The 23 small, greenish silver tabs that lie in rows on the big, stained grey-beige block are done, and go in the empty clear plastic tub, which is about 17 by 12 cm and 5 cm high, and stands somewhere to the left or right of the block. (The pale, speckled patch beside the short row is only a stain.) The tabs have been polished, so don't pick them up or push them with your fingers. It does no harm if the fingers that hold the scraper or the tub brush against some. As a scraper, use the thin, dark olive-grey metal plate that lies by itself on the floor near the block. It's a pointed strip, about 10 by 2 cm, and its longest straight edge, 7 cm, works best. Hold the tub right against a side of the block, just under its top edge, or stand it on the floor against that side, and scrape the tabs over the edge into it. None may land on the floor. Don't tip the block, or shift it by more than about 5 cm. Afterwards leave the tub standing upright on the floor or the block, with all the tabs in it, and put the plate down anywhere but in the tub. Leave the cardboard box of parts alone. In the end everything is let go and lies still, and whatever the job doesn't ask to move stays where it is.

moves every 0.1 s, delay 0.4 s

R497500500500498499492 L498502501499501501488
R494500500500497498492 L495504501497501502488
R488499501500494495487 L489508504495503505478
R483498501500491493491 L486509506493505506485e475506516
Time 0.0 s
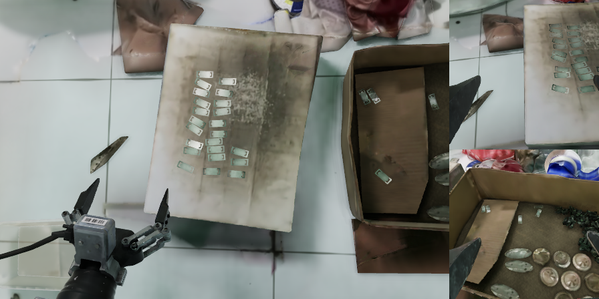C580 R583661250477559577596501528102e610566117 L447662253510559580599502485102e421585110

R476497502501487492486 L481513508491506508478e468508523
R473498502501486491490 L478516508489507509485
R472497503501485491486 L478517509489508509478
R471496503501485491491 L477517510489509509485
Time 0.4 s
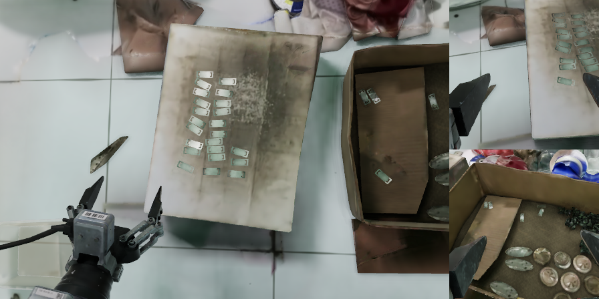C580 R579661250475561575593494536089e613566119 L443665253510566575598506481079e416587114

R472497502501485491487 L477519509488509509478
R471497502502484492491 L478520509488509509485
R471497502503484492486 L479520508488510508491e411460581
R472497502503484492490 L476522506487512509500
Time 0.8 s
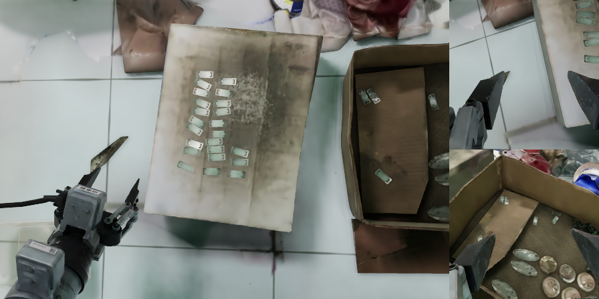C580 R569661251469565570582481554073e619565125 L435673256509579561593515467054e401588128

R471497502502484493486 L479524505487512508500
R472497503503484493491 L478523506488511508500
R471496502504484493486 L477523507488511507500
R471497501504484493490 L478524507487511506500
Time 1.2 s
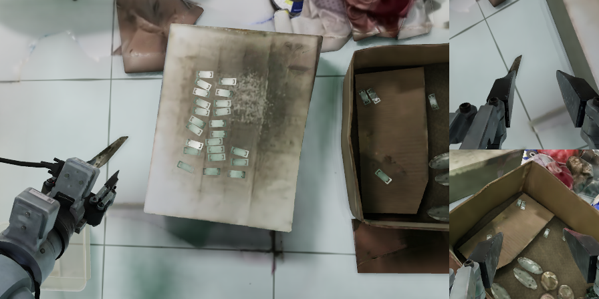C580 R558660252462567564565470570058e624565134 L427681258507589545586517452040e378580153

R472497502504483494486 L477524508487511506500
R472497503504483494491 L477523508488512506500
R475496503505485495488 L479522508489510505500
R478497503505488496492 L484521507491508504500
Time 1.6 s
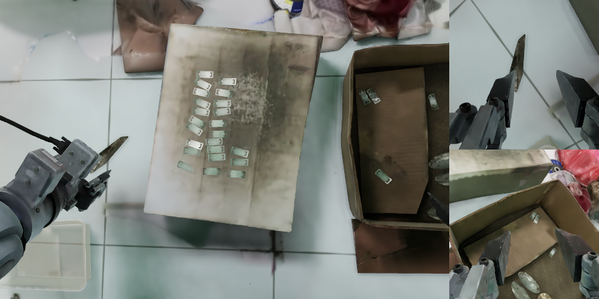C580 R547659252455569557543461581042e628567143 L421691260505596526576513436040e368569181

R482498502503490497495 L487517506493506503500
R485498501502492498500 L490514504494505502500
R489498502503494499500 L492512503496503501500
R491499501502495499500 L494510502497502501500
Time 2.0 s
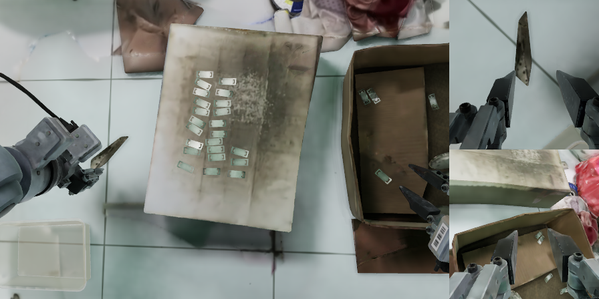C580 R537659253449570551521453586028e629570150 L414700262502599510564506424040e370565200

R494500500501496499500 L495508501498502501500e505497516
R494499501501497499500 L497507502498502501500e505495517
R495500500501497499500 L495506502498502501500
R495500501501497499500 L497506502
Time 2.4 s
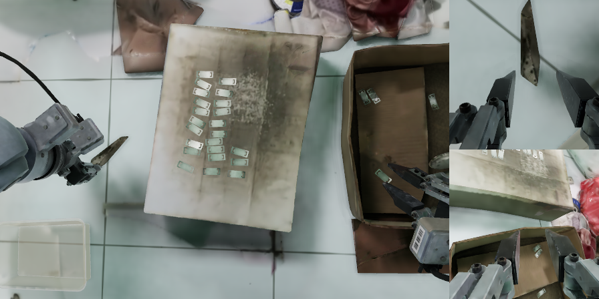C580 R532658254446569548512450586027e628573153 L412705262501600503560502420040e373566207

R495500501501497499500 L496507502499501501500
R497500501 L498505501
R498500500 Le502496507
Le501495506
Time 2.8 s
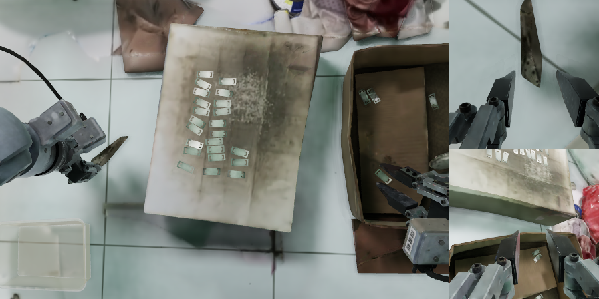C580 R530658254445570546507449585027e628574155 L411707263501600501559500419040e375566211

hold
hold
hold
hold
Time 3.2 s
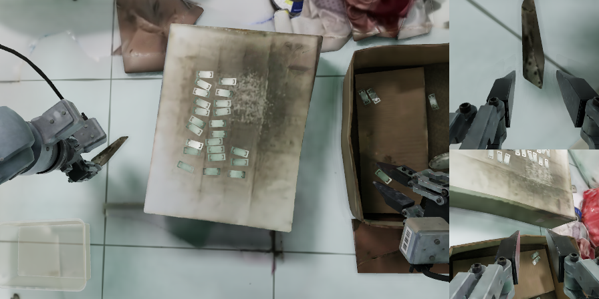C580 R529658254445570546506448585027e628574155 L411708263500600500558500418040e376566213

hold
L500501500
L500503500
L500506500500501500500
L500507499
L499506497e503497508
L499505497e503496510
L498504500500502501500
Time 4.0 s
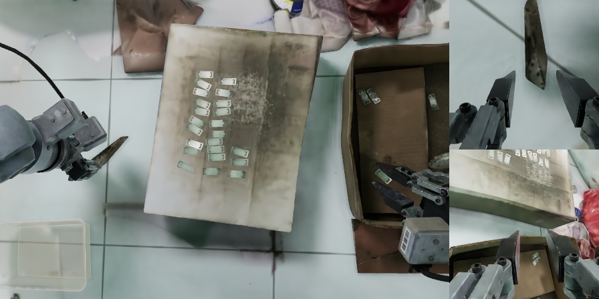C580 R529658254445570546506448585027e628575155 L411709264500600500557500418040e377566214

L499504501
L500503500
L499503500
L499503499
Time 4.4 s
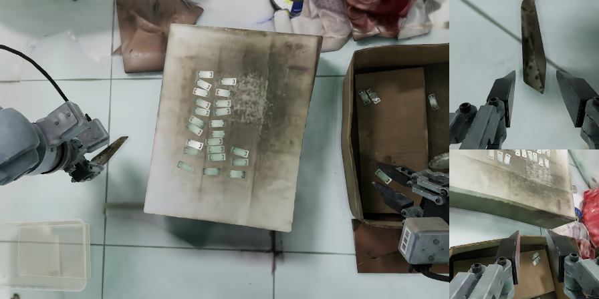C580 R529658254445570546506448585027e628575155 L411712263500600500557500417040e378566216

L500504498e503495509
L500504497e503495510
L498502500
L498502501
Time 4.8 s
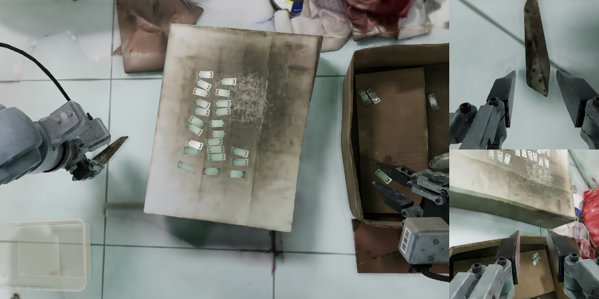C580 R529658254445570546506448585027e628575155 L411713264500600500556501417040e379566218

L500503500
L500503499
L500503498e503496508
L500500500
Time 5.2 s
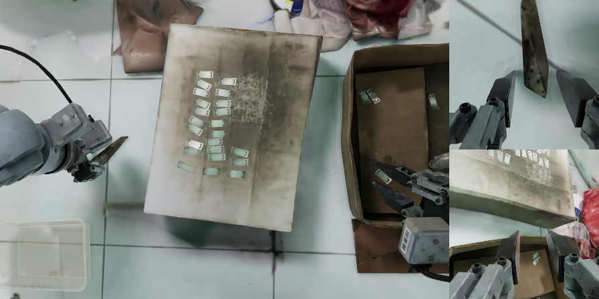C580 R529658254445570546506448585027e628575155 L411714263500600500556500417040e380565220

L500500500500500500500
L500499500
hold
L500501499500500500495
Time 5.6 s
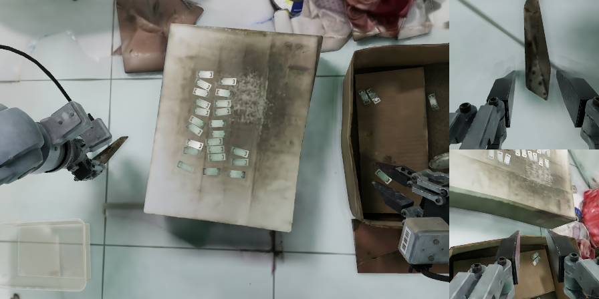C580 R529658254445570546506448585027e628575155 L411714263500600500556500417040e380565221

L501502499500500500495
L501502499500500500462
L500502499500500500465
L499502499500500500477
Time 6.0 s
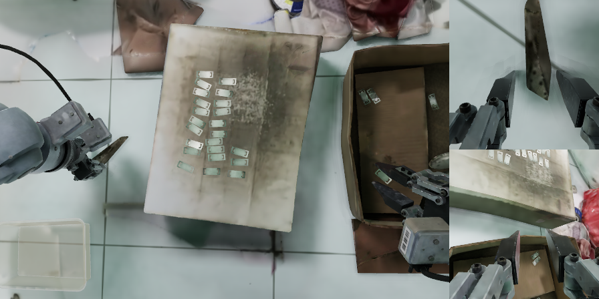C580 R529658254445570546506448585027e628575155 L411714264500600500557500418038e380564222

L499501499500500500478
L499501499500500500478
L499501499500500500478
L499501499
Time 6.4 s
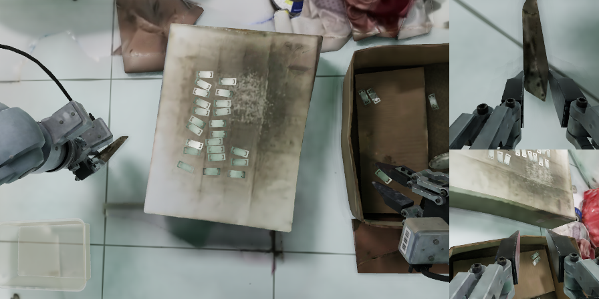C580 R529658254445570546506448585027e627575156 L411714264500600500557500418023e380564221

L499501499
L499501499
L499501499
L499501499
L499501499
L499501499
L499501499
R497500500501498500500 L499495499
R493500500502496499500 L500489499
R486501501503493498500 L505477500500500497490
R480500501504490498500 L511468500499501494490
R486499502502494499500 L508477500500500495490
R486500502503494499500 L512478500500500494490
R482501502504491498500 L517472497498501492490e492479497
R478500501504489499500 L518467501499501491490e492476497
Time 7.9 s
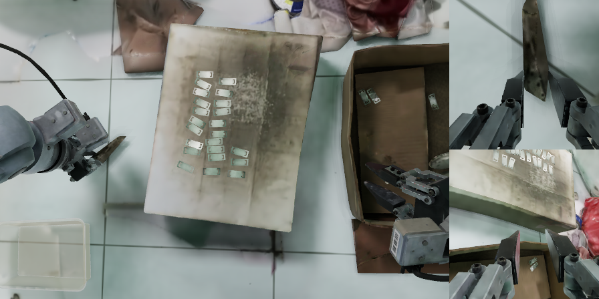C580 R524658254442569543496445583027e626578157 L412706263504600499557497418023e377560220

R478499503505489499500 L521469500499501491490
R479501502505490498500 L524471497499500490490
R478500502505490498500 L527471498499500489490
R477500502505489499500 L527473499499500489490
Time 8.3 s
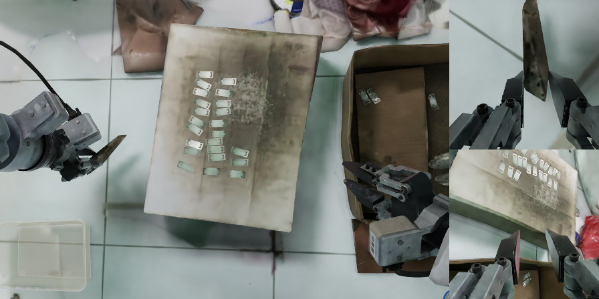C580 R517658255439569540485441579027e624583161 L418696263514599497556490418023e373553217

R478500502506489499500 L529474500499500490490
R479501502506490499500 L530475499499501490490
R478501502505490500500 L532476499499501489490
R478501502506489500500 L532477498499500489490
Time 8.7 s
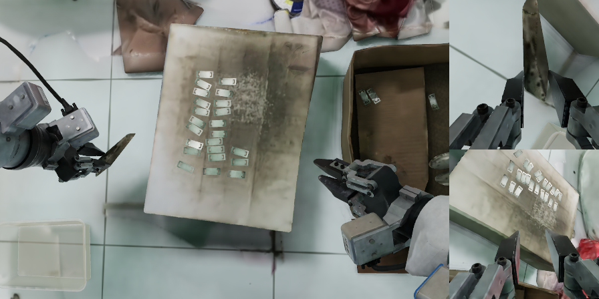C580 R508658256435568535471436571027e620589167 L428685261529596495554479418023e371548214

R479501502506489499500 L531478498499500490490
R475501502507488499500 L532480498499501490490
R471500503508487500500 L534481498499501489490
R480500502505491500500 L523488498499500493490
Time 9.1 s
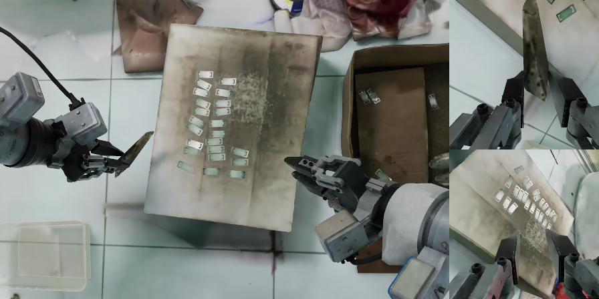C580 R499659257431566531460430560027e616594172 L440676260542590492549470418023e370546212

R479500502506491500500 L515494497499500496490
R473501502509487500500 L513495497499500496490
R466500502510485502500 L510496498499501497490
R468502504510486501500 L504498499
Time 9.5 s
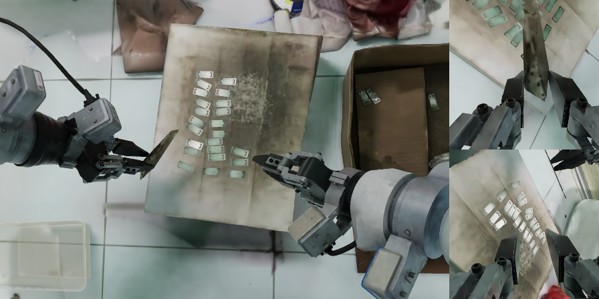C580 R489658257427564525451426546027e611599179 L451669259554584491545462419023e370546212

R469503503508488501500
R469502502507490501500
R483502502504495501500
R485504501502497501500
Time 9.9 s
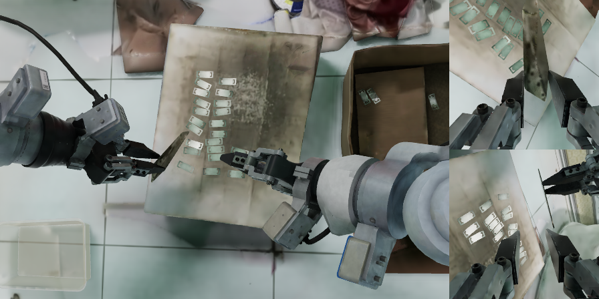C580 R477659259423560519444421524027e605603186 L455667258556582489543460419023e370546213

R484507502502497500500e491501515
R485504500e494500515
R490506502
R490507501
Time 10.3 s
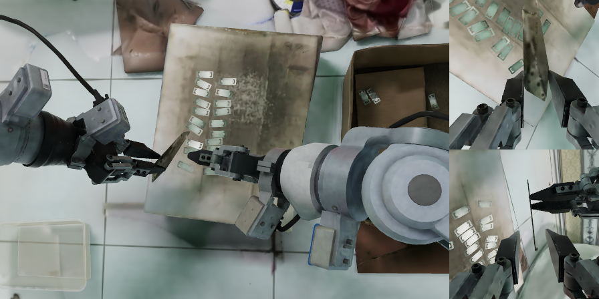C580 R469660260421559516443419513027e599605192 L455667258556582489543460419023e370546213

R490505501 Le501495503
R495504501 Le501495504
R496503501
R495504501e499499507
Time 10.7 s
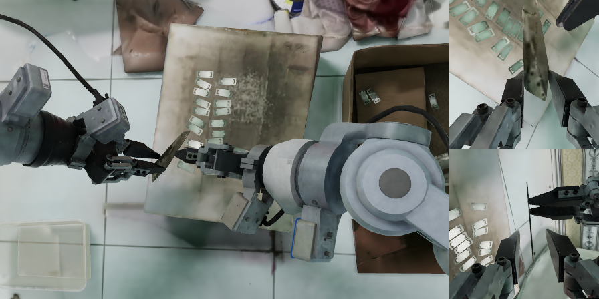C580 R463662260420558515443419511027e596606195 L455667258556582489543460419023e370546213

R494504501e498498508
R496503501
R496503500
R496502501
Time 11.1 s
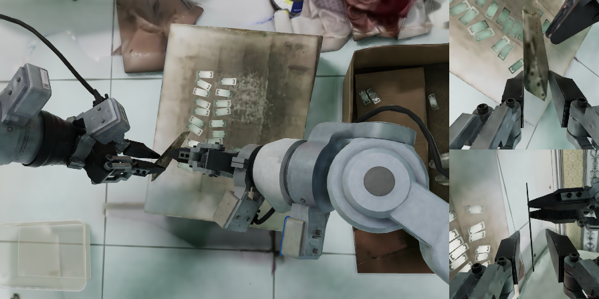C580 R461664261420558515443419511027e594607197 L455667258556582489543460419023e370545214

R498502500
R499500501
hold
hold
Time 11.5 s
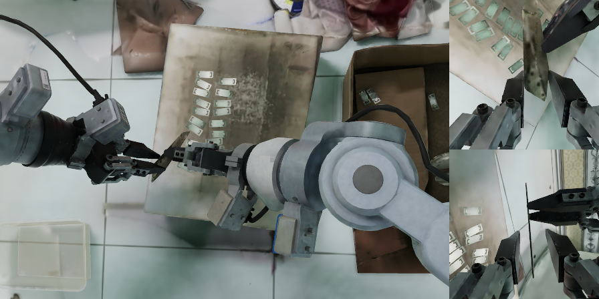C580 R459665261420558515443419511027e593607198 L455667258556582489543460419023e370545214

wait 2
R500501500
R499502500
R497504500
R496506500
R498504500
R499503500
R499502500
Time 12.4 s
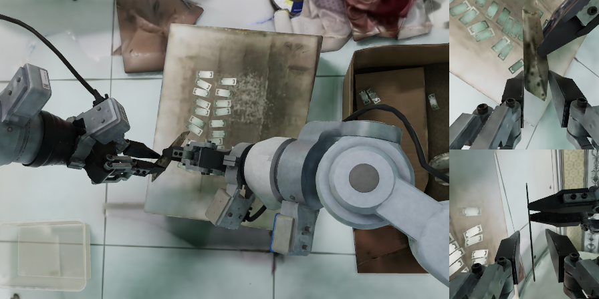C580 R458666261420558515443418511027e592607199 L455667258556582489543460419023e370545214

R499501500500500501473
R499501500500500501473
R500501500500500500483
hold
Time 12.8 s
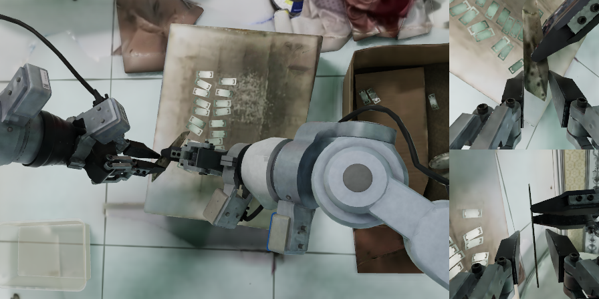C580 R457667261420558515443419511027e591608199 L455667258556582489543460419023e370545214

hold
hold
hold
hold
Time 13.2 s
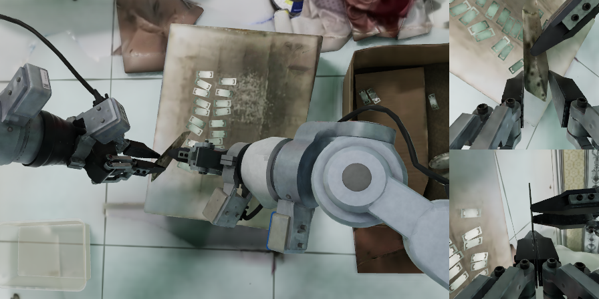C580 R457667262420557515444418511002e591608199 L455667258556582489543460419023e370545214

hold
hold
L501500499500500500514
L501500499500500500512
L500500500500500500510
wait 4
L499499500
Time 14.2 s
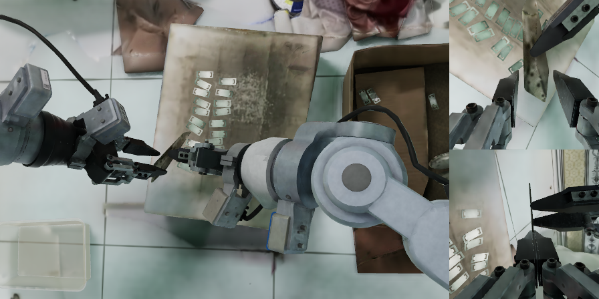C580 R457667261420557515444418511002e591608199 L455667258556582489543460419034e370545214

L498497500
L495494500
L493492500
R501500501498501500499 L488491499500498501500
R502501503497502500499 L484490497499497501500
R504501508494505500499 L478492492498496502500
R507502511490507500499 L474495490497495504500
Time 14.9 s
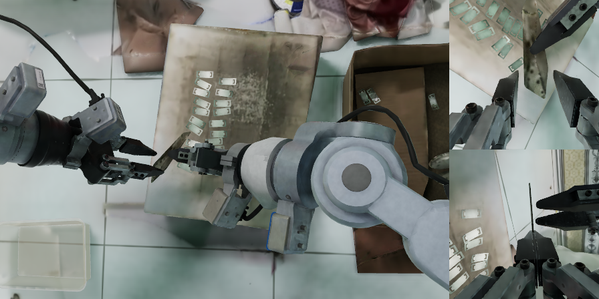C580 R457667261420557515444418511002e591608199 L453665258556582489543460419034e369544212

R509502515487509500499 L470500485496493505500
R510503518486510499499 L470503484496492505500
R506502514491507500499 L480503488497494503500
R506501514492507500499 L482505488497494503500
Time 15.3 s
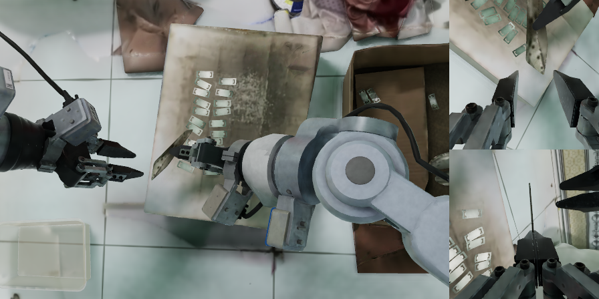C580 R458667263420558514445419522002e590608199 L444663256554584490549459423034e366541206

R508503515488509500499 L476508485496491505500
R507501514491507500499 L479507485497493504500
R507502515491507499499 L480508484497493503500
R508502516488509500499 L475510483496491505500
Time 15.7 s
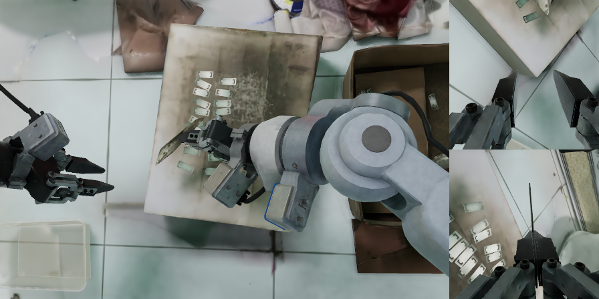C580 R461668268422560514449424541002e588609199 L434664252550586492559459430034e363539198

R506500514492507500499 L478509484496493504500
R508502514491507499499 L481509485497493503500
R507502514488509500499 L475511483497491505500
R507501514491507500499 L478510484497493504500
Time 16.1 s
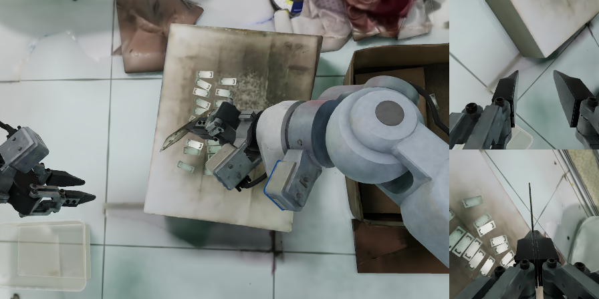C580 R464669273423562513455432558002e586610200 L423667246545589494570461440034e362538192

R507502514491508500499 L481509484497493503500
R508502516488510500499 L475511484496491505500
R506502513491507500499 L478511484497493504500
R507502514492507499499 L479511485498493504500
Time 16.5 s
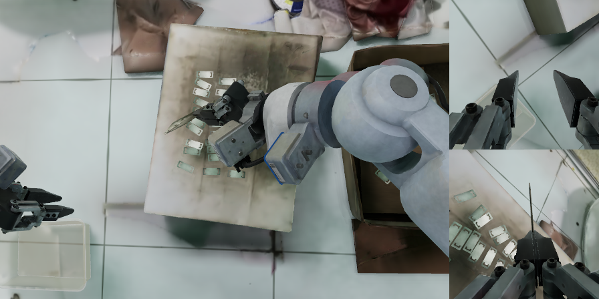C580 R467670277424564512461441570002e584610202 L415671241540591495578463449034e361537187

R508503514488510499499 L474512483497490505500
R506501513491508500499 L478510485497492504500
R506501513492508500499 L478511485497492504500
R508503514489510500499e498496511 L474513483498490505500
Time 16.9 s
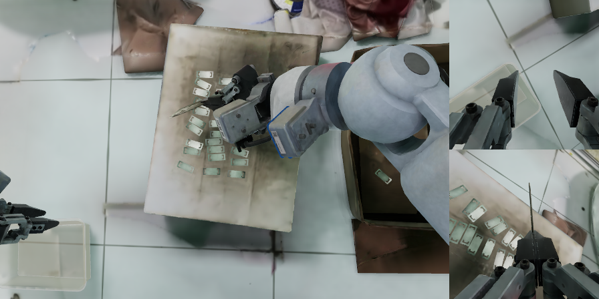C580 R469671282426566511470452582002e581610203 L407674237536593496585466459034e360536183

R506502513491507500499e500495511 L477511484498493504500
R508504513491507499499 L478511484497493503500
R508505513488510500499 L475513485498490504500
R506502512492508500499 L477512485498492504500
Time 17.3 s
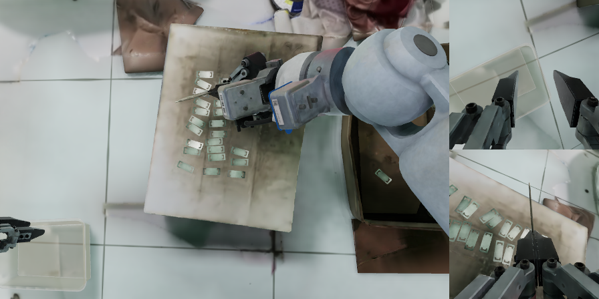C580 R471672287427567511482465592002e579610205 L397679232530595498592471473034e360535181

R507503513492508500499 L478513484498493504500
R506504513489510500499 L474515485499491505500
R506503512491507500499e498495511 L478512484498493504500
R506504512492506500499e500494513 L480511486498494503500
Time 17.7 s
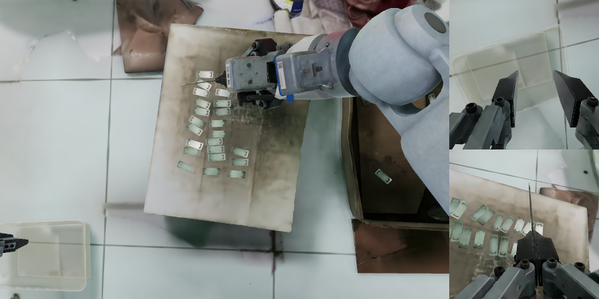C580 R475674291428569511492477597002e577610208 L388683226526597498595474484034e360534179

R508509514492507499499 L481511490499494503500
R507509513493507499499 L480512488499495503500
R503504507496504500499 L489507492499497501500
R504504507497503500499 L491506494499498501500
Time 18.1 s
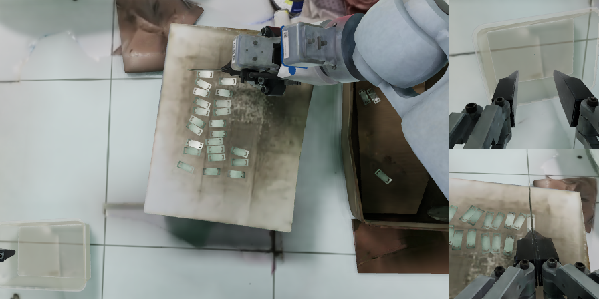C580 R477676296429570509503490599002e575609211 L380688223521598500598479494034e360535179

R504506508497503500499e501495509 L492506495499498501500
R504506509497503500499e502494510 L491506494
R506507507 L492505495499498501500
R505506505498501500499 L494504496
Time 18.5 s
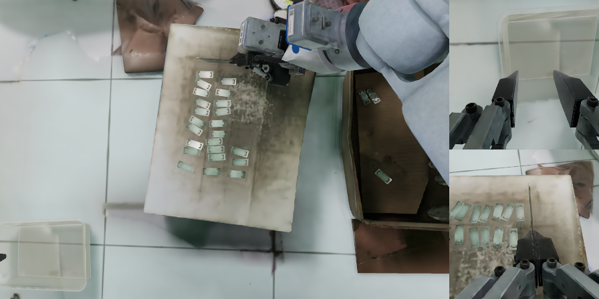C580 R479679299430571509510497599002e574608214 L374691220519598501598481500034e360535180

R502504504 L495504496
R501503504 L496504496
R501504504 L496503497
R501504504 L496503497
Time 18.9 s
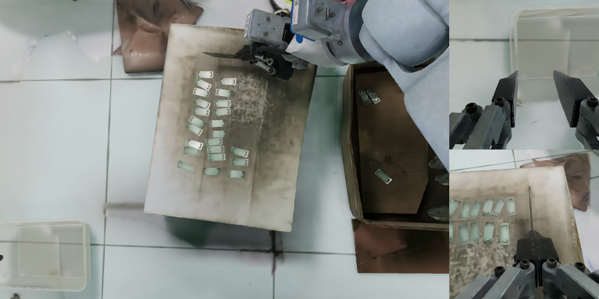C580 R481682301431572509513500599002e574606217 L371693219518598501598482503034e360536181

R501502502e504496505 L498502498
Re505496504 L499501497
R502500501 L500501498
R501499502 L500501498
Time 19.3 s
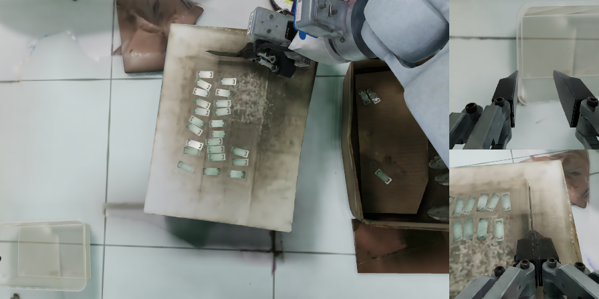C580 R481684303431571509513500599002e573606218 L370694218518598501598482503034e360536182

R501498502 L500501498
R500499501
hold
hold
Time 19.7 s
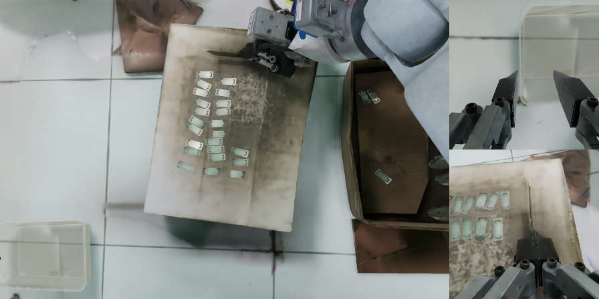C580 R481684303431571509513501599002e574605219 L370694218517598500598483503034e360536182

hold
L500503500
L499506501
L499511501
L498516500
L498518499
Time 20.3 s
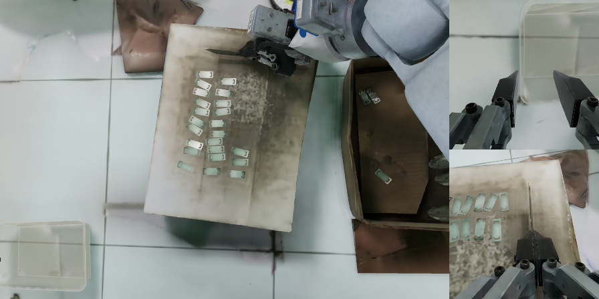C580 R481684303430571509513501599002e574605219 L370695218517598500598483503034e361537184

L497516498
L497512498
L498510498
L499508499
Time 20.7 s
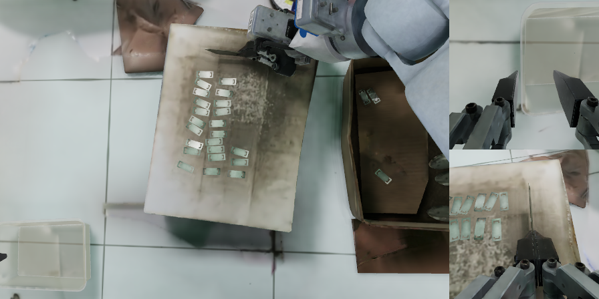C580 R481684303430571509513501599002e574605219 L370700219518598501598482503034e361540188

L499507499
L499507499
L499505499
L499505499
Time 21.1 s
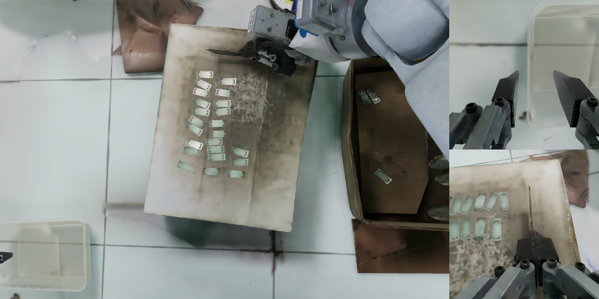C580 R481684303430571509513501599002e574605219 L369705219518598500598482503034e362544192

L499505500
L500504499500500501466
L500501500500500501466
L501500499500500500478
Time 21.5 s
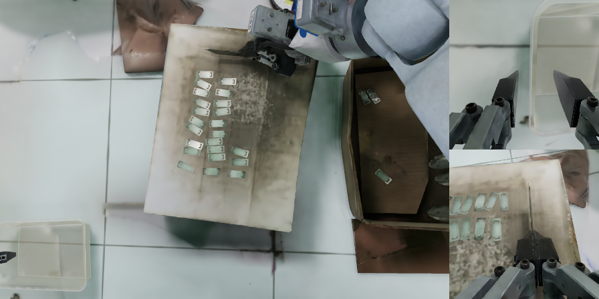C580 R481684303430571509513501599002e574605219 L369707219518598500598482503034e363545194

hold
hold
hold
hold
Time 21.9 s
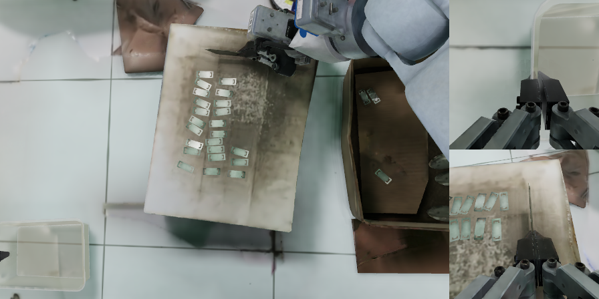C580 R481684303430571509513501599002e574605219 L369708218517599500599483503002e363546194

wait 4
L502495500
L505490500
L514482502501501500499
L523477504501502499499
L533478505
L537481506501502499499
L535485505501503499499
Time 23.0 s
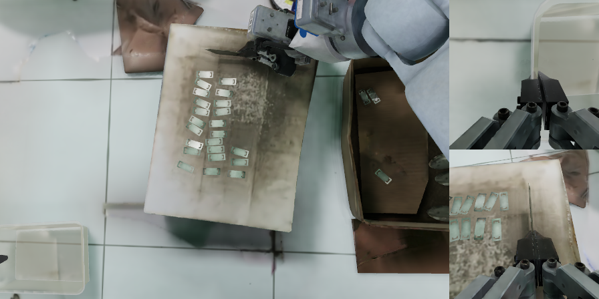C580 R481684303430571509513501599002e574605219 L370704217516599500599485502002e362543191

L536489505501503498499
L538492504501503499499
L539493503
L540495503500502499499
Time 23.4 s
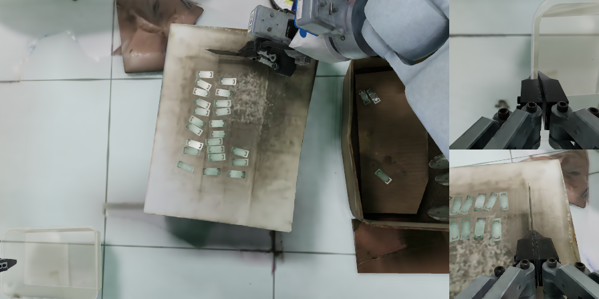C580 R481684303430571509513501599002e574605219 L382697217516599499599484499002e361538186

L540498504500503499499
L540498504501503499499
L539499502500503499499
L539500501500503499499
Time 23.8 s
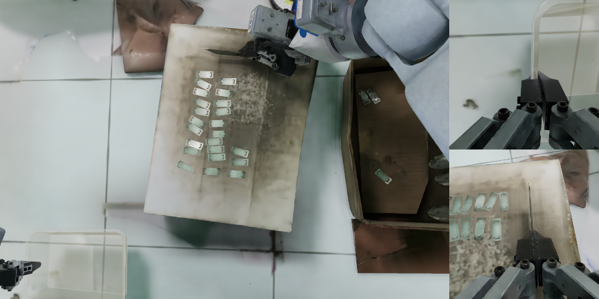C580 R481684303430571509513501599002e574605219 L396695216516599499599484497002e361538186

L539501503500503499499e503514509
L539501501500503499499e504516509
L540502502500503499499
L539502502500503499499
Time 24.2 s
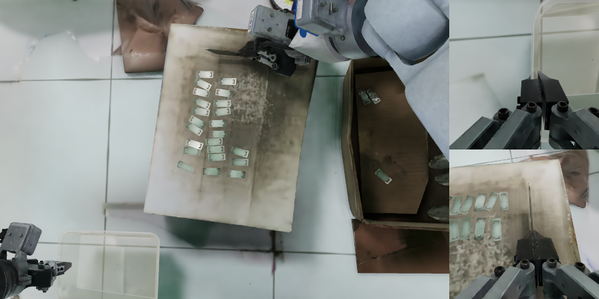C580 R481684303430571509513501599002e574605219 L411695217516599499598484493002e362542191

L538502504
L537502504500502499499
L534502504
L522501504
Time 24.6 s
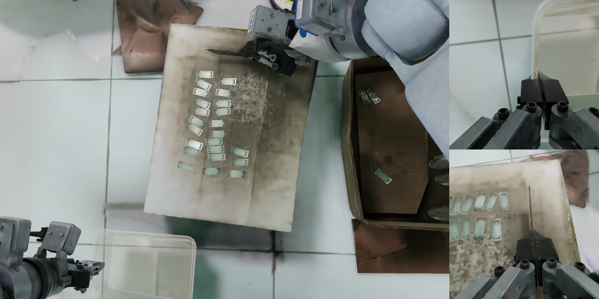C580 R481684303430571509513501599002e574605219 L425696217516599498598484489002e364548196

L518501503e504511504
L517501504e504512503
L519500503
L514500503
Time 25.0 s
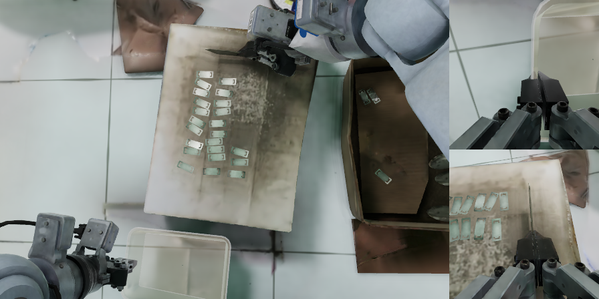C580 R481684303430571509513501599002e574605219 L438696218517599497598483487002e367554203

L512500503
L509500503
L509500502
L508500502
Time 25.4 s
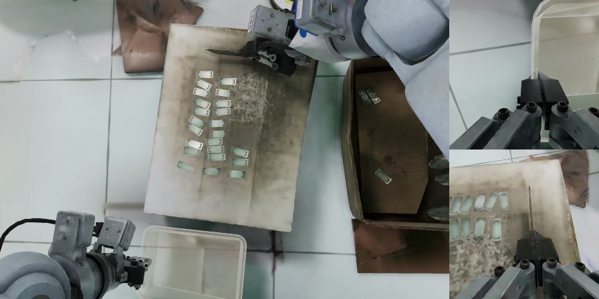C580 R481684303430571509513501599002e574605219 L443697218517599497598483488002e369557205

L509500503
L508500503
L505500503
L503500502
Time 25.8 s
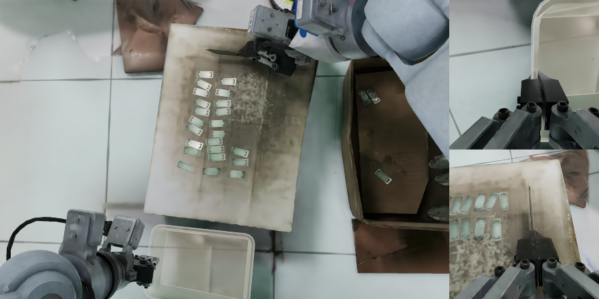C580 R481684303430571509513501599002e574605219 L446697219517599497598483487002e370559206

L501500501
hold
hold
hold
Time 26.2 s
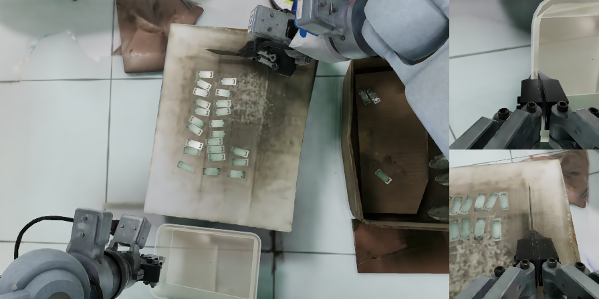C580 R481684303430571509513501599002e574605219 L448697219517599497598483487002e371560207

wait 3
L501500502
L501500503
R500501500 L501500505500501500499
L500500507
L500500507
R499501500 L500500507
R500502500e505496503 L500500507
Re506496504 L500499507
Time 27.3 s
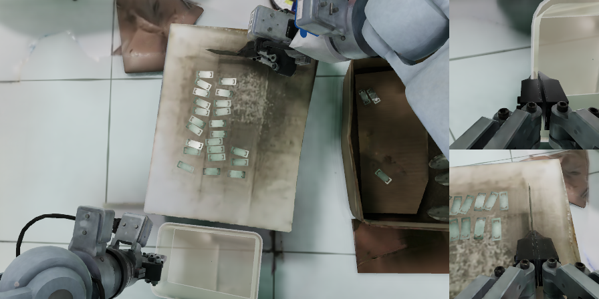C580 R481684303430571508513501599002e574605219 L449697220517599497598483487002e371560208

R502502500 L500500505
R501502500 L500500504
R500503500 L500500503
R500504501 L500500502
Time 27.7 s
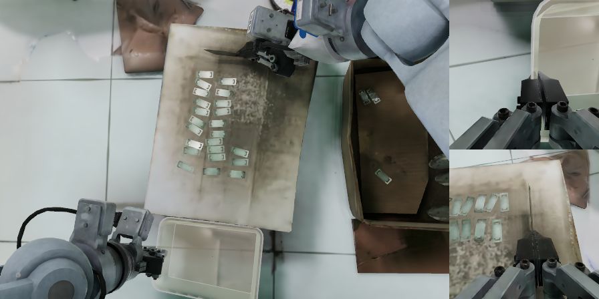C580 R481684303430571508513501599002e574604220 L449697222517599497598483487002e372560209

R500503500 L500500502
R499502500
R499503500
R499503500e503496504
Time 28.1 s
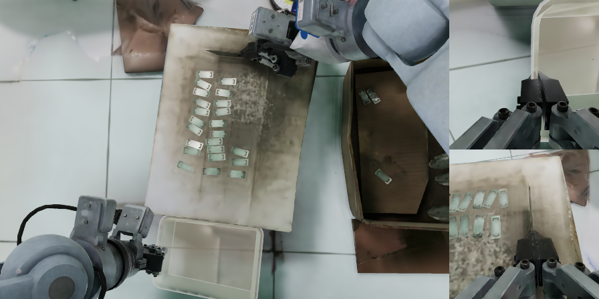C580 R481685303430571508513501599002e575604220 L449697223517599497598483487002e372561209

R499503500e504496504
R502504500
R502504500
R501504500
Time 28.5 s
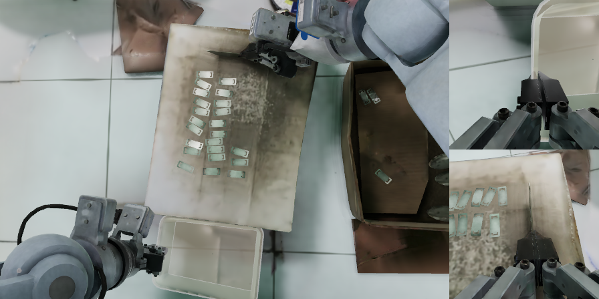C580 R481686303430571509513501599002e574604221 L449697223517599497598483486002e372561209

R501505500
R502506500
R502507499
R500500500500500500499
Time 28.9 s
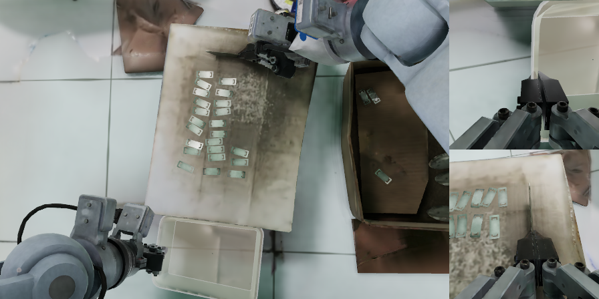C580 R481687303430571508512501599002e575603222 L449697223517599497598483486002e372561209

hold
hold
hold
R501501498
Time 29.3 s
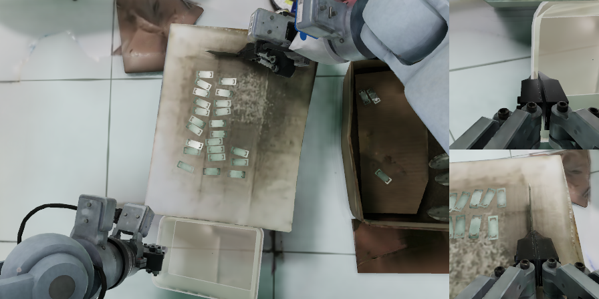C580 R480687303429570508512500599002e575603222 L449697223517599497598483486002e372561209

R501502496
R501502488500501499499 L500499500
R501503481
R499502471
R498502466 L500499500
R496502462
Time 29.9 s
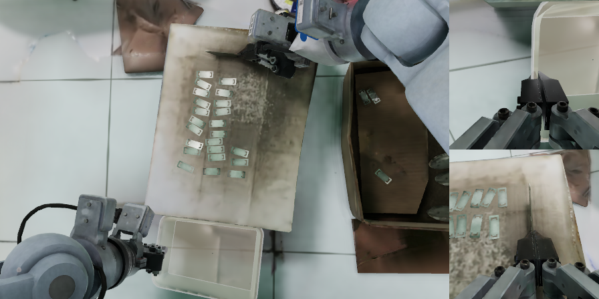C580 R481687302430571509513500599002e576604220 L449697223517599497598483487002e372561209

R495502461
R496502460
R496502460499500500499
R496502460
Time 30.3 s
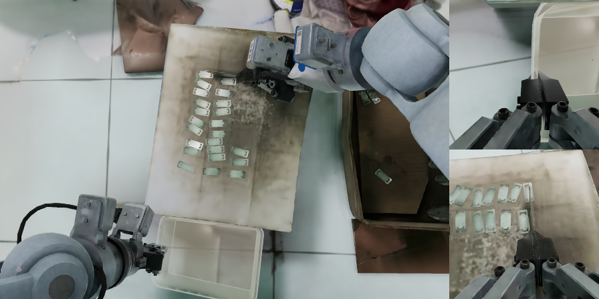C580 R480686291430571510514499599002e582606212 L449697223517599497598483487002e372560209

R495502460
R496502461
R496503460499500500499
R496502460
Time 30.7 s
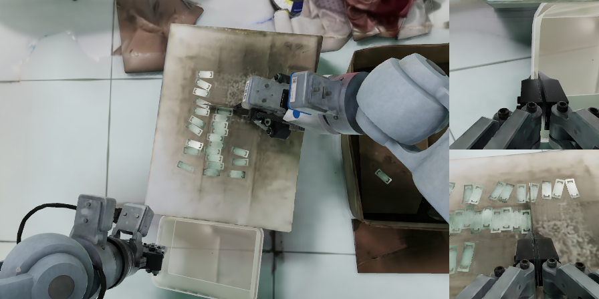C580 R478687277430571510515500599002e587608202 L449697223517599497598483487002e372560209

R495502459
R495503460499500499499
R495503460
R494502460
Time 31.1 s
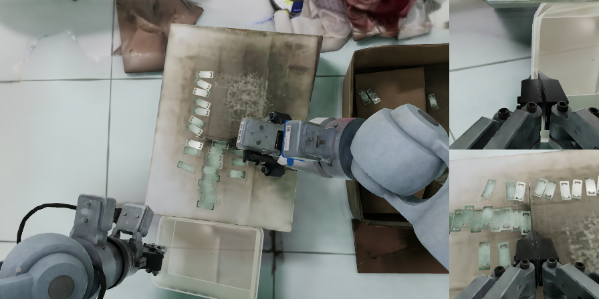C580 R477686264430571511515500599002e590610193 L449697223517599497598483487002e372560209

R495502461499500500499
R495502464
R496502466
R496502469
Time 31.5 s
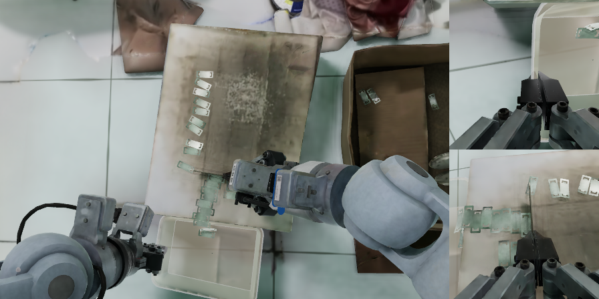C580 R474687251431571511516499599002e593610184 L449697223517599497598483487002e372560209

R497502473
R498502481
R499500485499501500499
R500498487
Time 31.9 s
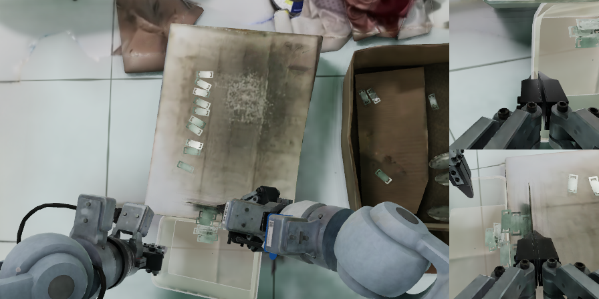C580 R472687239431571512516499599002e595610177 L449697223517599497598483487002e372560209

R499497487
R499497494
R499496496
R500495497
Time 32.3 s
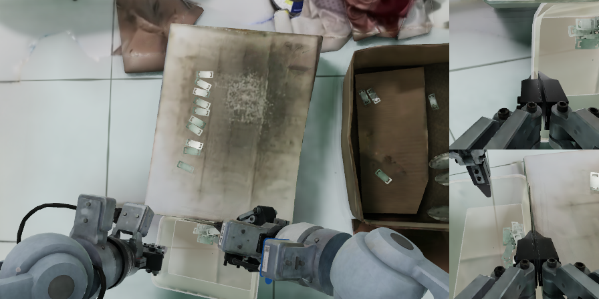C580 R471687233431572512517500599002e595610174 L449697223517599497598483487002e372560209

R499494496
R499496497
R500496498
R500495499
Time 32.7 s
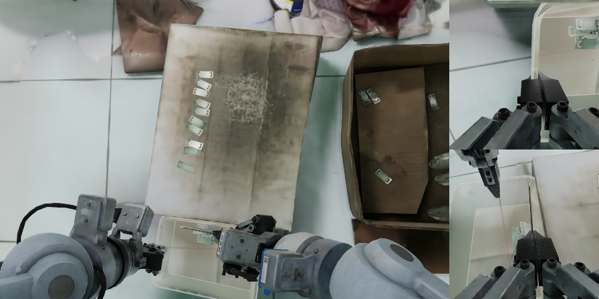C580 R471685231431572512517501599002e596609172 L449697223517599497598483487002e372560209

R500497499
hold
hold
hold
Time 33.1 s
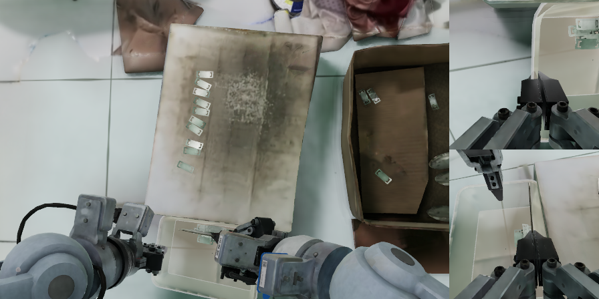C580 R471683231431572512517500599002e596609172 L449697223517599497598483487002e372560209

R500500505 L499500500
R499500512 L499500499
R498500527 L495500498500501500499
R497499536 L492500498
R498499530 L493500498
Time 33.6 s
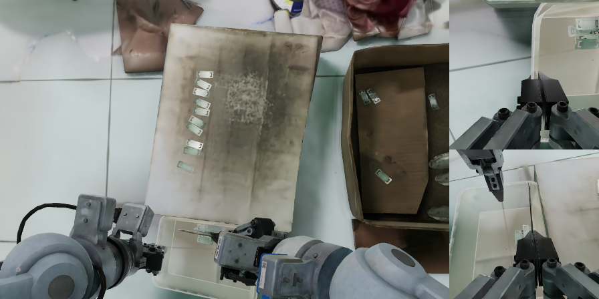C580 R471683230431572511517501599002e596609173 L449697223517599497598483487002e372560209

R497500530501499500499 L492501498
R496501533 L489501498
R497500541 L485502498
R498500527 L490501498
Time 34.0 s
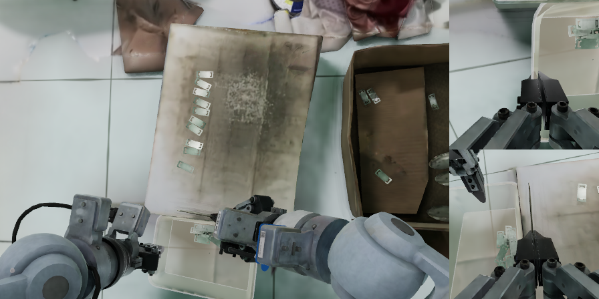C580 R471683241431572512517500599002e593610179 L447696224517598498598483486002e371559208

R498499527 L491501499
R496500531 L491501499
R497499541 L488502500
R499499527 L492502499
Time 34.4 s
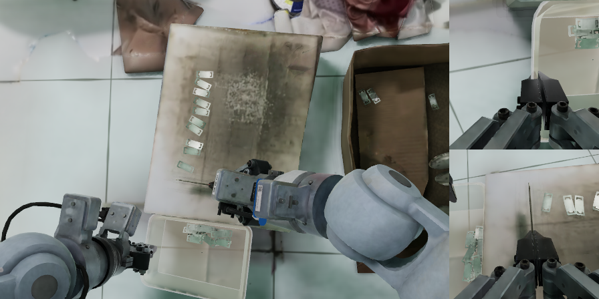C580 R470683253431572511516500599002e590611188 L443696224517598498597483486002e370557206

R499500526500500500499 L494501500
R496500531 L495501500
R496499541 L494501501
R498499527 L495501500
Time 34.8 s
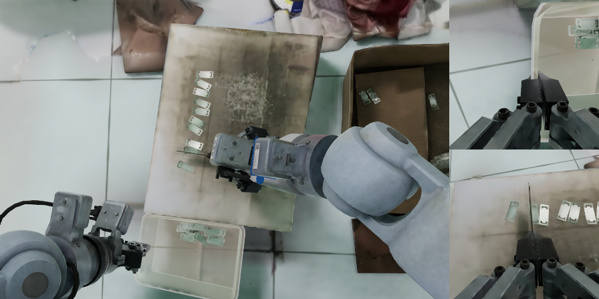C580 R470683265431572511516500599002e586611196 L441696224517598498597483486002e369556205

R499500526500499500499 L497501500
R497501531 L498501501
R497499541 L498501501
R499500526 L498501501
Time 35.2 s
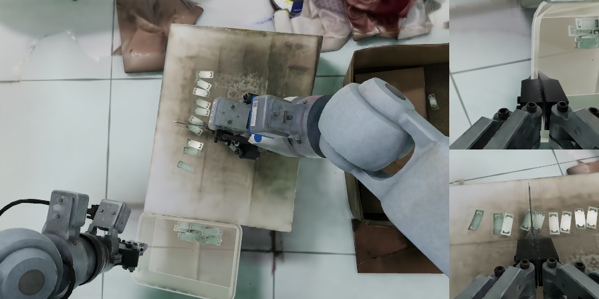C580 R469683276431572511515500599002e581610204 L440696225517598497597482486002e369556205

R499500526 L498501501
R497501531 L498501501
R496499538 L498501501
R498502536
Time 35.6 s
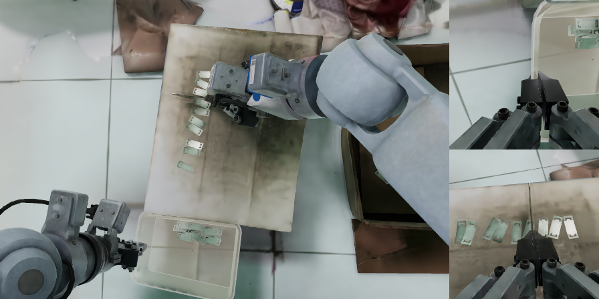C580 R468684287431572509514501599002e576608213 L440696225517598497597482486002e369556205

R499505533
R500507518e489489518
R500508504e498494509
R500508487
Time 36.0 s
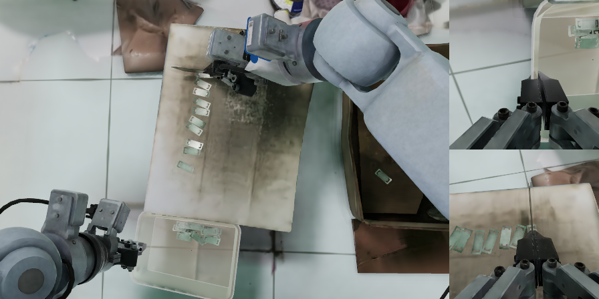C580 R467684299431571509513501599002e570605220 L439697225517598497597483486002e369556205

R498505478
R496502469
R495502463
R494502461500498500499
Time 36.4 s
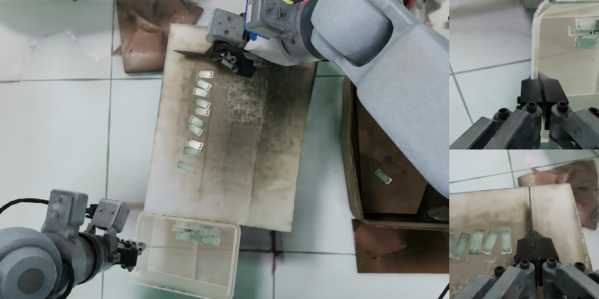C580 R467687303431572510514501599002e568603224 L439697225517598497597483486002e369556205

R494501461e516506482
R495501460
R495502460
R494501461
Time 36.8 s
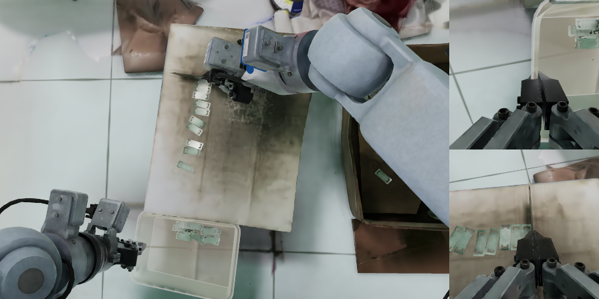C580 R465687291431571510514500599002e573606217 L439697225517599497597483486002e369556205

R494501461499498500499
R495501461
R495501462
R496501461
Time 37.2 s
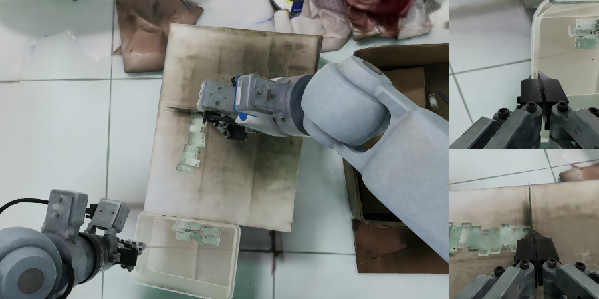C580 R463687277431571510514500599002e579609209 L439697225517599497597483486002e369556205

R496501461
R496501461499498500499
R496501461
R497501464
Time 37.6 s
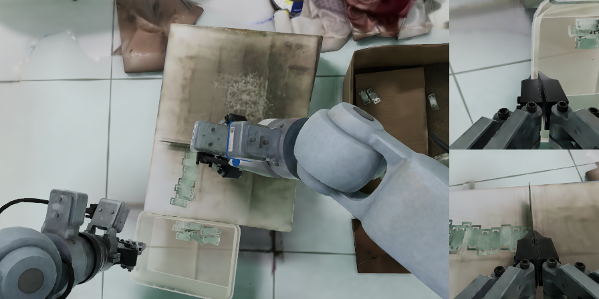C580 R461687263431572509513500599002e582611201 L439697225517599497597483486002e369556205

R497501465
R497501467
R498501470500499500499
R498500473
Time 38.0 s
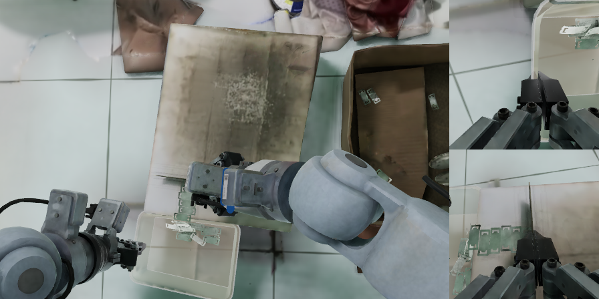C580 R460687249431572508511501599002e585612194 L439697225517599497597483486002e369556205

R498499475
R500496481
R501492488
R509490503
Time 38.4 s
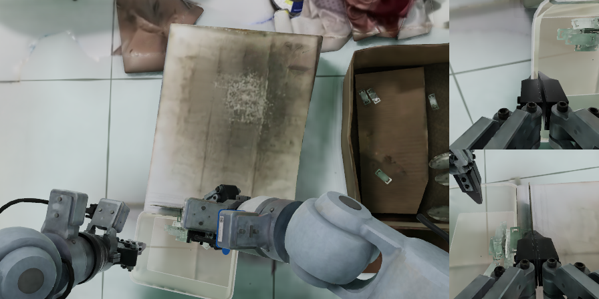C580 R458687238431572507511500599002e587612188 L439697225517599497597483486002e369556205

R515489513
R522492524
R524494529
R524496528
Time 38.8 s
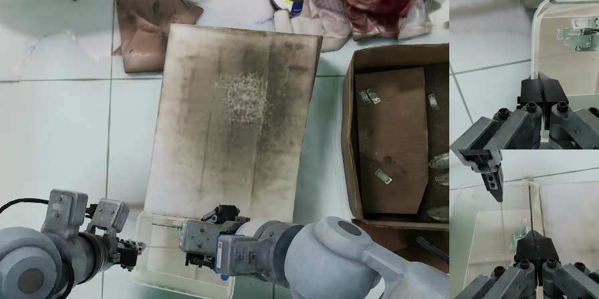C580 R459685233430572506510501599002e590611185 L439697225517599497597483486002e369556205

R525498528501502500499
R525498528
R525500527
R517499520
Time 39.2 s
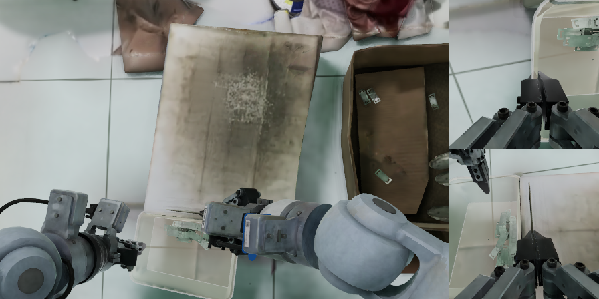C580 R469682242431572506510501599002e595608188 L439697225517599497597483486002e369556205

R514499516
R513499514500501500499
R514500516
R511499513
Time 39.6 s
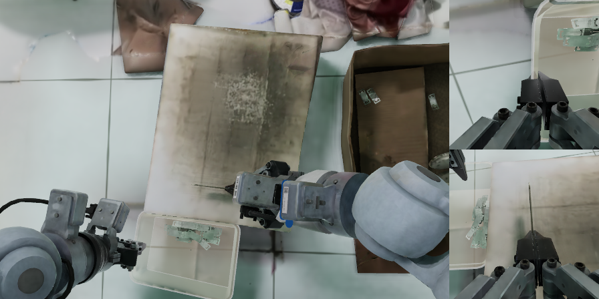C580 R478682251431572508512501599002e600605190 L439697225517599497597483486002e369556205

R508499511
R507499509
R505499507
R505499507
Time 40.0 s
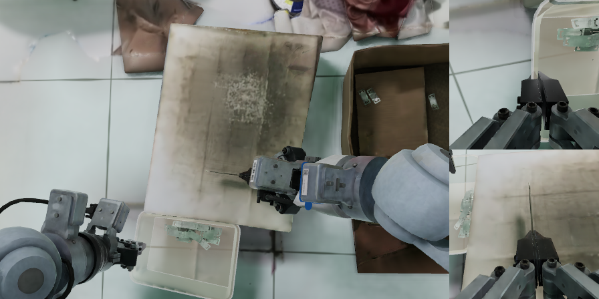C580 R483682255431572508512501599002e601604191 L439697225517599497597483486002e369556205

R505499507
R506499507
R505499506
R503499505
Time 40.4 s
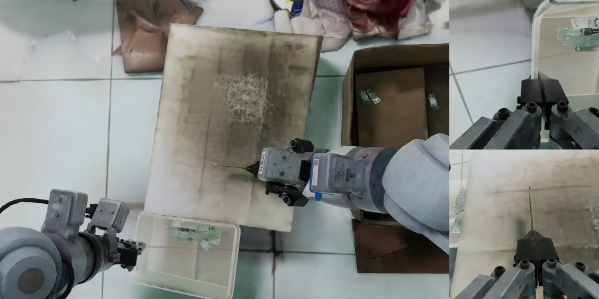C580 R485682257431572508512501599002e602603192 L439697225517599497597483486002e369556205

R501499503
R500499502
R500499502
hold
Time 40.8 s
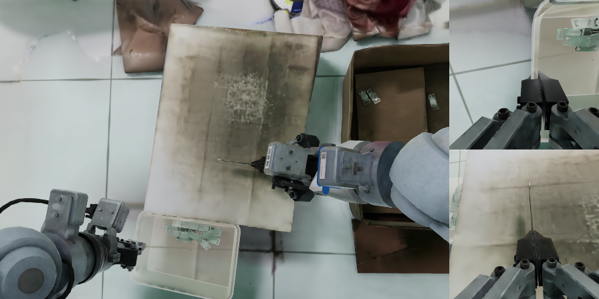C580 R487682259431572508513501599002e603602192 L439697225517599497597483486002e369556205

hold
hold
hold
R500500500498501501499 L500501498
R500501500496501501499 L500501496
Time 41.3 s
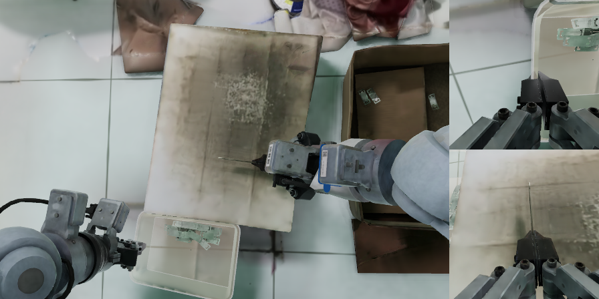C580 R487682259431572508513501599002e603602193 L439697225517599497597483486002e369556205

R500502501492500500499 L499503492
R499502502489500501499 L499504488
R499502505487501502499 L499508483
R501505504484501501499 L499512479
R501505505484501501499 L499514479
R501504506486501501499 L499514483
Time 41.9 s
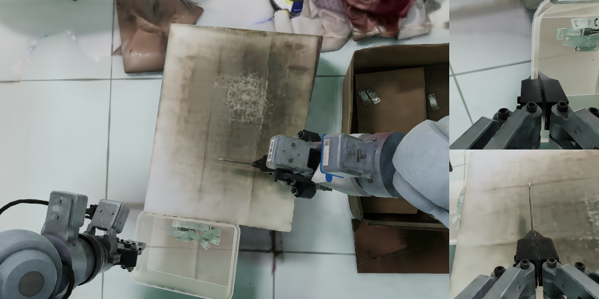C580 R487682259429571501512511599002e601603196 L439697225517599499598483486002e369556205

R501504504489501501499 L500511486
R501504503492501501499 L500509488
R501504501493500500499 L500508490
R500504500493500500499 L500508490
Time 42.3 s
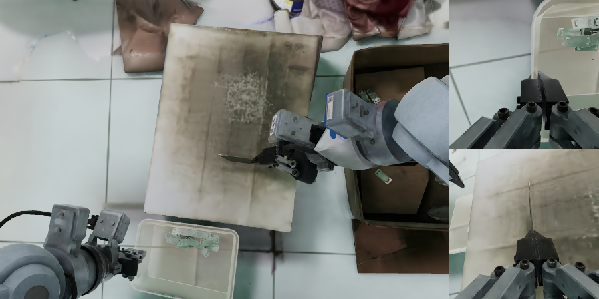C580 R487683259427567486512533594002e596603202 L438702220517599499598483486002e369558205

R499503500494500500499 L500507490
R500504499495500500499 L501507490
R499505500496500501499 L501507491
R499504499 L500505492
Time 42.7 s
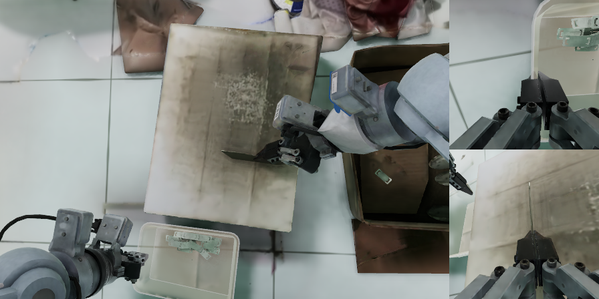C580 R487684261426564479512543590002e593604207 L438705219517599499598483486002e370560205

R499504499 L500504492
R499501498 L501502492
R498500498e501497504 L501501492
R498500498e502497504 L501501492
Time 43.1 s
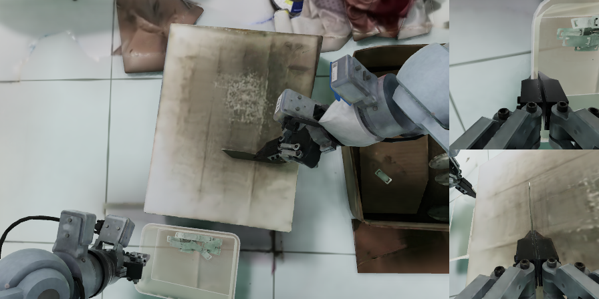C580 R488686261426563476512547587002e591604209 L438707219517599499598483486002e371561206

L501501492
L501501494
L501500497
L501500498
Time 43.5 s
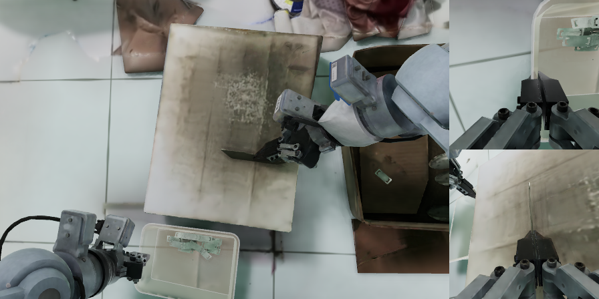C580 R487686260426563476512547587002e591603210 L438707218517599498598483486002e371561206

hold
R500500500500500500514 L501500499500501500525
R500500501500500500512 L501500499500501500525
R500500501500500500509 L500500500500501500519
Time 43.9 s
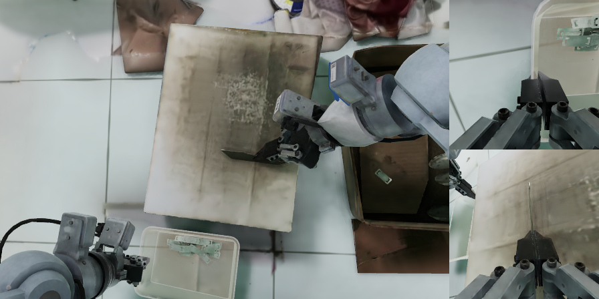C580 R487686260426563476512547587002e591603210 L438707217517599498598483486002e371562206

L499500500500500500505
hold
hold
hold
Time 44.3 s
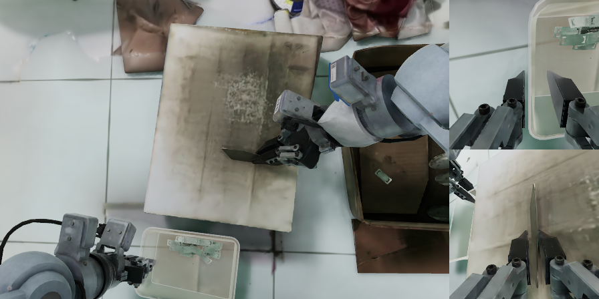C580 R487686260426563476512547587012e591603210 L438707217517599497597483485025e371562206

R502498500 L499497501
R503497501 L498494501
R507494502 L497486501
R510491504 L497480501
R514483506500500500511 L495470502
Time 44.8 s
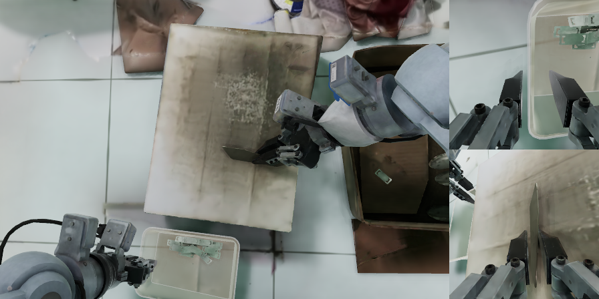C580 R487686260426563476512547587012e591603210 L438707216517599497597483485026e370561205

R516476507500501500511 L494462502
R518467509500501500515 L490455503
R519461508500500500509 L489451503
R517460509501500500505 L489453504
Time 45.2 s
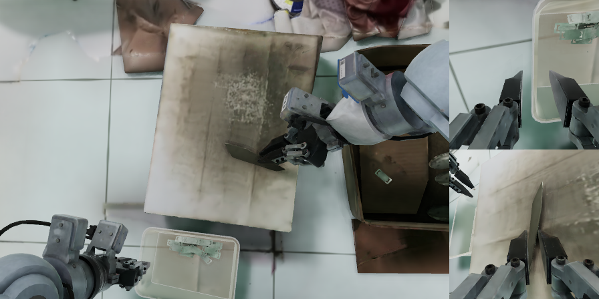C580 R491683261426563475512548587015e595601210 L436700216517599497597483485026e367555201

R515463507 L492457504
R510473504e516484505 L495470504
R506482504e512486506 L497480504
R504493501 L499490503
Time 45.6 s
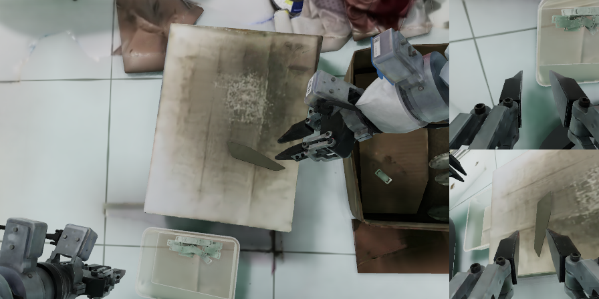C580 R499669264426563476513548587029e602596210 L430682216516599496598483486026e362543190

R501498500 L500496503
L501499501
hold
hold
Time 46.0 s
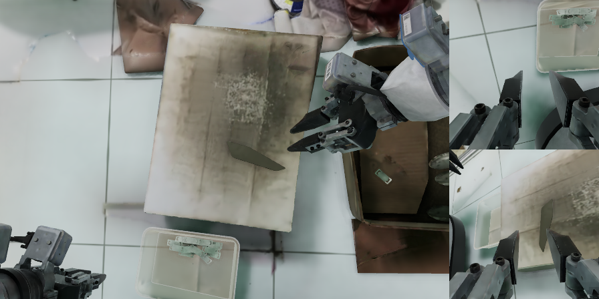C580 R502661265426563476513548587029e607591210 L428673216517599497597483485026e360537182

hold
hold
hold
hold
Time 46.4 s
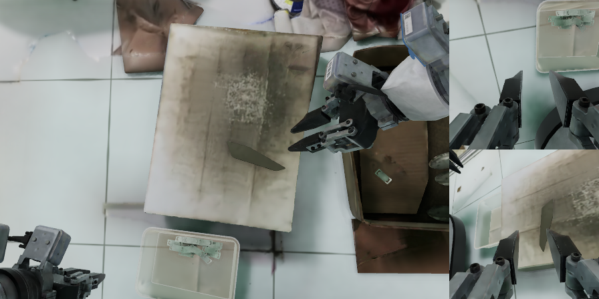C580 R502661265426563476513548587029e607591210 L428673216517599497597483485026e360536181

hold
hold
hold
hold
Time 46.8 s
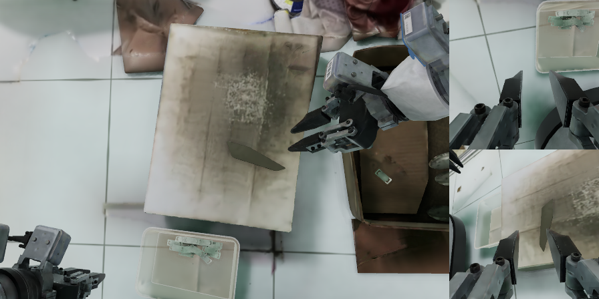C580 R502661265426563476513548587029e607591210 L428673217517599497597483485026e360536181

hold
hold
hold
hold
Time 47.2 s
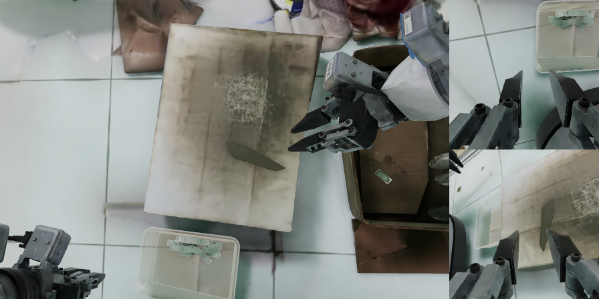C580 R502661265426563476513548587029e607591210 L428673217517599497597483485026e360536181

done
